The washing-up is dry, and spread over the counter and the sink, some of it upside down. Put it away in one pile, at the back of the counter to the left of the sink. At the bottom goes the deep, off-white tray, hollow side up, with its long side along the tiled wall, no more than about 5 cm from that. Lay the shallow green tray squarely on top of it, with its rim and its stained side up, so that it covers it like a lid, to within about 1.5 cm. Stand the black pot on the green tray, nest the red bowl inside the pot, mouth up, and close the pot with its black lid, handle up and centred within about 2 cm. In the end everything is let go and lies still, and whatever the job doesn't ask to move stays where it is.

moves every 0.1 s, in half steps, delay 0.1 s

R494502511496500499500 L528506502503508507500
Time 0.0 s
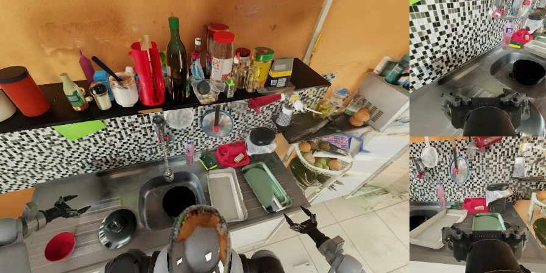C547 R613736354463524590593503537103e583750226 L358734360543557570585500447102e373707234

R490506523490500498500 L558514505504516513500
R481508531488498496500e547462485 L576518506504522515500e502478484
R479508533488496496500e553454482 L578516506506524515500e500470486
R478516527486494498500 L568518502504520515500
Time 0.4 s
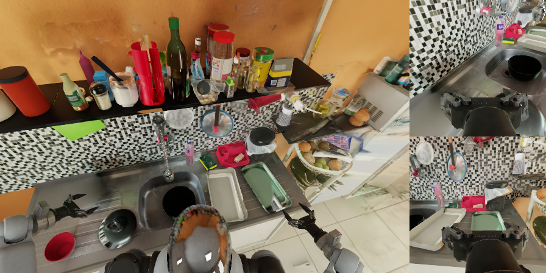C547 R612736358465530589593504536103e588746226 L368736362546559567578509439102e374706233

R479516529488496498500 L570516505506522515500
R481516533488498496500e544468501 L572516503505524517500
R482512528490498497500e545460495 L562512503504520515500e496480497
R478518525488496498495 L564510504506520515500e494476499
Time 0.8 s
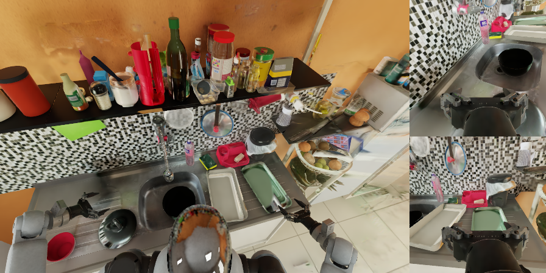C547 R609738365464538585593505537103e597741226 L382739363548562562567520428102e374704232

R479522529488496498495 L570514503505524517500
R482514528492496497500e546460505 L562512501504520515500
R484516528492496497494e550450502 L564510504506520515500
R480528525488496496495 L570512505507524517500
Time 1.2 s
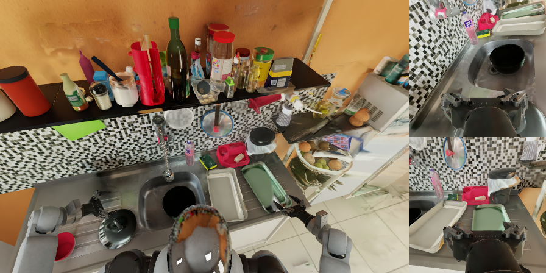C547 R606741370464543582592505538098e606734227 L393742364549565558554529421102e373701233

R483524522490496498500 L561510501504522513500
R482520524492496499494e542458515 L559510501504520515500
R483522530490498498495e552446518 L566512502507524519500
R485526520490498497500 L562508501506522513500
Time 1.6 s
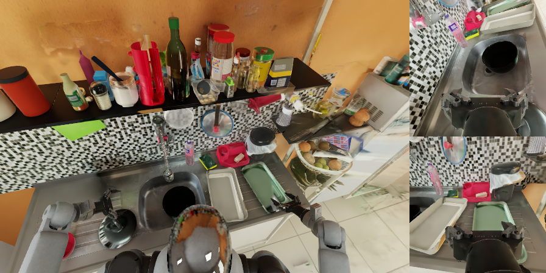C547 R603744376463549579592506539092e614727230 L405744365550568553538538416102e371700235

R485526520490496497494 L559510501504520513491
R482528528490496497494e544454529 L564512502505524519491
R484520524492498499500e543446523 L559508499506520515493
R485528518490498497494 L559508501506520513493
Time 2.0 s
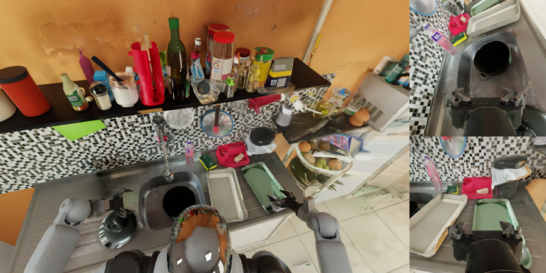C547 R600748381463554576591506540085e622720236 L417745366549572549520545413094e367698240

R484532524491498495495 L566512502505524517494
R485524520492496497500e534452529 L559508501504520515500
R485522520492498497494e537440534 L557508499506520515494
R488530523489498494494 L564512502507524517495
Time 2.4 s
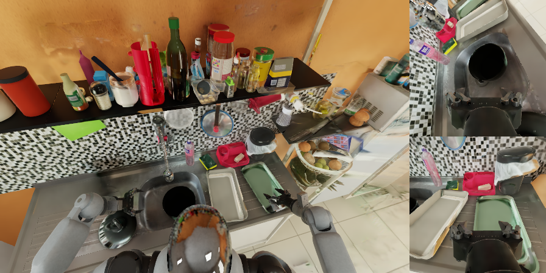C547 R597753386463559572591506541080e629712242 L428747367548575545503550414088e364696247

R487522518493498495500 L557508499504520513500
R487526516493498495493 L555508500504518515493
R483530522489498494494e530440553 L564512506507522519494
R485524518491498495500e527438549 L557508499504520513500
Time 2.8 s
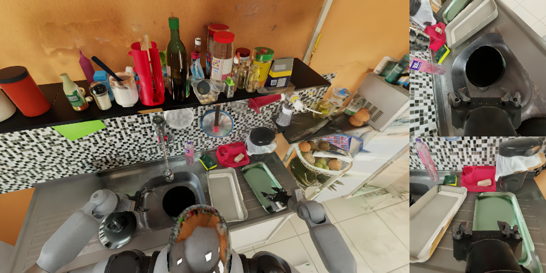C547 R594757390465564569591505541072e634704250 L439749368545579542485553417081e360692258

R488524514491498491493 L553510498504520513493
R487524520491500491494 L562512505505524519494
R484522514491498493500 L557510501504520515500
R489522508491498491493 L552510502506518513494
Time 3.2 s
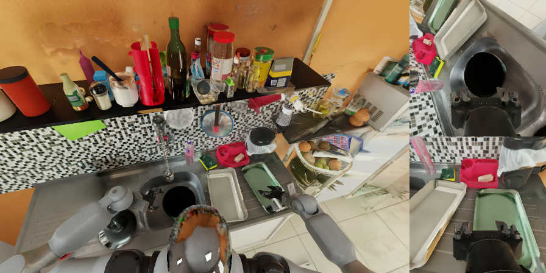C547 R591761394468570564591503542065e639694260 L451750369542582539466554423073e357688275

R490522511490500488494 L562512505505522517494
R487516506493500493500 L553510500504520515500
R490514502493500493494 L550510504504520515493
R490518500491502491495 L562514505505524517494
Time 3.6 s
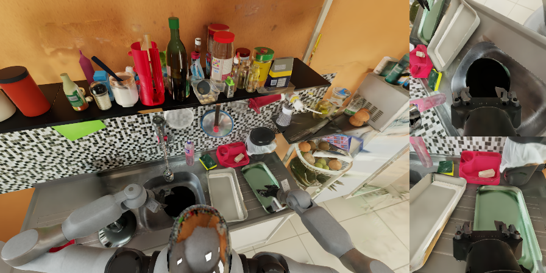C547 R590764396473575561591499541059e641688268 L462752370538585537451552430067e358684294

R488512500493500491500 L552512506506520515500
R486512496491500491494 L548514505504518515494
R491514495490502488495 L559516511505520517495
R488510496493500491500 L549512510504518515500
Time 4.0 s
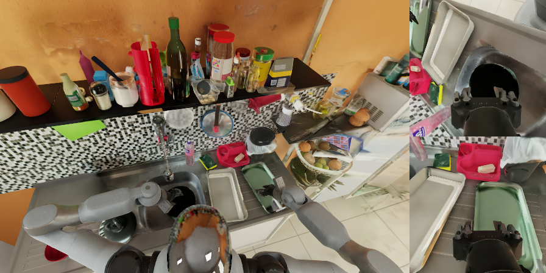C547 R588766397480580557592495540053e641684274 L473754372534587535435549441060e364679314

R491508493493500493495 L547514509504518515493
R493508491491502491495 L558514515505522517493
R491506495493500491500 L551512510504518515495
R493504493494500489495 L548514515504516515493
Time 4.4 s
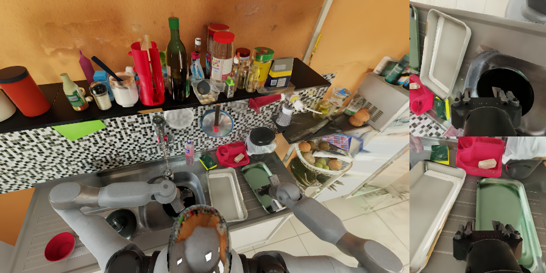C547 R587767396485583553592491539047e641679280 L485757374529590533422542453052e376674334

R496504489494502489500 L558518517505520517494
R493500491495500491500 L552514516506518515500
R494502489493502491500 L552514516506518515495
R498502488494502489500e487446534 L558516519506520515500
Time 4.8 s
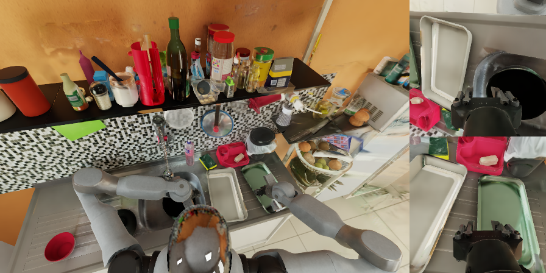C547 R586767395492586550591487538043e640672286 L496760376523591533413535466046e391670348

R496500489494500489500 L558516519504518515500
R499502492497502493500 L528510514503508509500
R499502494499500496500 L523508512503506507500
R497502491497500495500e482450524 L527510508501508508500
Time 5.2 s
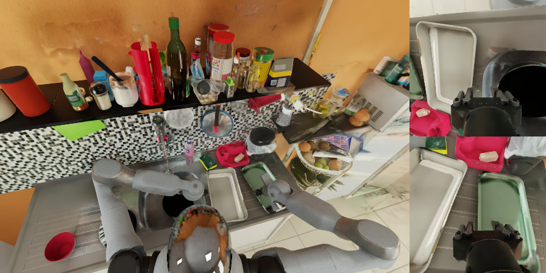C547 R585767393497588548591482538043e637664292 L505762379519592534407528476043e405668357

R499502492497502495500e475436531 L531510509501510508500
R505500495497502493500 L523508510501506506500
R503502492 L519508507501506504500
R501502494 L516508504501506504500
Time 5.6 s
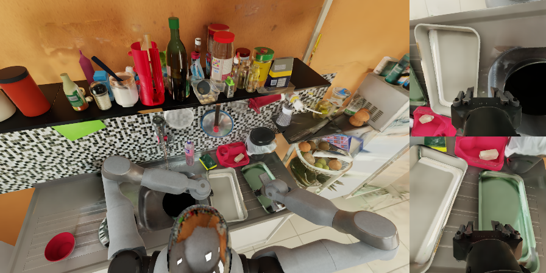C547 R585767392500589546591481537043e634655296 L510764381517593533405524481043e412667360

R499502494498500498500e472446522 L512506504
R501502494e463432531 L510504503502504502500
R507500495497500493500 L510504503
R505504495 L510506502499504504500
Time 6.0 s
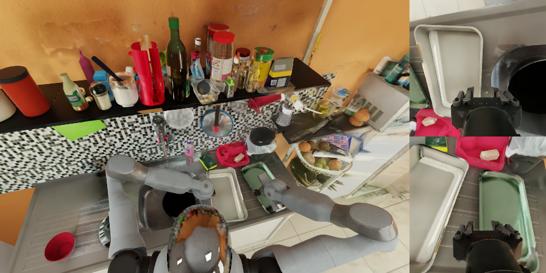C547 R584767392501589546591480537043e630648299 L513764382516593534404522484043e416667361

R501504496 L510506503
Re471458518 L506504503
R498496502e471458518
R509500495
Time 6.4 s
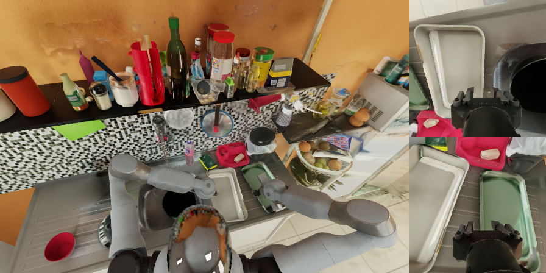C547 R584767392501589546591480537043e628645301 L514765382515593534403521486043e418667362

R505504497
hold
hold
hold
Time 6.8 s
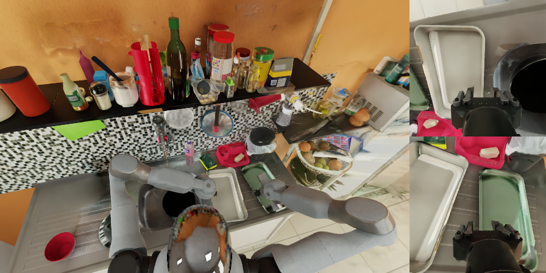C547 R585767391502589545591479537043e627643302 L514765382515593534403521486043e418667362

hold
hold
hold
hold
R497528508500500498487 L503528507502502498494
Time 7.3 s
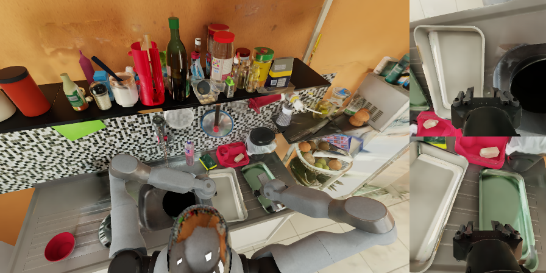C547 R585767391502589545591479537043e626643303 L514765382515593533403521486043e418667362

R493556517501500496487 L506556513502502498494
R490552515501500496491 L503552509498500500495
R493540519e480508550 L506538513
R496540524e483512546 L507544517
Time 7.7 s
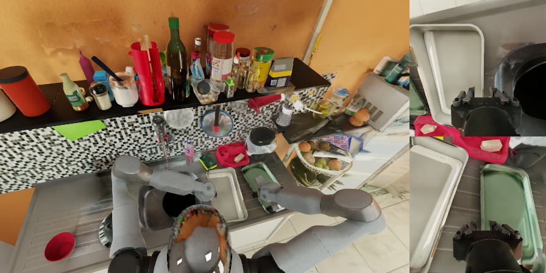C547 R584776393505589545590477536031e624645311 L516772384517593534403522487037e419671363

R499524518500498500469 L499536508500500500463
R497508508500498500469 L499506506502500500463
R493498505500498502480 L498498502500500500475
R496500501 L498498502500500500476
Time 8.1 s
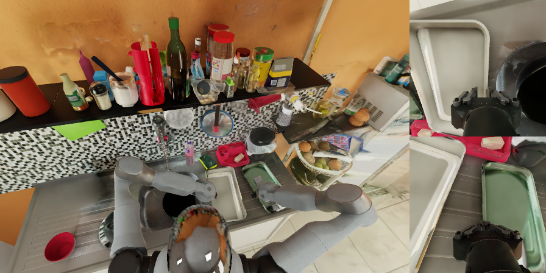C547 R585780396505589546590477536003e622646316 L516778385517593534403522487024e421674364

R496500501 L498498502500498500476
R494500501 L500500502500498500476
R498476498 L498484498
R503452494 L497468495
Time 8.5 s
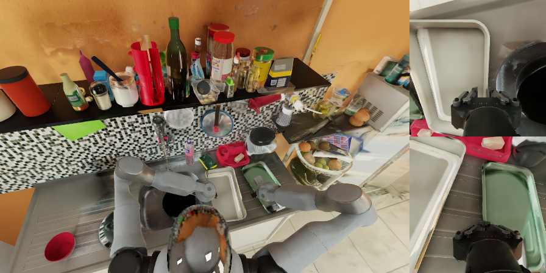C547 R584780396504589545590477537004e622645314 L516777385516593533403522487024e420673364

R509416491 L497442491
R518392489 L500424488
R510426498e483446453 L502434490
R505472505e470456495 L505456495
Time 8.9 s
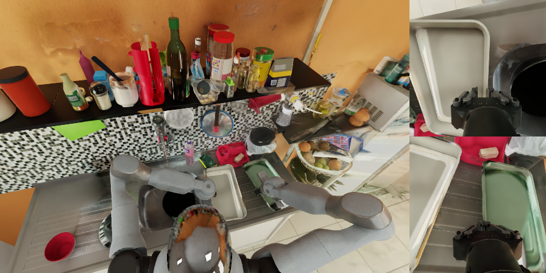C547 R585764394503589545590478537003e623639304 L514767382515593533403521486023e418668362

R509500497 L503472496
R508498499 L502476498
R506498503e480478509 L502478500
R504498503e474474512 L502480500
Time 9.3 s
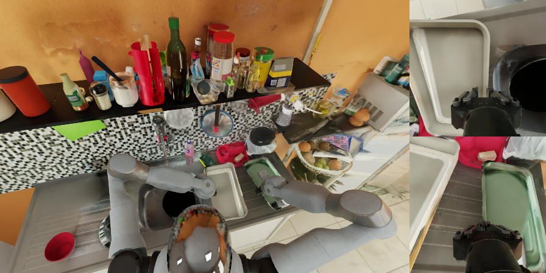C547 R585763393503589545590478537003e620634304 L514763381516593533403521486022e417666361

R506498501 L504480501
L504482501
L504482501
Re478480511 L502484500
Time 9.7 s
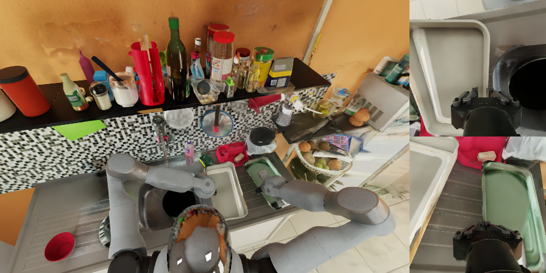C547 R586763393504589545590478537003e618632305 L514760380516593533403521486022e416664361

Re478480509 L504488503e499484496
L503492505e501486496
L503494505
L504496503
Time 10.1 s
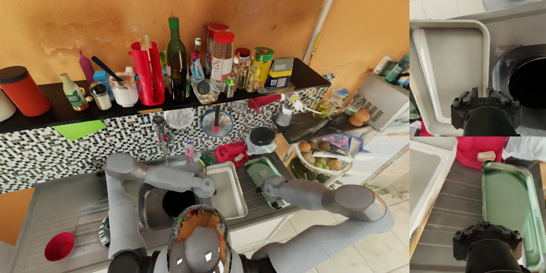C547 R586763394504589545590478537003e616630306 L514759380516593533403521486022e416663360

L506496503
L506496503
L504496503
L502496502
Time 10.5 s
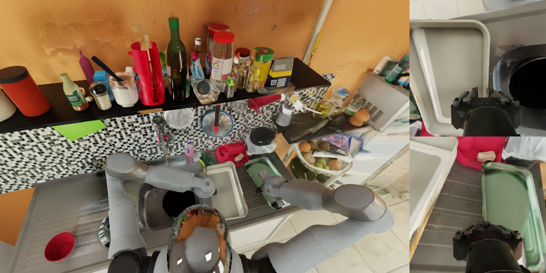C547 R586763394504589545590478537003e615630306 L514759380516593533403522486022e416663360

hold
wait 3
L472500488498500502490
L445498475495500503490
L457500479
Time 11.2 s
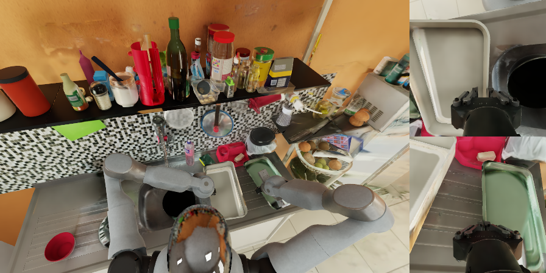C547 R586763394504589545590478537003e615630306 L511758380516593533403521486022e414662359

L457502477495496505490
L441502475495492505490
L427500473493490505490
L453502479495494505490e475476480
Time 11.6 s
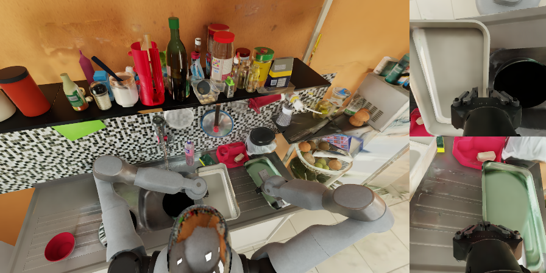C547 R586763394504589545590478537003e615630306 L500758376512594531403518482022e406661356

L454502481495492505490e479472479
L438500480497488506490
L424502478495482505490
L454502483495490503490
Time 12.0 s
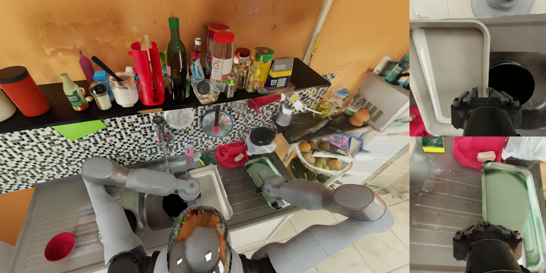C547 R586763394504589545590478537003e615630306 L489757372506596529404514474022e400657351

L454502485497488504490e477480476
L436500484497482506490e471474467
L422500482497478506490
L451502487497488504490
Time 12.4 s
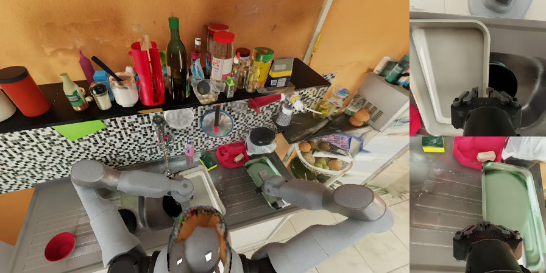C547 R586763394504589545590478537003e615630306 L478757370501596528408511463022e394654345

L453502487497486504490
L437500486497480506490e473480466
L424502484495476505490e468476457
L453502491497486504490
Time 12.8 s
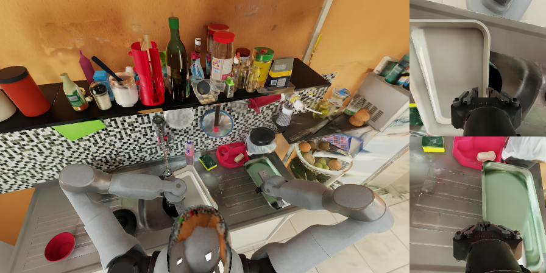C547 R586763394504589545590478537003e615630306 L466757367494596526413508452022e388653339

L453502493497484504490
L435500490497478504490
L423500488497474504490e465488450
L455502491500486502490e487476468
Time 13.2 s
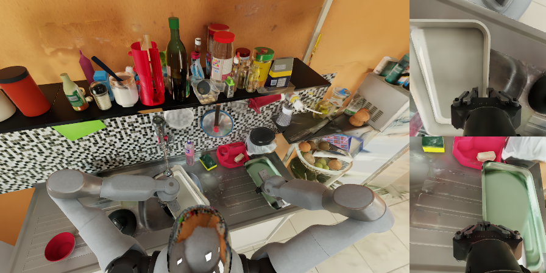C547 R586763394504589545590478537003e615630306 L454757366489597524420505440022e382652332

L453500493499484504490
L434502492497478504490
L424502492497474504490
L426500495499474504490e477490454
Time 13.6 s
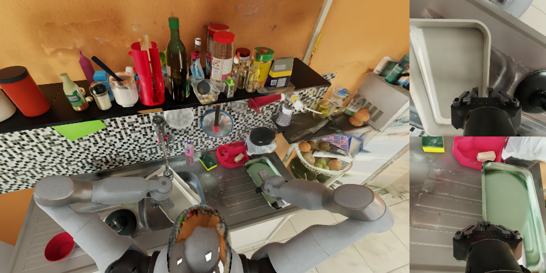C547 R586763394504589545590478537003e615630306 L443757365484596521429503430021e377650324

L428500495499474504490e483482455
L426500497499474504490
L426502497499472504490
L425502499499472504490
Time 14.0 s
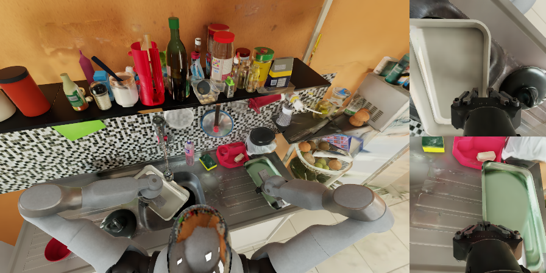C547 R586763394504589545590478537003e615630306 L428756365477596518442502418021e372649315

L425502499500474502490e487490455
L425502501500474502490e493482456
L423500502499474504490
L425500503500474502490
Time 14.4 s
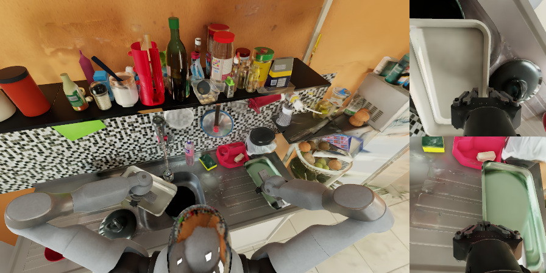C547 R586763394504589545590478537003e615630306 L413756366472595514458501409021e369648307

L456502499500482500490e501482480
L455502501500484500490e510470485
L435500502499480504490
L424502505500474502490
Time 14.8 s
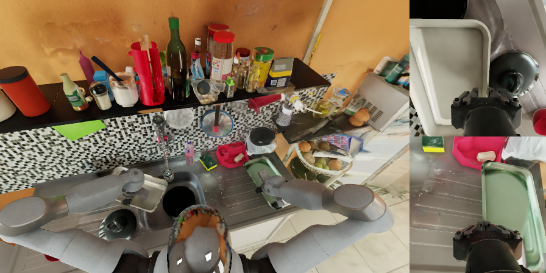C547 R586763394504589545590478537003e615630306 L402756366470595511471501404021e368647301

L453502503500482500490
L453502505500484500490e511472492
L438504507502480502490e515466492
L420502508501474504490
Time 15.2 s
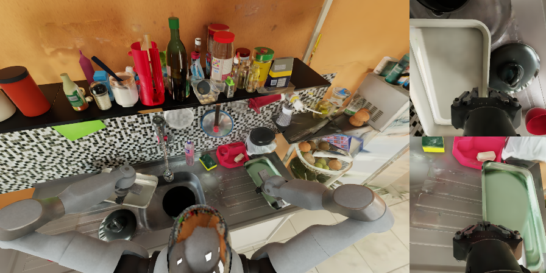C547 R586763394504589545590478537003e615630306 L391757368468595507484502401021e367646298

L451502503500482500490
L453504505500484500490
L440506509502480500490e508486499
L426508511502476500490e510484502
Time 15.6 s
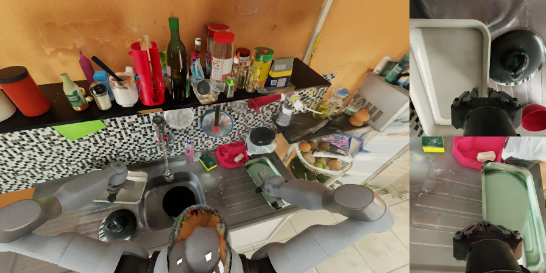C547 R586763394504589545590478537003e615630306 L379757370467594504497503400021e368645297

L448502508502486500490
L452506509502486500490
L442512511502482498490e499504506
L427516515502478498490e498506510
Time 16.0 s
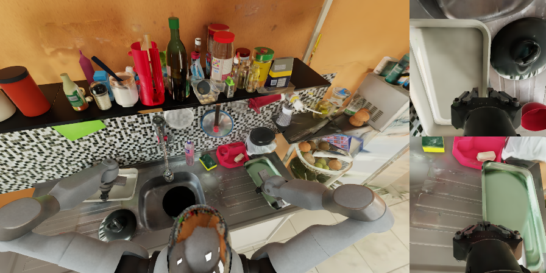C547 R586763394504589545590478537003e615630306 L368758373467594502509506401021e368644297

L450510509500486500490
L456518511502488500490
L451532515503488496490
L439540517503484496490
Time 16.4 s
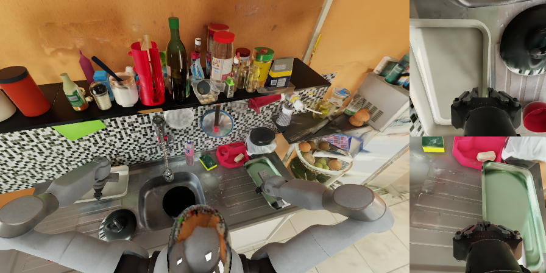C547 R586763394504589545590478537003e615630306 L357761376467594501519507402021e368646299

L460524510502490498490
L481534505
L491556503500498500490e500516524
L493562495e500516526
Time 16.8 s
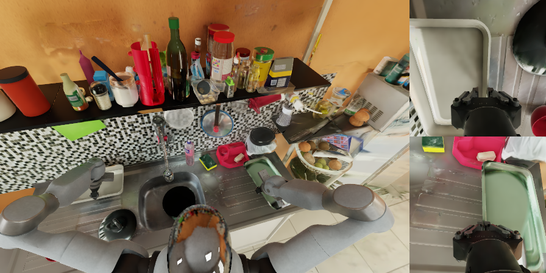C547 R586763394504589545590478537003e615630306 L350768379468595501524509403021e366651301

L495550493
L498524498500498500519
L501510494500498500519
L501504496500498500516
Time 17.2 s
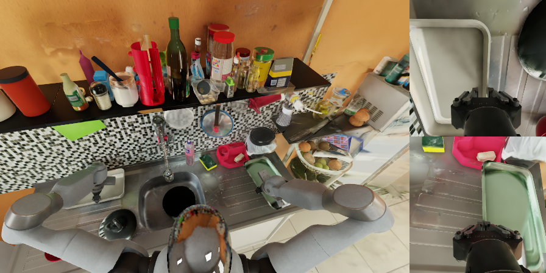C547 R586763394504589545590478537003e615630306 L350776379468595501525509404027e366654305

L503506492498500498505
L503506492
L501506492
L501506494
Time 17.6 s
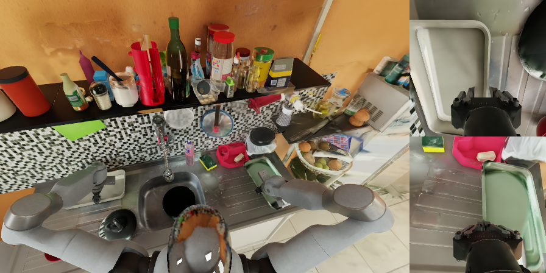C547 R586763394504589545590478537003e615630306 L350776379468595501525510404038e366654304

L507482493
L515458496
L521440505e517456493
L522436503e519452493
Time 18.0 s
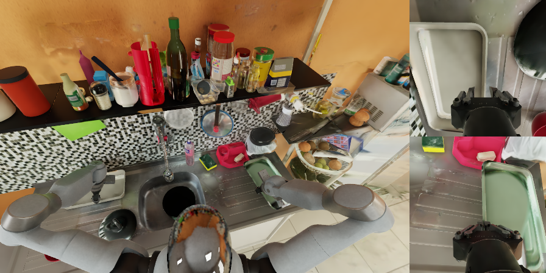C547 R586763394504589545590478537003e615630306 L352771378469595500526509404038e366651303

L512462500
L504490501
hold
hold
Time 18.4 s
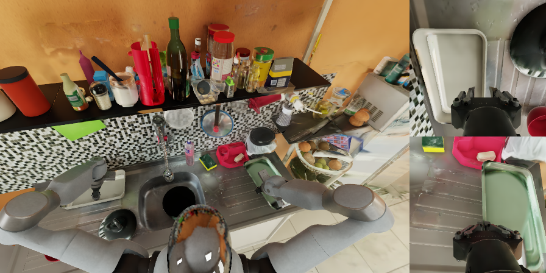C547 R586763394504589545590478537003e615630306 L353764378468595501525509404038e368646302

hold
R493500477500496500498 L531494497501502496500
R487502455500490500498 L558486493501504492500
R479504442500484500498 L574482493503506490500
R475504441500482500498 L574482495503508490500
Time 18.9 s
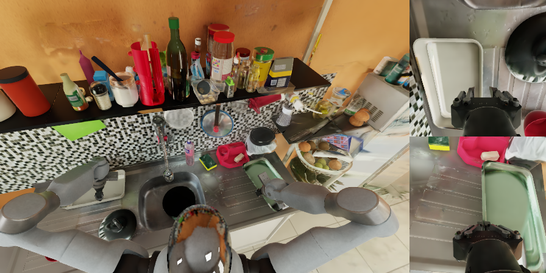C547 R585762389502589546588477541003e616629302 L361763377472596502524509403038e368645300

R472502443498484502498 L574484493502508490500e509476491
R481504463498492502498 L543490494501504494500e514474500
R478500470500490500498 L541488496503506494500
R469500465500482500498 L560488493503508490500
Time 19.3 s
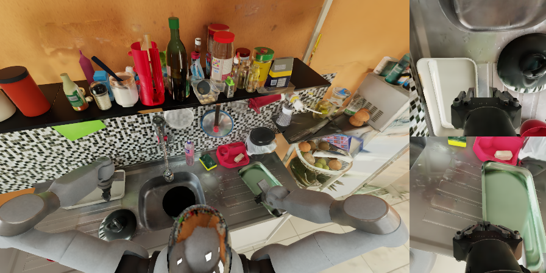C547 R580763380497589546584477550003e617628297 L373760376478597504521509403038e370642298

R458500455500480502498 L576486493504508488500
R476502472500490500498 L545492497501504492500e510480498
R471500477498490500498 L545492497503506492500e512476498
R461498476500484500498 L555490494503508490500
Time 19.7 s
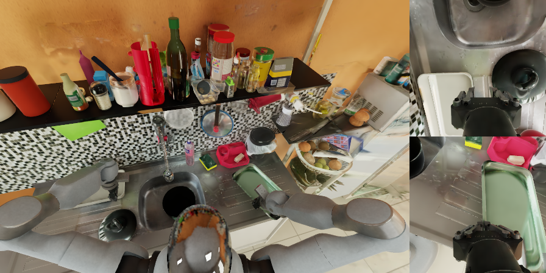C547 R575762374493589545578477558003e617627294 L384759375485599507518510402038e370640296

R448496472500478500498 L574490489504510488500
R443496477500478500498 L576490491504510486500
R440494483502480500498e505506507 L576492491504510484500e505488491
R438496482502480502498e507510509 L574492491504510484500e509484493
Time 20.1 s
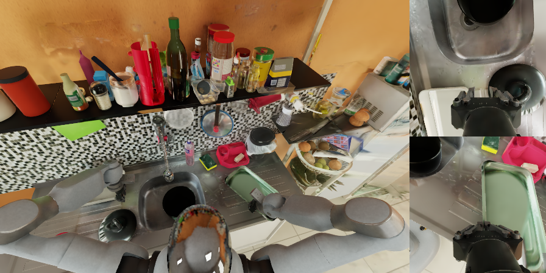C547 R566762370487589544569476568003e616626294 L398757373494599510513511401038e370639294

R459498488500486502498 L539494494503506494500
R459498492500486500498 L543496494503506492500
R447496492502482500498 L562494493506508489500
R435496488502478500498 L576494489506510485500e505492497
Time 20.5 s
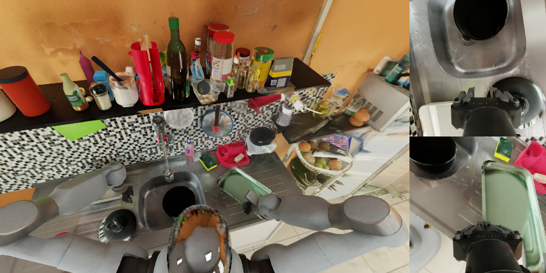C547 R557762367482589543562476575003e616626297 L409756372502599513509513401038e371638293

R437498490500478500498 L576496489504510486500e510486503
R436498494500480500498 L571498489504508488500
R436500496502480500498e490508541 L574500489504508486500
R458498498502486500498e498510524 L546500493503506490500
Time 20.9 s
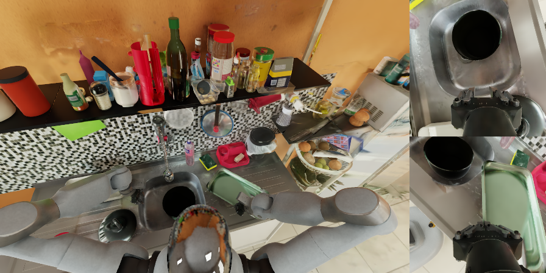C547 R546762366477589540551476583003e613626304 L424755370513598516505516401038e371638293

R460500496500486500498 L544500493503506492500e511486508
R448502498500482500498 L562500493504508488500e512484514
R437502501502480500498 L573502487504510488500
R460500500502488500498 L544502493501506494500
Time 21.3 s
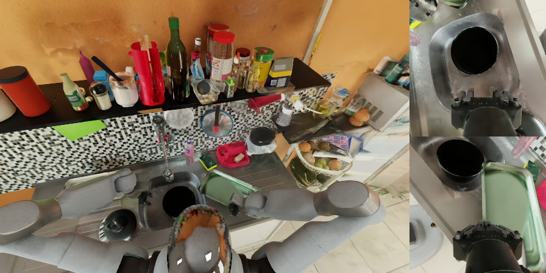C547 R537762365473589537542476588003e610627310 L436755369521596518501518402038e371638294

R462500500502486500498 L546502493501506494500
R449502502502482500498 L559500495503506490500e509492522
R439504503502480500498 L573500489504508488500e512492526
R461502502500486500498e492510527 L542500490503506494500
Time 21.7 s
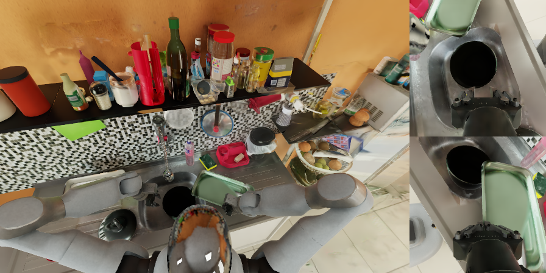C547 R528763366470588535532475591003e606627317 L447756368528594519499520402038e372638298

R461502502500486500498e492514525 L546500493503504494500
R451504505502484502498 L563500496503506492500e517490535
R439506503502480500498 L574502489501508492500e524484544
R464504500500488500498 L541500494503506496500
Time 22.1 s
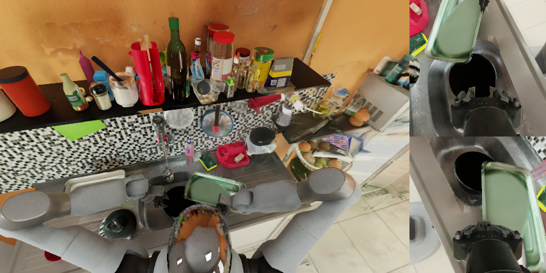C547 R520764366466589532522474594003e602629324 L459756367534592520497522403038e374638304

R461504502502486500498 L543498494503504496495
R449508504502482500498 L561498495503504494495
R437510504502480502498 L574500491501506494500e540478553
R461504504500488502498 L543500494e534476531
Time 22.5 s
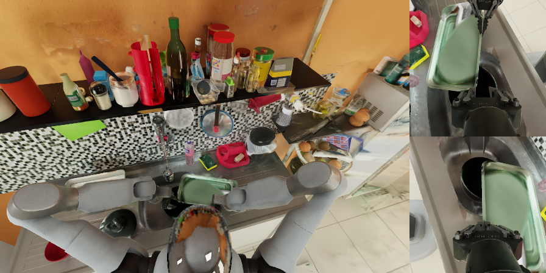C547 R512766367463589529512474596003e596629330 L470755366538590520495524403034e378636311

R484500500 L543498496502504498500
R494498501 L561496497503504496500
R494498499 L566496494502506498500
R494496501 L541498496e538480530
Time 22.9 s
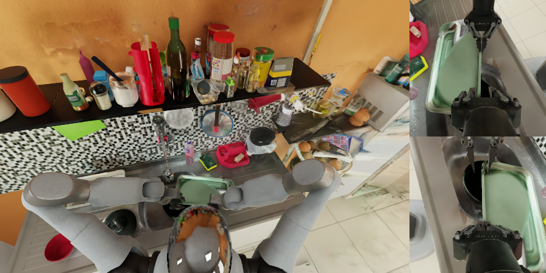C547 R509767367462589527509474596003e593630333 L481755365540589520493525403034e385633319

R494496501 L535498497e537478524
R496498499 L536496500500502498500
L535496499
L528498502e532484517
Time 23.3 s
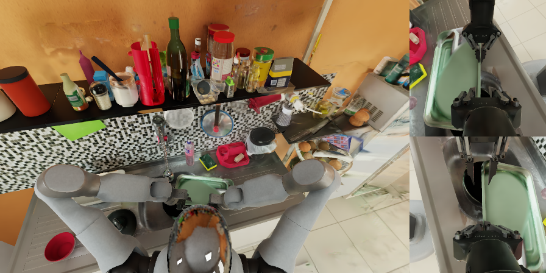C547 R508766367462588527509474596003e593630333 L489754365541589520492525404034e392630324

L522498501e532480513
L518498503
L516496502
L514498500
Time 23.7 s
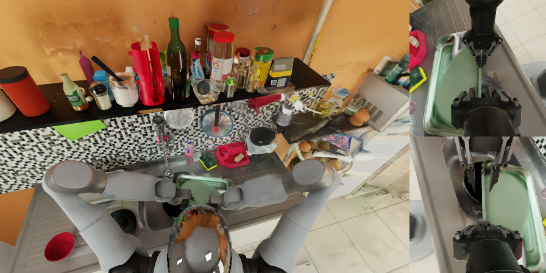C547 R508766367462588527509474596003e593630333 L493754365542589520492525404034e397627327

L512498500502502500500
L512500500e522486503
L512500500e524484504
L506498503
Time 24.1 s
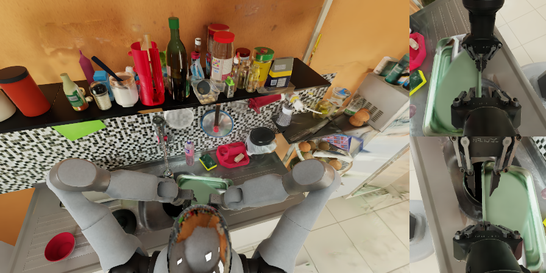C547 R508766367462588527509474596003e593630333 L495754364542589520492525404034e399626328

L501498504
L502498502
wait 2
L515524508
L528550514500502498500
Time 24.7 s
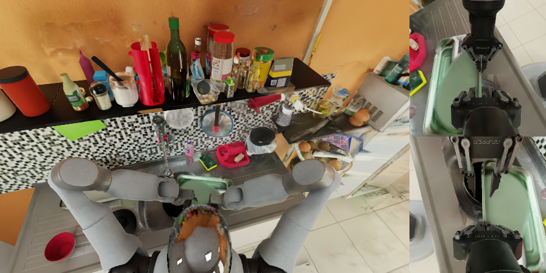C547 R508766367462588527509474596003e593630333 L496755365542589520491526404034e401626330

L519544507
L515534508
L519536511
L512526504498500500466
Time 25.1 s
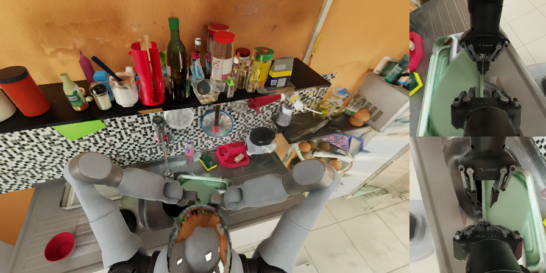C547 R508766367462588527509474596003e593630333 L501763367542588520491526404034e407630338

L504508501498500500466
L502500500500500500478
hold
hold
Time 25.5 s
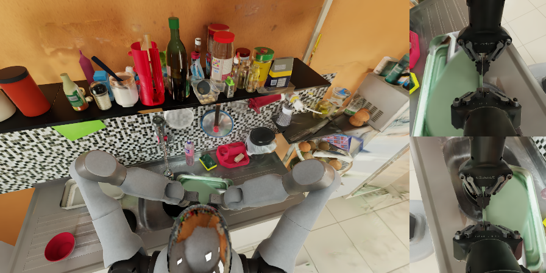C547 R508766367462588527509474596003e593630333 L501765367542588519491525404004e409632340

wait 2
R500500500500500500522
R500500500500500500522
R500500500500500500518
R500500500500500500505
hold
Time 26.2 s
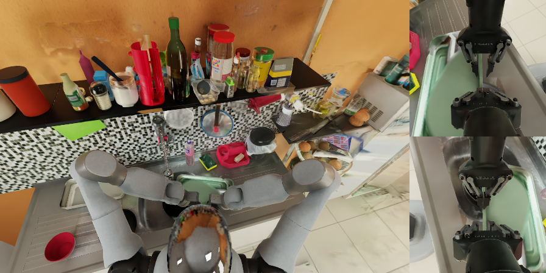C547 R508766367462588527509474596024e594630332 L502765367542588519491526404004e409632341

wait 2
R513474492
R525448484
R530442486
R548454493
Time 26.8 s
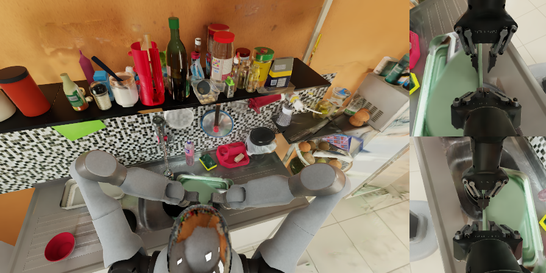C547 R510759365461588527508474596024e597626325 L502765367542588519491526404004e409632341

R561458499
R564462504
R544476503e539502445
R538482502e533506456
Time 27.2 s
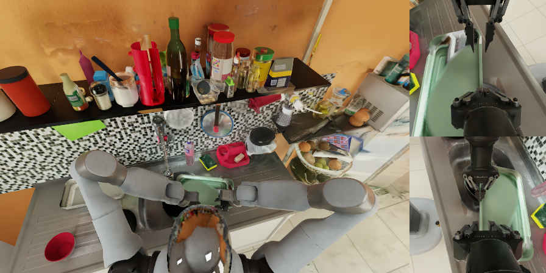C547 R519751364461588527507474596024e606623310 L502765367542588519491526404004e409632341

R536484500
R538484504
R532488505
R526490504
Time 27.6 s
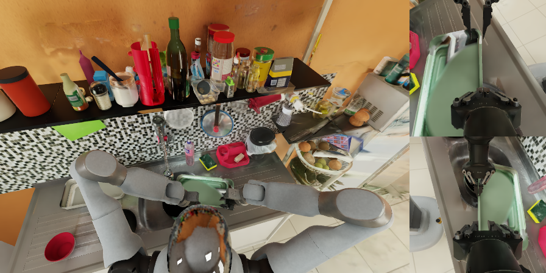C547 R525747364461588527507474596024e611624302 L502765367542588519491526404004e409632341

R522492503
R518494503
R518496503
R518498503
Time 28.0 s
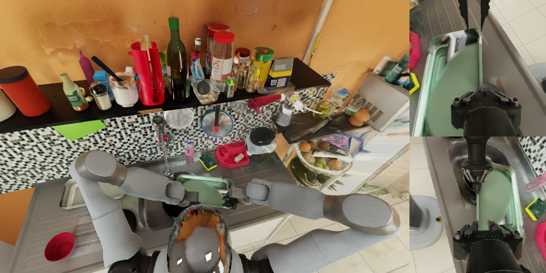C547 R528745364461588527508474596024e613624298 L502765367542588519491526404004e409632341

R516498502
R516496502
R512498502
R510500503
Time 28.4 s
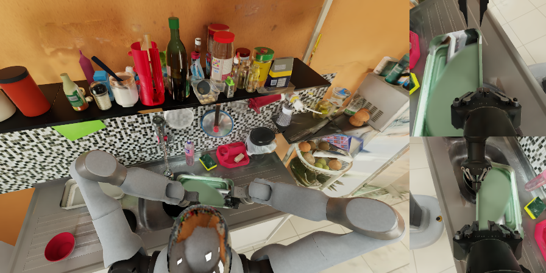C547 R530744364461588527508474596024e614624296 L502765367542588519491526404004e409632341

R506504501
R506504501
R506504501
R506504501
R504502501
hold
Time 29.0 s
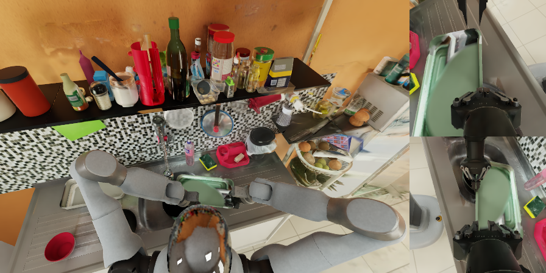C547 R531744364462588527508474596024e614624295 L502765367542588519491526404004e408632340

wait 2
L471494504502498500497
L443490505
L428488505504498503497
L428488505504496503497
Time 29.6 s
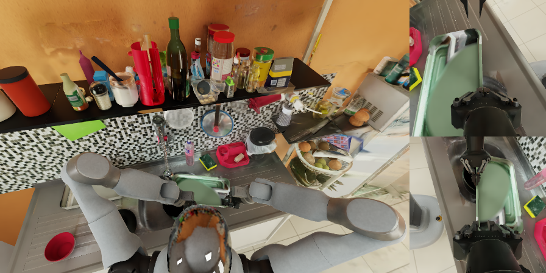C547 R531744364462588527508474596024e614624295 L494764368542589521492527404004e403631336

L429488503504496503497e436502444
L457492502e457506465
L457492502
L441490503502498500497
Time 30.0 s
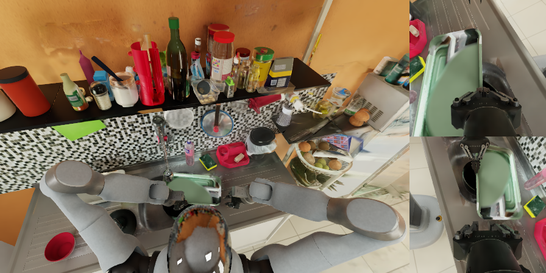C547 R531744364462588527508474596024e614624295 L482763369540589523493528404004e393630327

L428490507504494503497
L459494502
L458494500502496500497e462512458
L441492501502494500497e451518438
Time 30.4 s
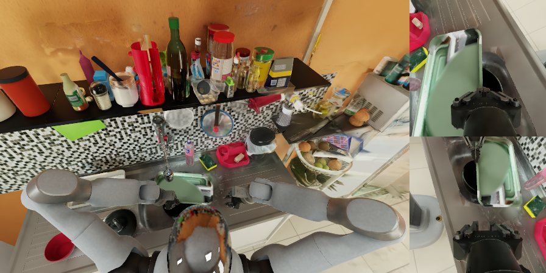C547 R531744364462588527508474596024e614624295 L471761369538589526494530405004e386630317

L427492501502492500497
L457494502
L460494500500496500497
L441494499500496500497
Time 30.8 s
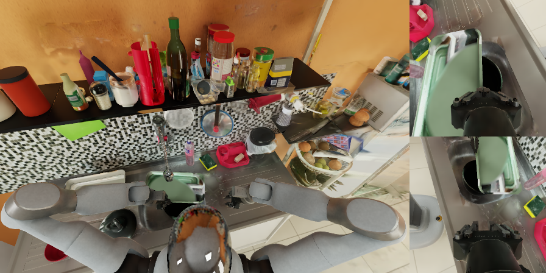C547 R531744364462588527508474596024e614624295 L459760369536589528498530405004e378633306

L427494503502492500497
L455496503502494500497
L457496502500494498497e484508459
L441496499500494498497e486506449
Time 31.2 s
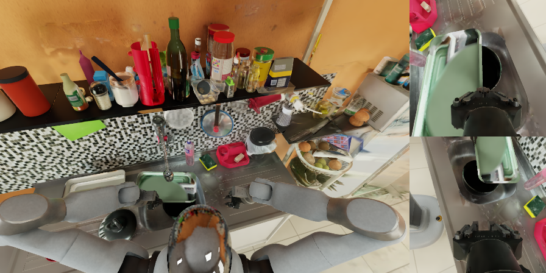C547 R531744364462588527508474596024e614624295 L448759369535589529501531405004e375632296

L425496503500492500497
L455498503
L451498503500494500497
L439498499500494498497
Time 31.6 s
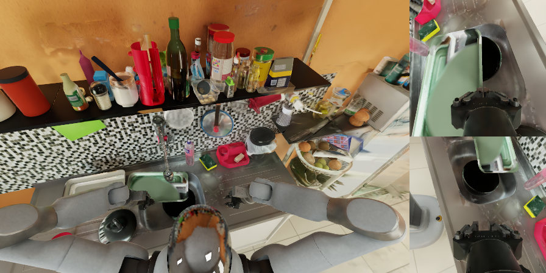C547 R531744364462588527508474596024e614624295 L437759369535589530505530405004e374632288

L421498502500490500497
L451498503500494502497
L451498505500496502497
L439498501498494500497
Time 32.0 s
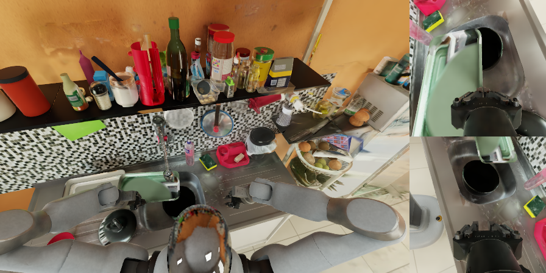C547 R531744364462588527508474596024e614624295 L426759368534589531509530405004e376630283

L419498504498490500497
L449498504
L449498504500496500497
L439498501500496498497
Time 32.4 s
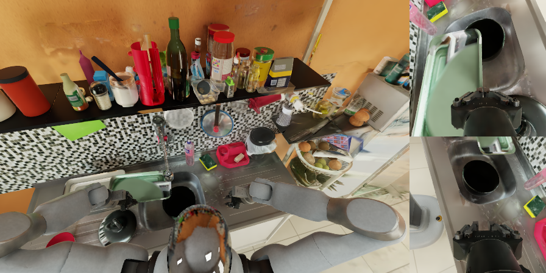C547 R531744364462588527508474596024e614624295 L415759368533589531514528405004e377628280

L419498504500492500497
L449498504
L448496506500496502497
L439496505498496500497
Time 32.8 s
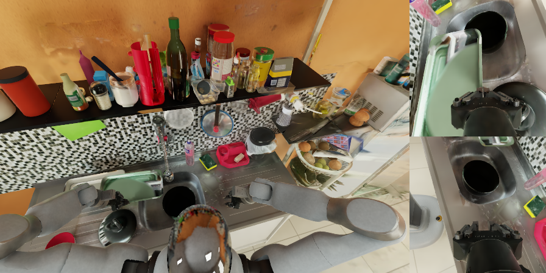C547 R531744364462588527508474596024e614624295 L403759368533589532517527405004e377628279

L418498506498494500497
L448498506
L450498507500496500497
L442498507500496498497
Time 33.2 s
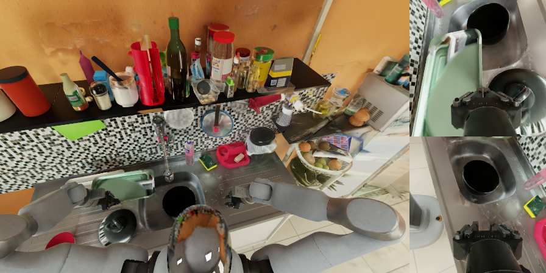C547 R531744364462588527508474596024e614624295 L391759368533589531519526405004e376629279

L422500510500494500497
L450498507
L450498507
L440500507498498498497e483524504
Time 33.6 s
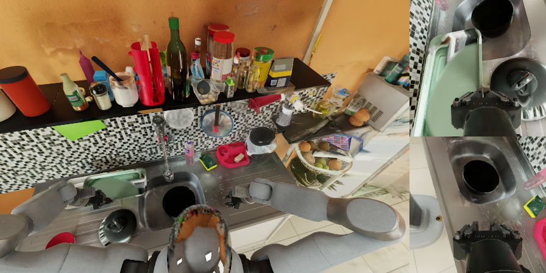C547 R531744364462588527508474596024e614624295 L380758370532589532521526406004e374631280

L420500510
L450498511
L450498511502496500497
L440502509
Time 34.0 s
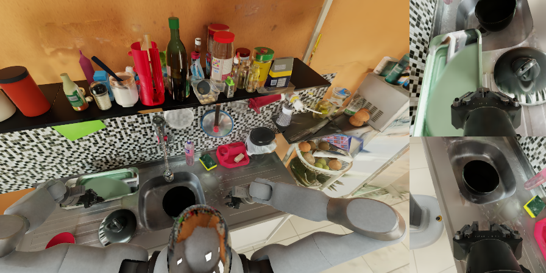C547 R531744364462588527508474596024e614624295 L369758371533589532523525406004e371635281

L421502512
L448498510
L449500514500498500497
L441504515e473550506
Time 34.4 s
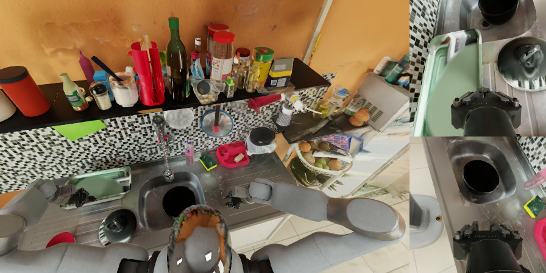C547 R531744364462588527508474596024e614624295 L358759372533589531523525406004e368640282

L423508516e469562503
L449500514
L463516515
L468538511
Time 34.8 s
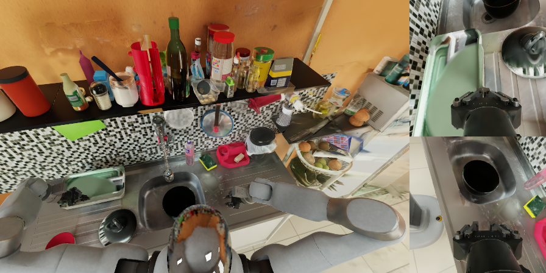C547 R531744364462588527508474596024e614624295 L347761375533589531524524406004e364649283

L477550503
L490542502e486542500
L497520504502500498520e491526495
L502506502502500498520
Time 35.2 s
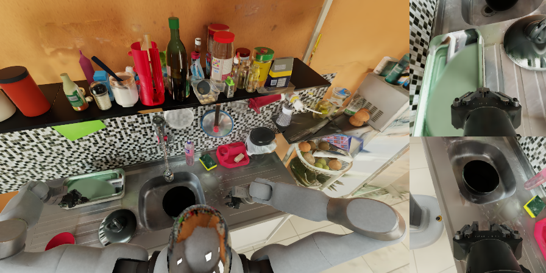C547 R531744364462588527508474596024e614624295 L344769375533589531524524406005e361657285

L498498502500500500515
L500500498500500500505
hold
L501502496
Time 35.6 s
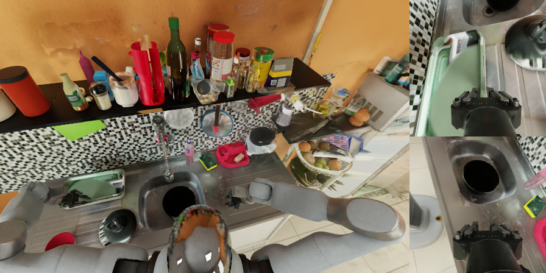C547 R531744364462588527508474596024e614624295 L343769376533589532524525406021e361658284

hold
L491478493
L484458485
L474446482
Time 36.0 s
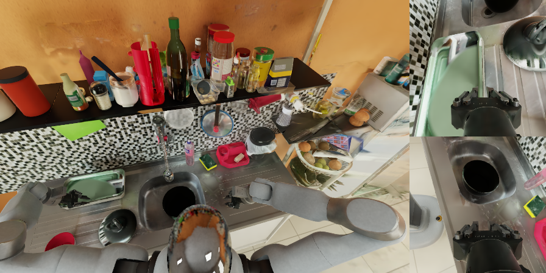C547 R531744364462588527508474596024e614624295 L343767374534589532524525406022e361656284

L475446480
L484468487e502494484
L492490497e498508490
hold
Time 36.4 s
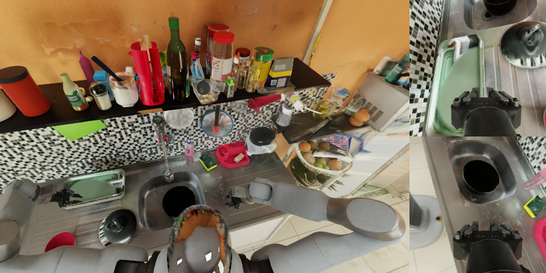C547 R531744364462588527508474596024e614624295 L339758372533589532524525406022e363652281

L500504498
L500504498
L500504498
hold
hold
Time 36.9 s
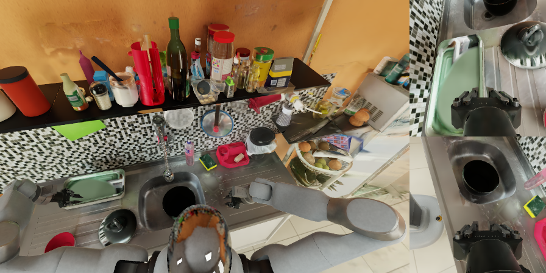C547 R531744364462588527508474596024e614624295 L339758371533589532524525406022e363652281

hold
L530502501499506504500
L559504501499512506500
L549500499498510502500
L551500500497510504500
L561502501499514508500e506488485
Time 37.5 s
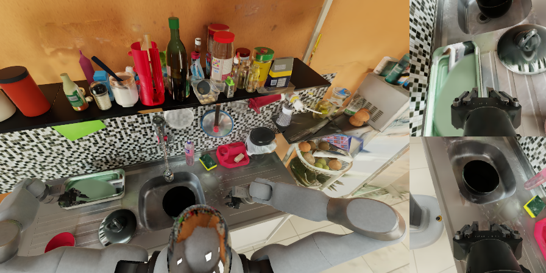C547 R531744364462588527508474596024e614624295 L347759372532590530518525405022e364649280

L581502502499518508500e506488485
L554500502499512504500
L555498500499514504500
L561502501499516508500
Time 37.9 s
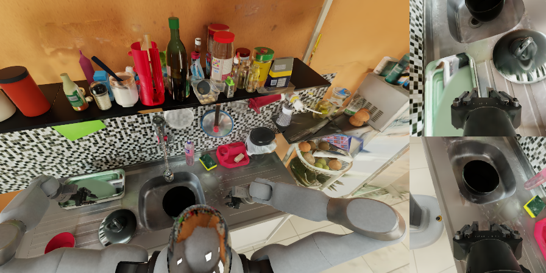C547 R531744364462588527508474596024e614624295 L359760372530592526507525403022e365647278

L578502504499520508500
L551502498499514504500
L551502498499514504508
L559504499499516508508
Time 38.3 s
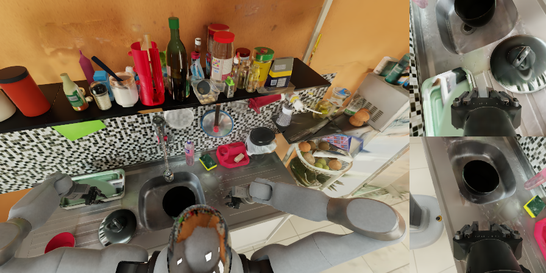C547 R531744364462588527508474596024e614624295 L370760372528593522496524403023e366645278

L579504502499520508506
L551504500499514504500
L553506498499514504505
L561510497499518508505
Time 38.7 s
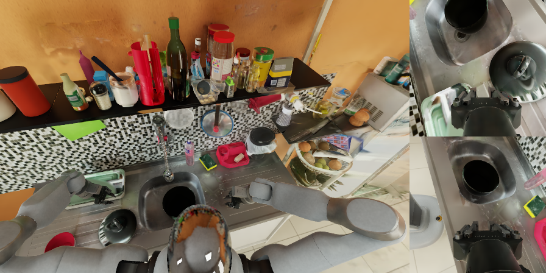C547 R531744364462588527508474596024e614624295 L382761373526595519484523404030e366645280

L581510498499524506500
L553506498497516504500
L551508496497514504505
L559510497499518506500
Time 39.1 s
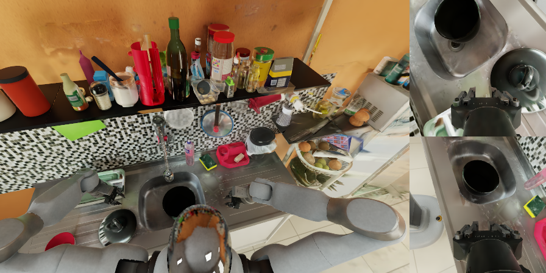C547 R531744364462588527508474596024e614624295 L393763373523596515471522407034e365647282

L578514496499522506500
L551508496499514504500
L552508494502514502500e499506518
L559514495501518506500
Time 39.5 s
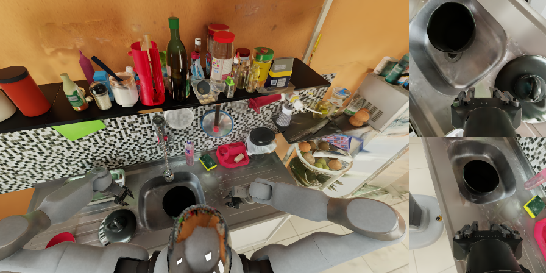C547 R531744364462588527508474596024e614624295 L405765372521597513460521411038e363651286

L576516491501522506500
L552510492500514502500
L550510491502514502508
L560516493503518505508
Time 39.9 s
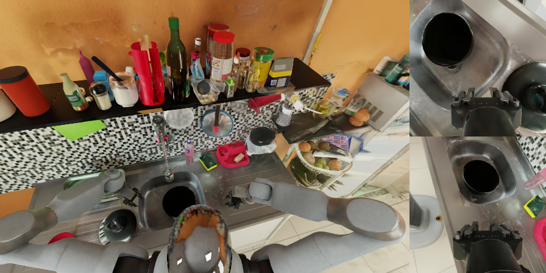C547 R531744364462588527508474596024e614624295 L416767372519598512449520416039e363653292

L575520485501522504506
L546512489499514504500
L546512491501512504505
L558516491503516505505
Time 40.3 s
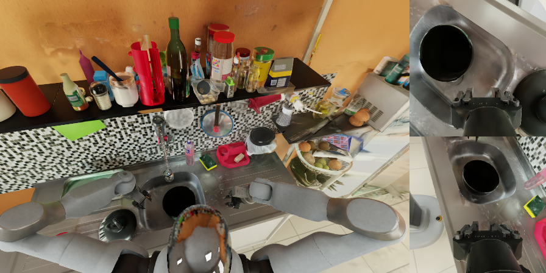C547 R531744364462588527508474596024e614624295 L427770370517598511439520423046e365653300

L567520482503520505500e522488554
L544514489502512502500e515496537
L538512488502510500500
L535510493504508503500
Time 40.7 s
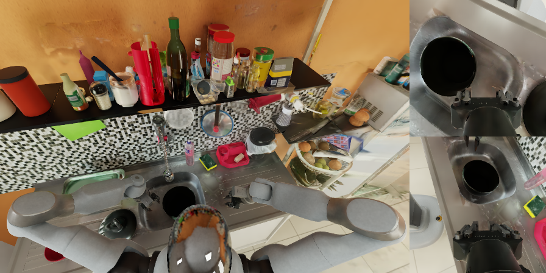C547 R531744364462588527508474596024e614624295 L438773369516598512432520430050e368651309

L534510489502508502500
L528510492500508500500
L521508493500506500500
L517506495
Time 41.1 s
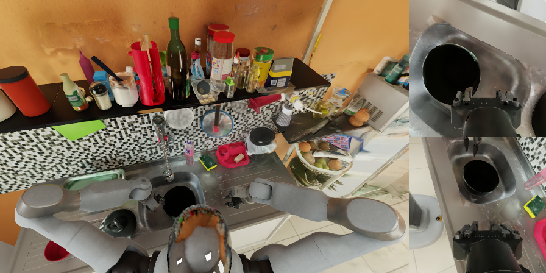C547 R531744364462588527508474596024e614624295 L444775368516598513428521434050e372649314

L515504494500504502500
L513504494
L515504496500504500500
L513506496
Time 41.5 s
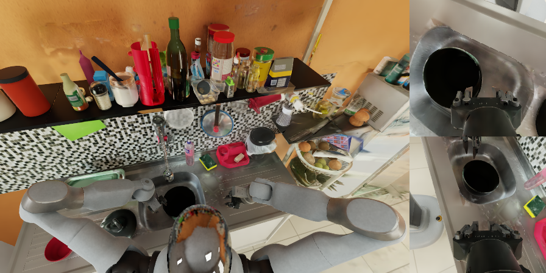C547 R531744364462588527508474596024e614624295 L447776367516598513427521435050e373648317

L511504496502504500500
L507502497
L505502497
hold
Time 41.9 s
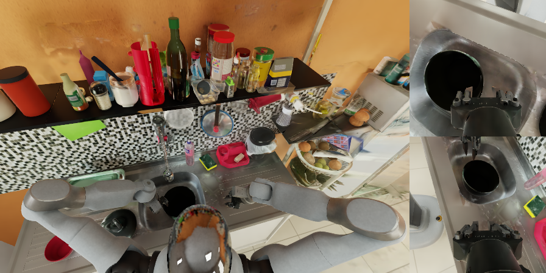C547 R531744364462588527508474596024e614624295 L448776367516598514425521437050e374648319

hold
hold
L506530503
L511558508
L505552505498500502500
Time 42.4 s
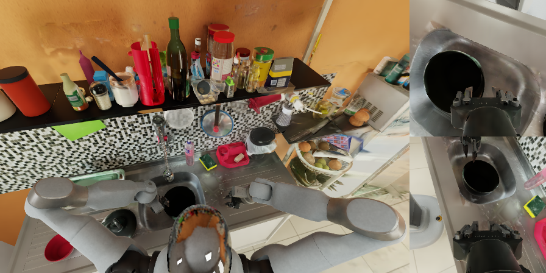C547 R531744364462588527508474596024e614624295 L450780367516598514425522437050e376649322

L503544507
L506550511
L501534504498498502460
L500510502500498502460
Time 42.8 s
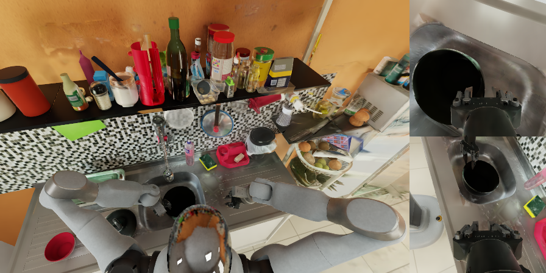C547 R531744364462588527508474596024e614624295 L451790368516598513425521437045e380653330

L501500504500500500460
L500502498500500500478
L500500500500500500493
hold
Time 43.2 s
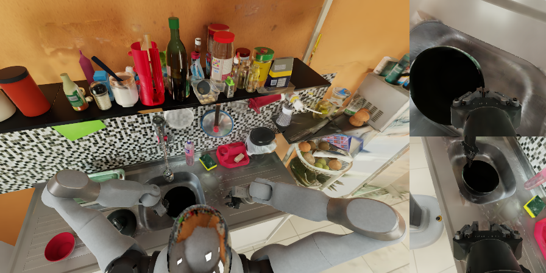C547 R531744364462588527508474596024e614624295 L451791368515598513425520437003e380653332

hold
hold
L498478500
L496456499
L497420504e465482438
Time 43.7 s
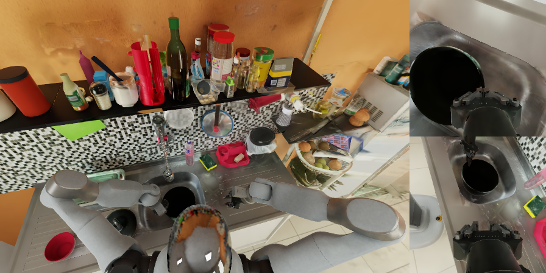C547 R531744364462588527508474596024e614624295 L450788368515598513425519437003e379652329

L493398503e459482421
L497388506
L497386506
L499434504
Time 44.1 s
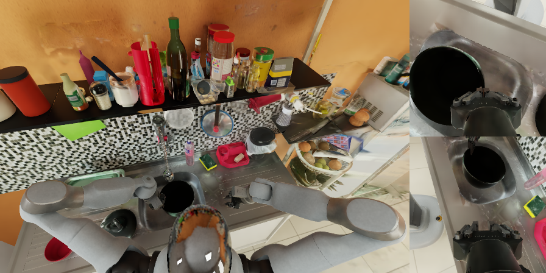C547 R531744364462588527508474596024e614624295 L448769367514598512425519436003e373648316

L503478507
hold
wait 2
L475486504500494500498
L448476508502490502498
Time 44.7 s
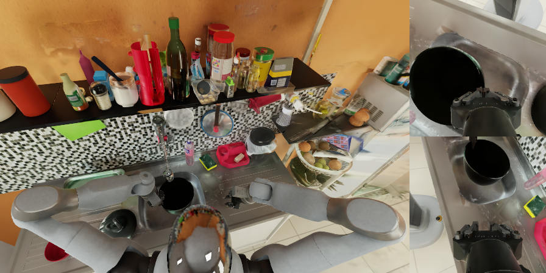C547 R531744364462588527508474596024e614624295 L447763367515598513426519436003e371647310

L437470517503486505498
L437468517501484504498
L435468514501484504498
L433470516503482505498
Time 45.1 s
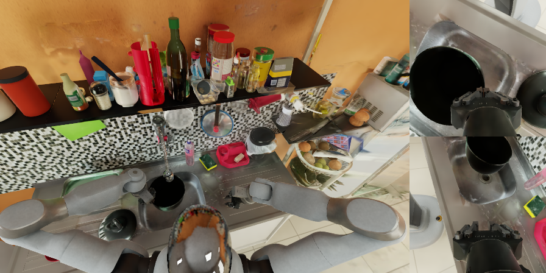C547 R531744364462588527508474596024e614624295 L434758368510599514431517429003e365652300

L435470516503480505498
L435472514501480504498
L433472516501480504498e487526466
L431474516501480504498
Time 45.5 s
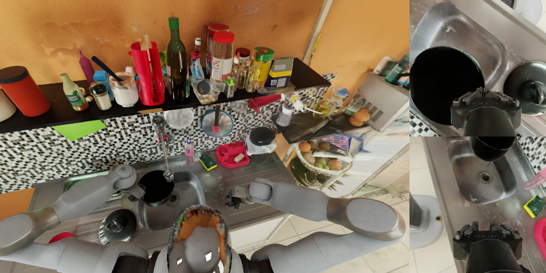C547 R531744364462588527508474596024e614624295 L421752370505599515441515421003e362657292

L431474518503480505498
L431476516504478503498e507474469
L429476513502478502498e515450470
L423476513501480504498
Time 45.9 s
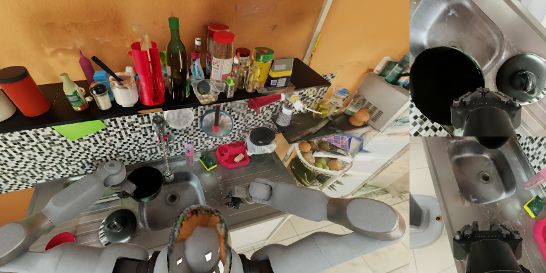C547 R531744364462588527508474596024e614624295 L407748372501599516452514413003e361657285

L425480513502480502498
L426480509500478500498e515458478
L424480509502478500498e521450481
L420480510502480502498
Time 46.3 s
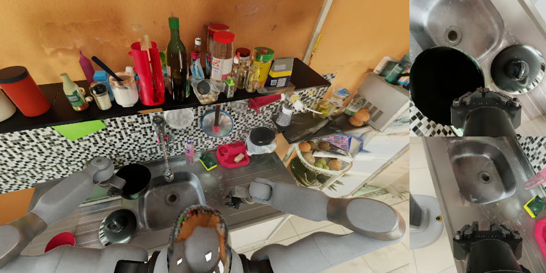C547 R531744364462588527508474596024e614624295 L393745374498599516465514407003e363651281

L424484509502480500498
L424484507502480500498
L422482506502480500498e514472490
L422484506502480498498e515470492
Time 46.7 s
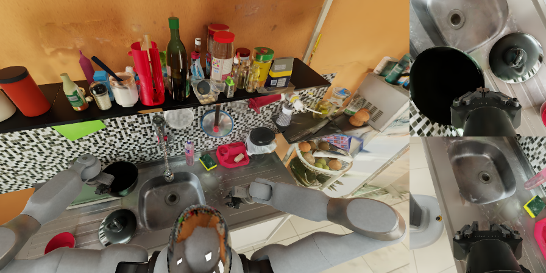C547 R531744364462588527508474596024e614624295 L379743374496599515477514404003e365647277

L420486506502480500498
L420490504502482500498
L420490504502482498498
L421492502502482498498
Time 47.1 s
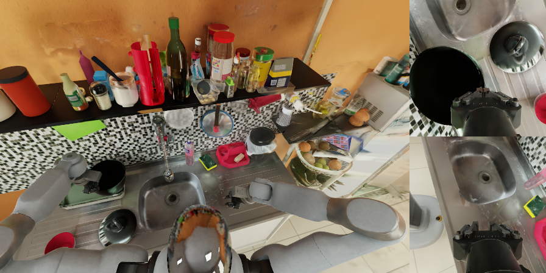C547 R531744364462588527508474596024e614624295 L364741375495599515490515402003e366644277

L423498502504482499498e504494503
L425504503505482497498e501496504
L421506500502484498498
L437530501502488498498
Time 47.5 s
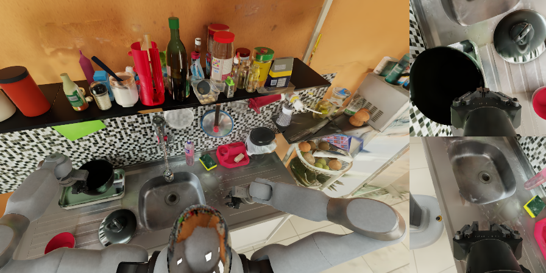C547 R531744364462588527509474596024e614624295 L349742375495599516501516401003e366644277

L455552501502490498498
L474546498
L486534500
L493532503
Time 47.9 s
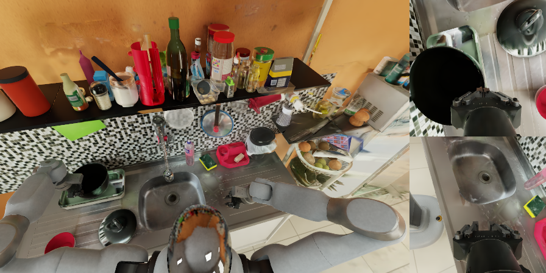C547 R531744364462588527508474596024e614624295 L342751375496599517507517402003e364649279

L496524499500498500526
L498508500500500500526
L498500500500500502520
L499502496498500502507
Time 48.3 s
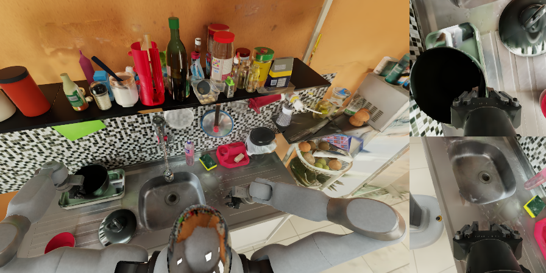C547 R531744364462588527508474596024e614624295 L341754375496598518507518402024e363650279

hold
L499502496
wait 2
L501472494
L501444492
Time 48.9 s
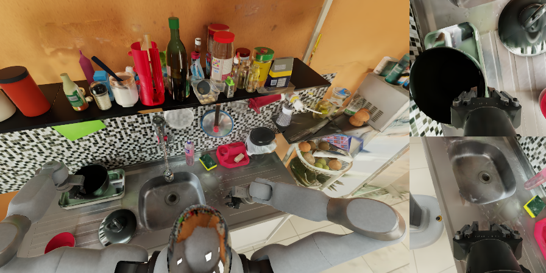C547 R531744364462588527508474596024e614624295 L341754375495599517507517402028e364649279

L500424498
L502422502
L499452504
L499482504
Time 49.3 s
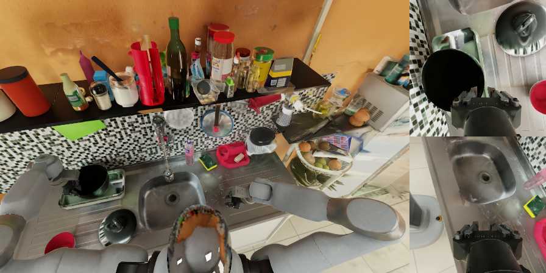C547 R531744364462588527508474596024e614624295 L341741374495599516507517402028e366645277

Le504492501
hold
hold
hold
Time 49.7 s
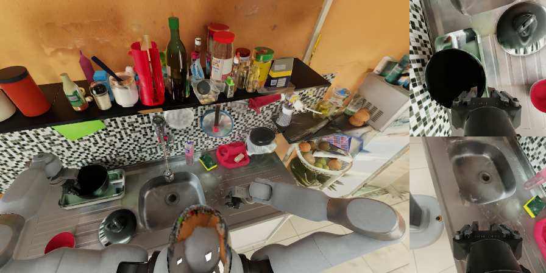C547 R531744364462588527508474596024e614624295 L341740374495598517507517402028e367643276

hold
L496506471
L493510442
L494506457
L498508457498498498500
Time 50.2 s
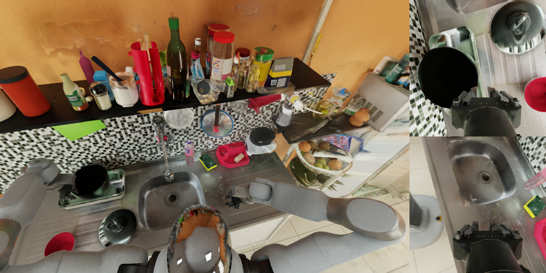C547 R531744364462588527509474596024e614624295 L340741367495598517507517402028e369641272

L497512441
L491512428
L497508455
L497510453502500500506
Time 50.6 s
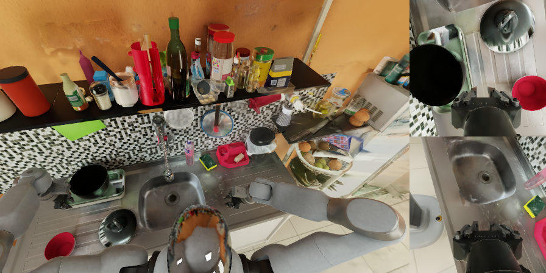C547 R531744364462588527509474596024e614624295 L339743356496599516508516402028e372637264

L493514440502500500506
L489518426500498500500
L497512455
L497512455502498500500
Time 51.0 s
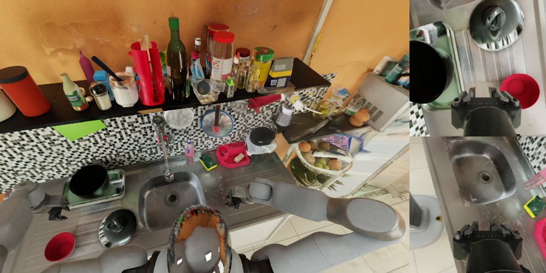C547 R531744364462588527509474596024e614624295 L338746345496598517508517402033e376635257

L495516443
L491518426502498498500
L497512455
L495512455502498500500
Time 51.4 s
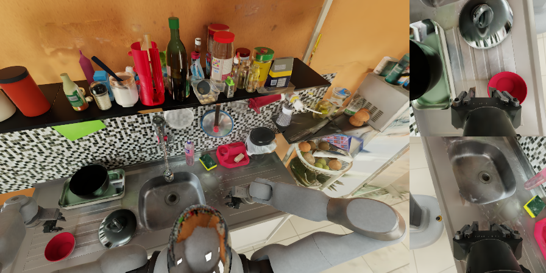C547 R531744364462588527509474596024e614624295 L336749334496598519509519402033e380633250

L494516445504500501500
L491520428504498499500
L497514455
L495514455502498500507e519492481
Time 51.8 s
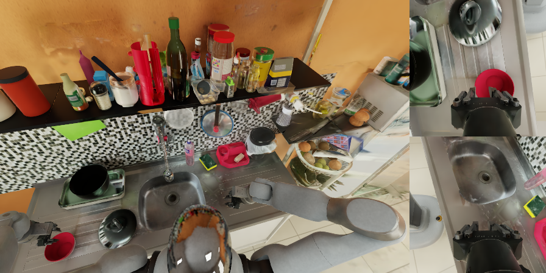C547 R531744364462588527509474596024e614624295 L335752323496598521510521403033e384632243

L494516445504500501507e524494473
L492520430504498499505
L497514455
L498510463
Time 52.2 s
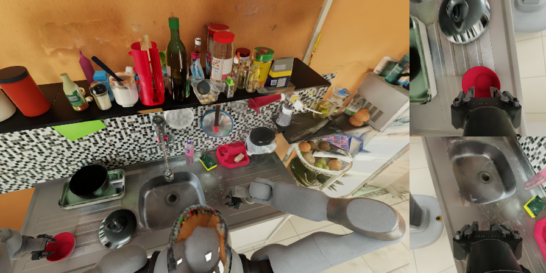C547 R531744364462588527509474596024e614624295 L334756312496597524511524403040e388632238

L497508467
L495508465502498500500
L496506473
L495506477
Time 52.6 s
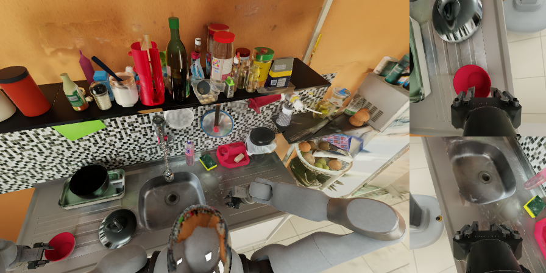C547 R531744364462588527509474596024e614624295 L333758305497597525511525404040e390633235

L496504483
L496502485
L496500487502498500500
L496502489e504510484
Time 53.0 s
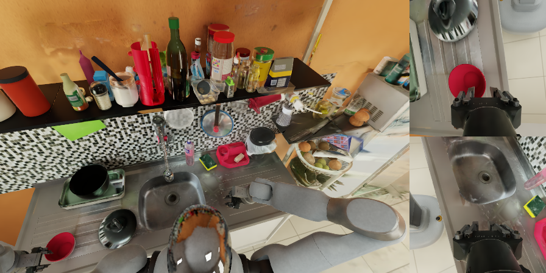C547 R531744364462588527509474596024e614624295 L333759302497597525511525404040e391633233

L496502487
L496502487
L495500491
L496498497
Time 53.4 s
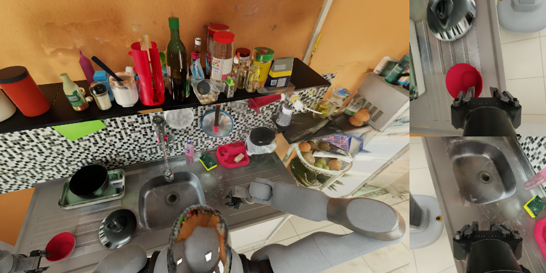C547 R531744364462588527509474596024e614624295 L333760299497597525512525404040e392635231

L498498500
L498498500
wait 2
L497528508
L496556516
L502552516
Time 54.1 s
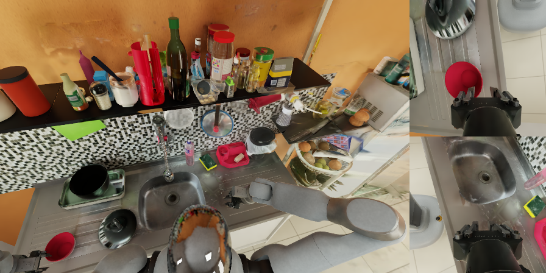C547 R531744364462588527509474596024e614624295 L332763300496597526512526404040e390636231

L498544512
L496548512
L501534508500498498460
L501512504500498500460
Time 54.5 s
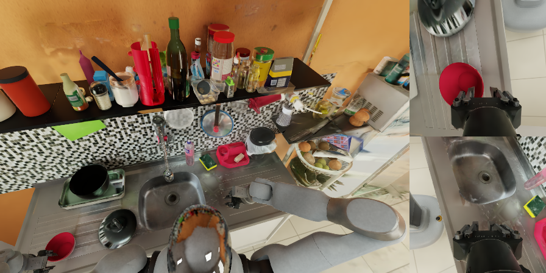C547 R531744364462588527509474596024e614624295 L332772303497597526512526404034e384641233

L498502500500500500472
L502502500500500500491
hold
hold
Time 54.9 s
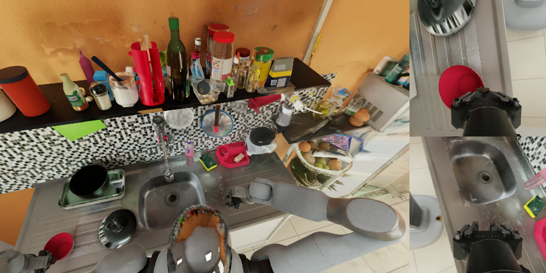C547 R531744364462588527509474596024e614624295 L332773303496597526512526404003e384641233

hold
L501480504
L501458508
L499422520
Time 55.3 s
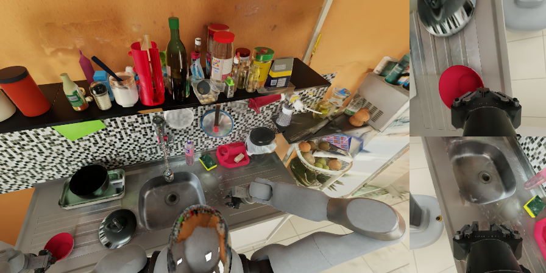C547 R531744364462588527509474596024e614624295 L332771303496597525513525404003e385640233

L500400524
L498390526e539448510
L498392524e537450512
L496436516
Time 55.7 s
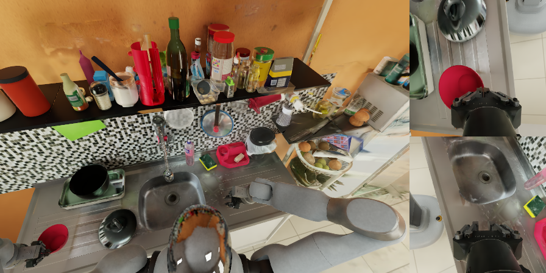C547 R531744364462588527509474596024e614624295 L333752307497597525513525404003e391633234

L495478507
hold
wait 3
L504484527500502498498
L506470554502504498498
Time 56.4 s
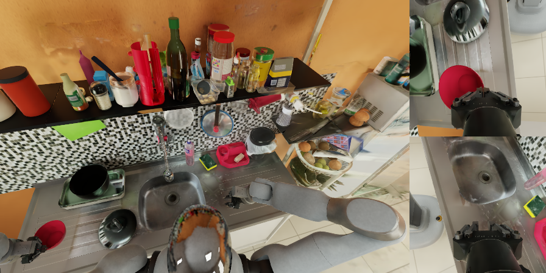C547 R531744364462588527509474596024e614624295 L333746309496597525513525404003e393629235

L506466570504508501498
L506468568502506500498
L506468568502506500498e477510517
L502480541e482516501
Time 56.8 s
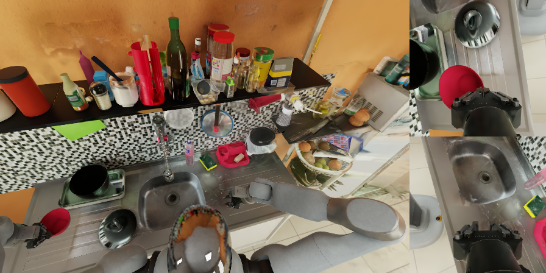C547 R531744364462588527509474596024e614624295 L335740322498596526509526404003e390628240

L501482545
L503478559502502500498
L507474576502506500498
L502484543
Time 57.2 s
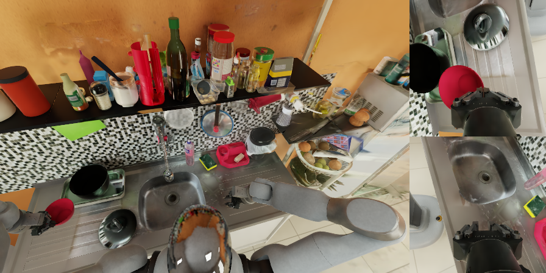C547 R531744364462588527509474596024e614624295 L336736333499596527506527404003e386630243

L501486545502504502498e479514515
L503486559500504502498e472516526
L508480578502506500498
L501486547
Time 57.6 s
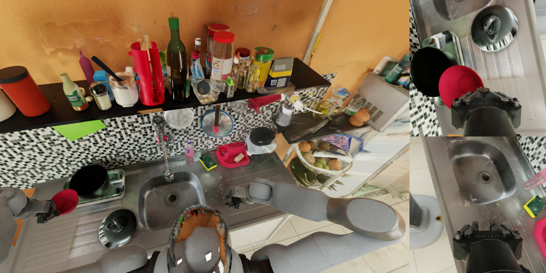C547 R531744364462588527509474596024e614624295 L337733344500596527503527404003e382632249

L499488544502502502498
L503488559500504502498
L509486576500506500498
L501490547
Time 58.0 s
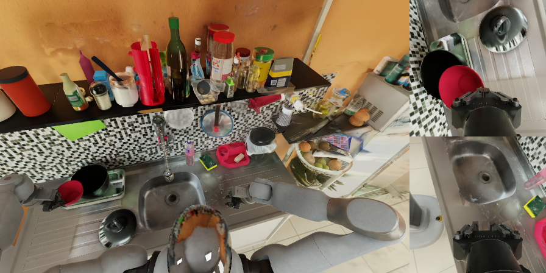C547 R531744364462588527509474596024e614624295 L339731355500596527500527404003e377633256

L499488546502502502498
L503488561500504502498
L509488576
L501492547
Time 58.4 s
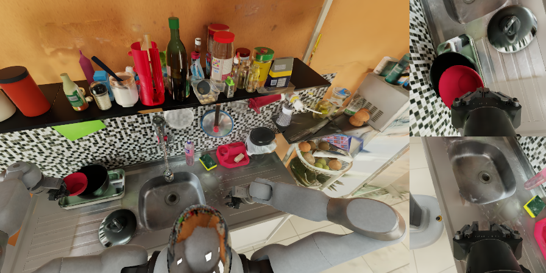C547 R531744364462588527509474596024e614624295 L340729366500597526497526404003e373635265

L501494549500502500498
L502498563498504500498
L509500576500506500498
L501498547
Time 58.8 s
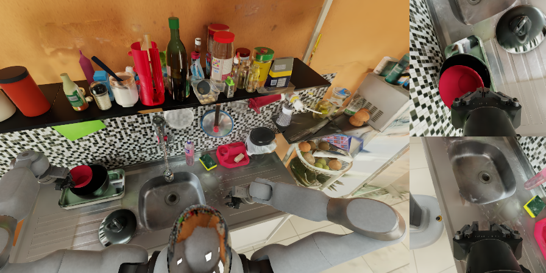C547 R531744364462588527509474596024e614624295 L341729377501597525495525403003e370638274

L497522530
L497550530
L504554527500502498498
L502554514
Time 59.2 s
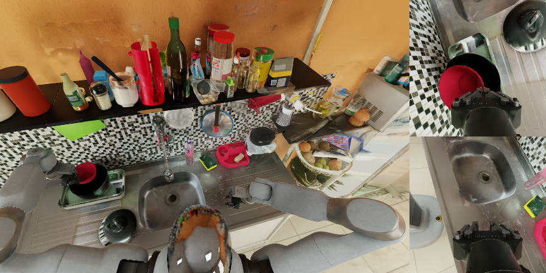C547 R531744364462588527509474596024e614624295 L342736384501597525494525403003e367642281

L497558508
L500560498
L503562496
L500564500
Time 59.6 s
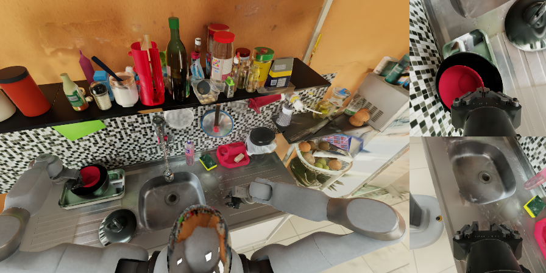C547 R531744364462588527509474596024e614624295 L341747386501597526493526404003e365647283

L502554498
L502544498
L499540504
L500528500500500500515
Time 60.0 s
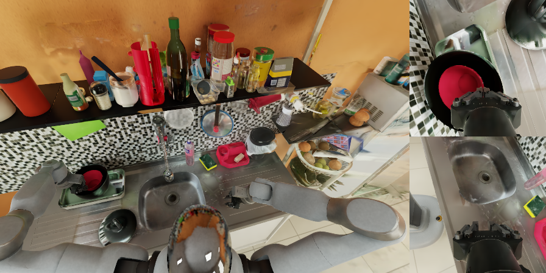C547 R531744364462588527509474596024e614624295 L342758386501597526493526404003e363651285

L500510500500500500515
L498496502500500500512
hold
hold
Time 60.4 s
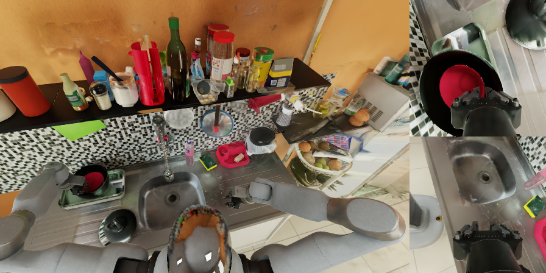C547 R531744364462588527509474596024e614624295 L342760386502597526493526404016e363653285

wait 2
L501472494
L500444488
L497422495
L498420498
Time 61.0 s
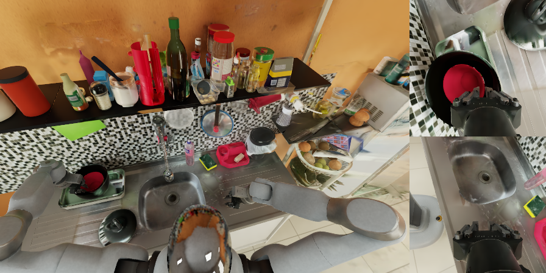C547 R531744364462588527509474596024e614624295 L341753384502597525493525404016e364649284

L500420502
L497416504
L498450502
L495482503
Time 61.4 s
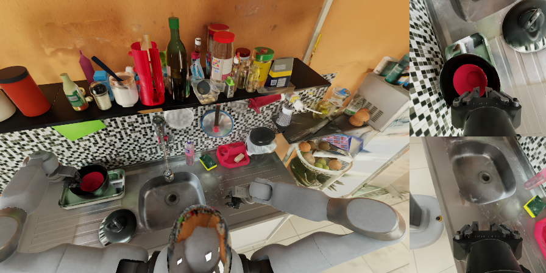C547 R531744364462588527509474596024e614624295 L342738384502597525493525404016e367643281

hold
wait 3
L521506483499504504500
L541510468497508506500
L557514456495512507500
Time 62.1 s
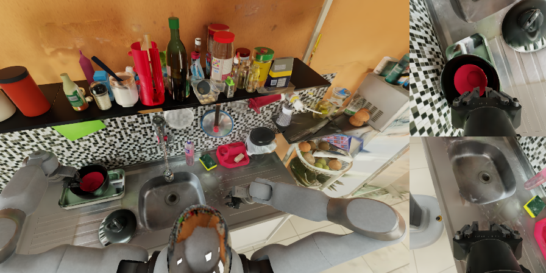C547 R531744364462588527509474596024e614624295 L344737382501597525491525404016e368641279

L560516454495514509500
L555516458495514509500
L555516458495516509509
L555518456495516509509
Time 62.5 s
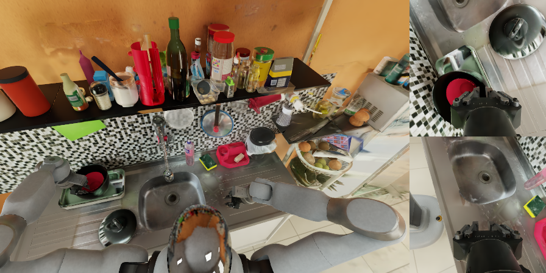C547 R531744364462588527509474596024e614624295 L354740374497597522481521404017e372636274

L553518460495516509507
L553518458495516509511
L555518456494516511509
L553518460494516511506
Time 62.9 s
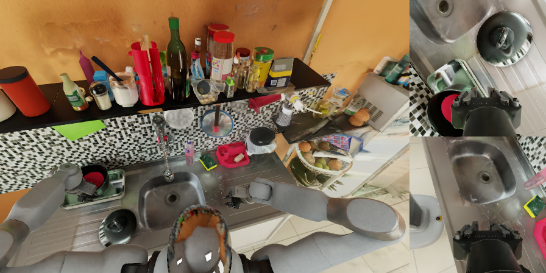C547 R531744364462588527509474596024e614624295 L364744366492598519469516406030e375632270

L555520458495518509510
L555520456495518509509
L553520458495514509506
L553520458495514509510
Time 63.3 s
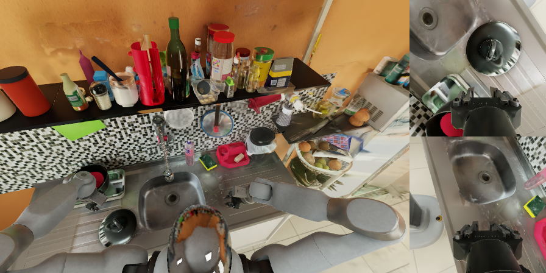C547 R531744364462588527509474596024e614624295 L375748357487598517457509410041e378628267

L553518460497516510509
L550516463497514510506
L532510477497508506500
L525508480497508504506
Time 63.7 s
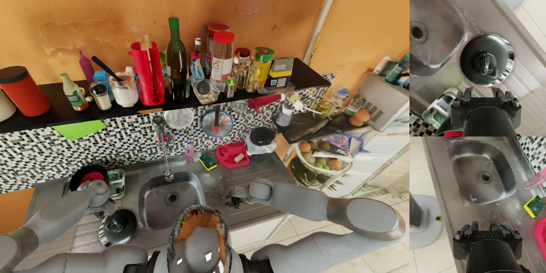C547 R531744364462588527509474596024e614624295 L384751350482597515449504414049e380626266

L521508481499506504506
L523508479499506504500
L519506485499504504500
L516504488499504504500
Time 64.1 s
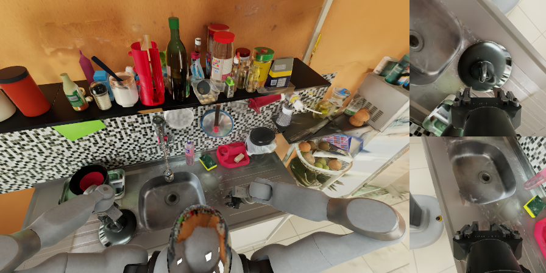C547 R531744364462588527509474596024e614624295 L389753346481597515446502416055e381626266

L512502490
L509502491
L507502493500502502500
L507502493
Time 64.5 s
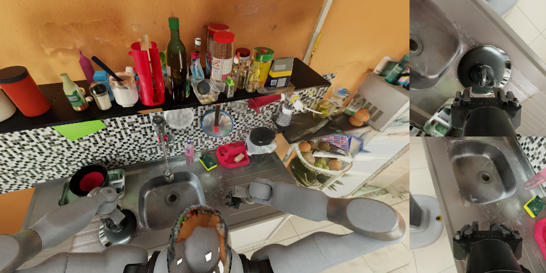C547 R531744364462588527509474596024e614624295 L391754345480597515444501417055e381625267

L507502491500504502500
L505500495
hold
hold
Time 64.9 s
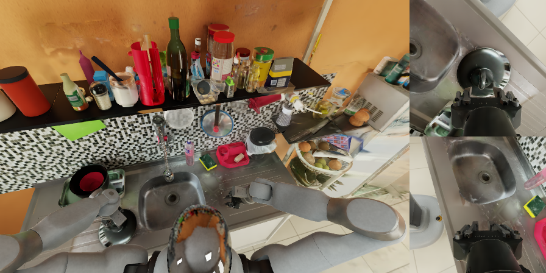C547 R531744364462588527509474596024e614624295 L393754343479597515443500418055e381625267

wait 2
L491528507
L486556510500502502500
L492554501
L491546503
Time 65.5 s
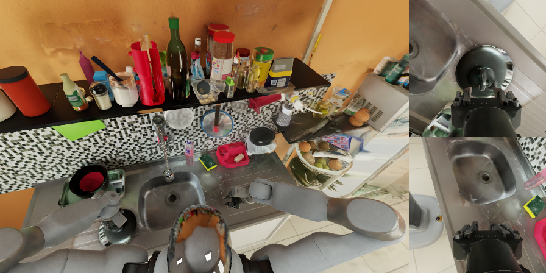C547 R531744364462588527509474596024e614624295 L391761345478596515442500419055e378628272

L487552508
L494536501500500500460
L498512498500500500460
L500502500500500500460
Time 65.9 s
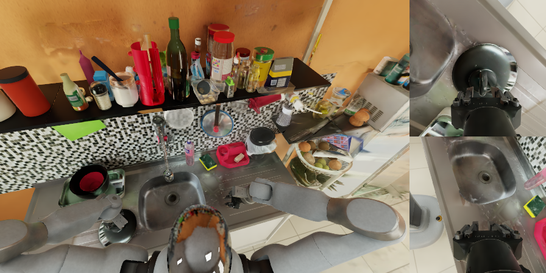C547 R531744364462588527509474596024e614624295 L389768346478596516441500419036e374632278

L498502500500500500474
L500502498500500500483
L500500498498500500483
L500500498498500500483
L498484502
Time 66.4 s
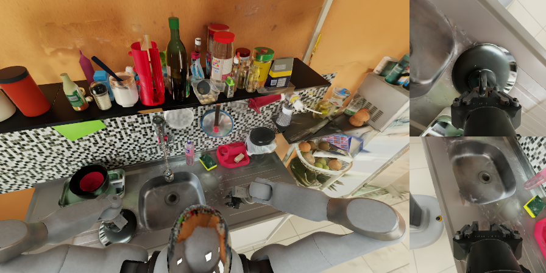C547 R531744364462588527509474596024e614624295 L389768346478596515441500419018e374631277

L495466505
L488436514
L487418518
L485408522
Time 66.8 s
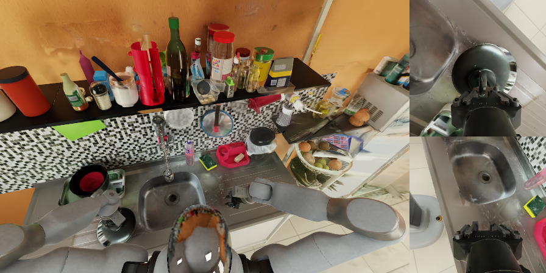C547 R531744364462588527509474596024e614624295 L389760346479597514441499419018e378628273

L485408520
L487444516
L492480511
hold
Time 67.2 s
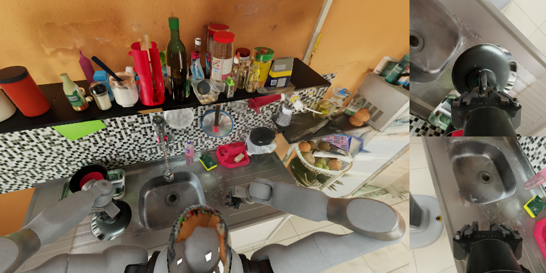C547 R531744364462588527509474596024e614624295 L386746349478596515441499419018e383623265

Le508492499
L492474513502498500490
L482450526506496503490e509496483
L466428549507494505490e506498489
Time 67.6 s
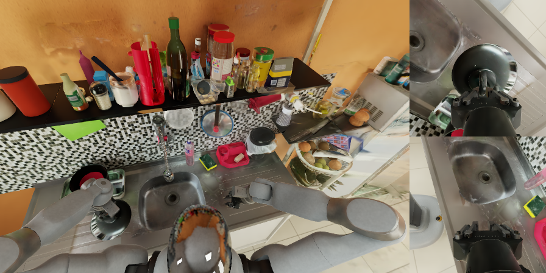C547 R531744364462588527509474596024e614624295 L386744350478596515442500418018e384622265

L458422560508492503490
L450436565506490503490
L451456557502490500490
L456470552502492500490
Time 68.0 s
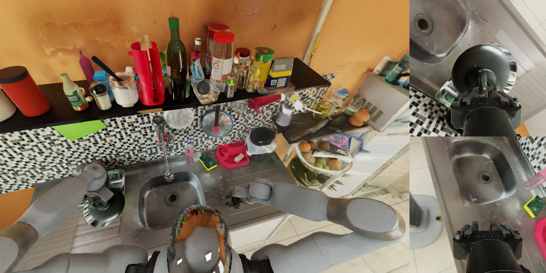C547 R531744364462588527509474596024e614624295 L377731360475595517447501415018e384622266

L453476556502492500490
L451484555498490498490
L451486555498490498490
L449486557500490498490
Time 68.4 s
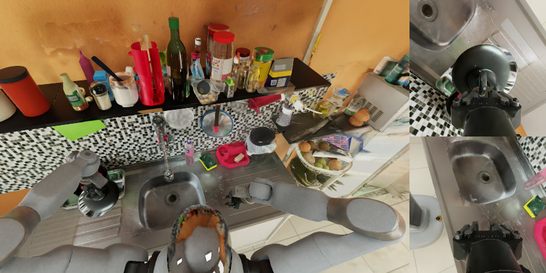C547 R531744364462588527509474596024e614624295 L368727370475596514452501412018e382622276

L449488557500492498490
L447492557500492498490
L449492557500490498490e488518555
L447492557500490500490
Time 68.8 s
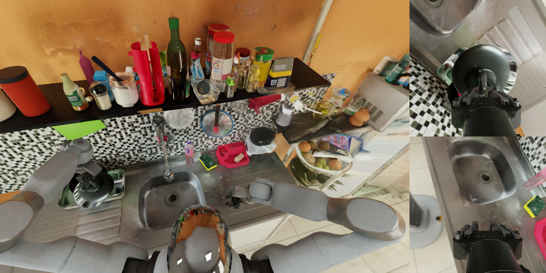C547 R531744364462588527509474596024e614624295 L358726381476596512457500410018e380625287

L449490557500492500490
L449492555500492500490
L447496557500492500490
L447498557500492500490
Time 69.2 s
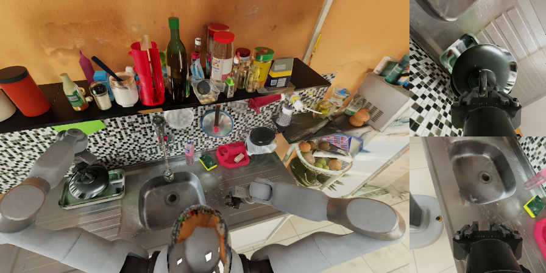C547 R531744364462588527509474596024e614624295 L348725392475596509462499407018e380628298

L457518546502492500490
L464538539502494500490
L481546519
L493540507
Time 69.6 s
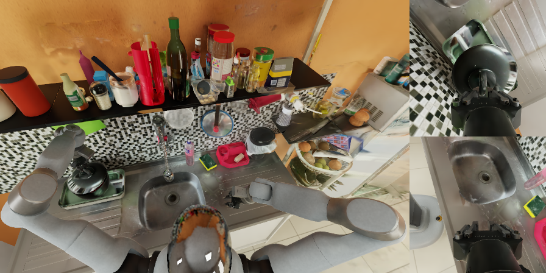C547 R531744364462588527509474596024e614624295 L341730400475597508466499406018e380632309

L499520504502500500524
L502508500500500500524
L502500500500500500520
L502500500500500500506
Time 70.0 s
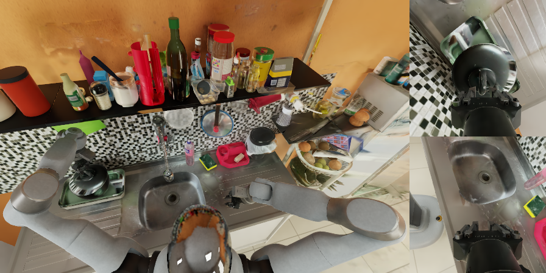C547 R531744364462588527509474596024e614624295 L340734400475596508466500406037e379634310

hold
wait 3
L508472499
L515442496
L518432476502502500511
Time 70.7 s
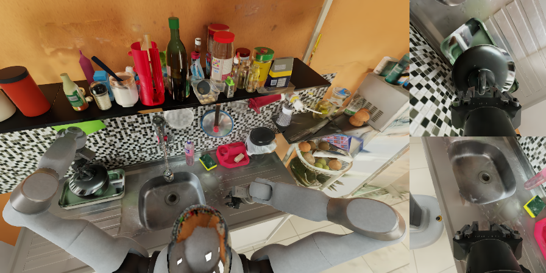C547 R531744364462588527509474596024e614624295 L341731400475597508467499406040e379632309

L517442454502502500511
L513468453500500500523
L509484469498500500517
L506492477498500500511
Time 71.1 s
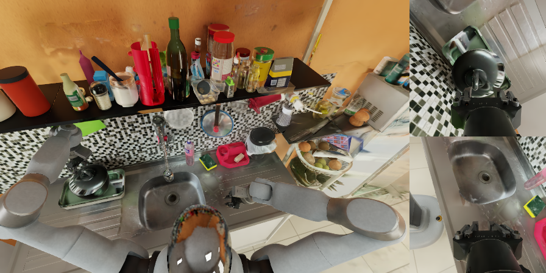C547 R531744364462588527509474596024e614624295 L344720393475596509466500406059e380628300

L503492482
L502494484e514482488
L502494486e517480493
L502494486
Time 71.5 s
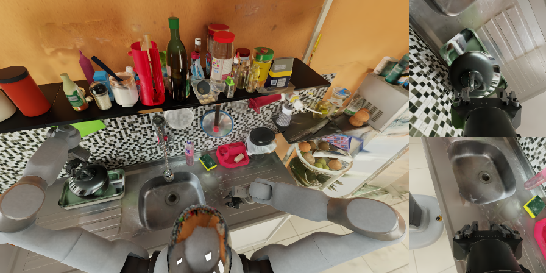C547 R531744364462588527509474596024e614624295 L345719389475596509467500406065e381626296

L502496488
L504496488
L502496490
L501498494e510490500
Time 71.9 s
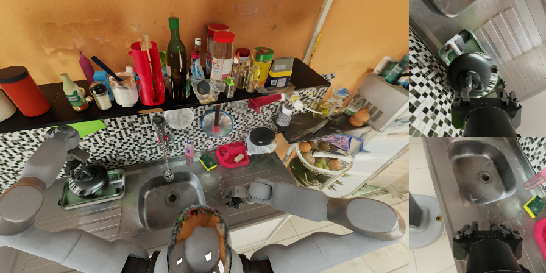C547 R531744364462588527509474596024e614624295 L345718387475596509467500406065e382624295

Le510490503
hold
L500504498
hold
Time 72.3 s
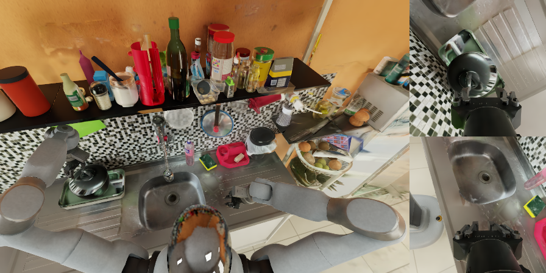C547 R531744364462588527509474596024e614624295 L345717387475596509467500406065e383623294

hold
hold
hold
hold
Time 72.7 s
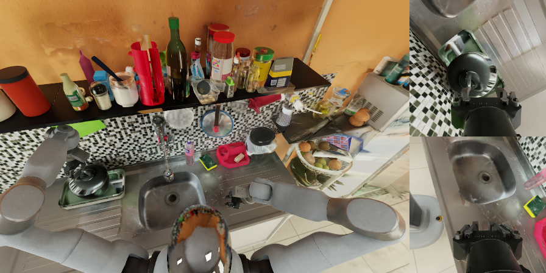C547 R531744364462588527509474596024e614624295 L345717387475596509466500406065e383623295

hold
hold
hold
hold
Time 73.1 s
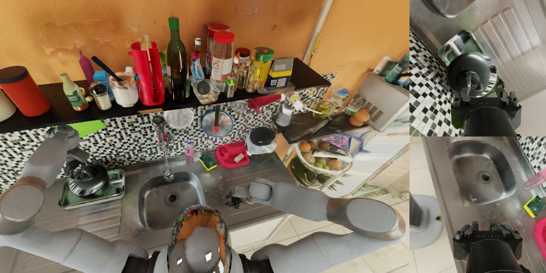C547 R531744364462588527509474596024e614624295 L345717387475596509466500406065e383623295

hold
hold
hold
hold
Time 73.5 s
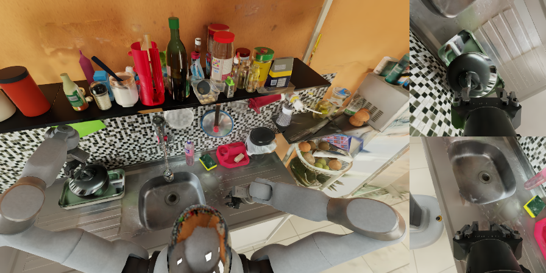C547 R531744364462588527509474596024e614624295 L345717387475596509466500406065e383623295

done
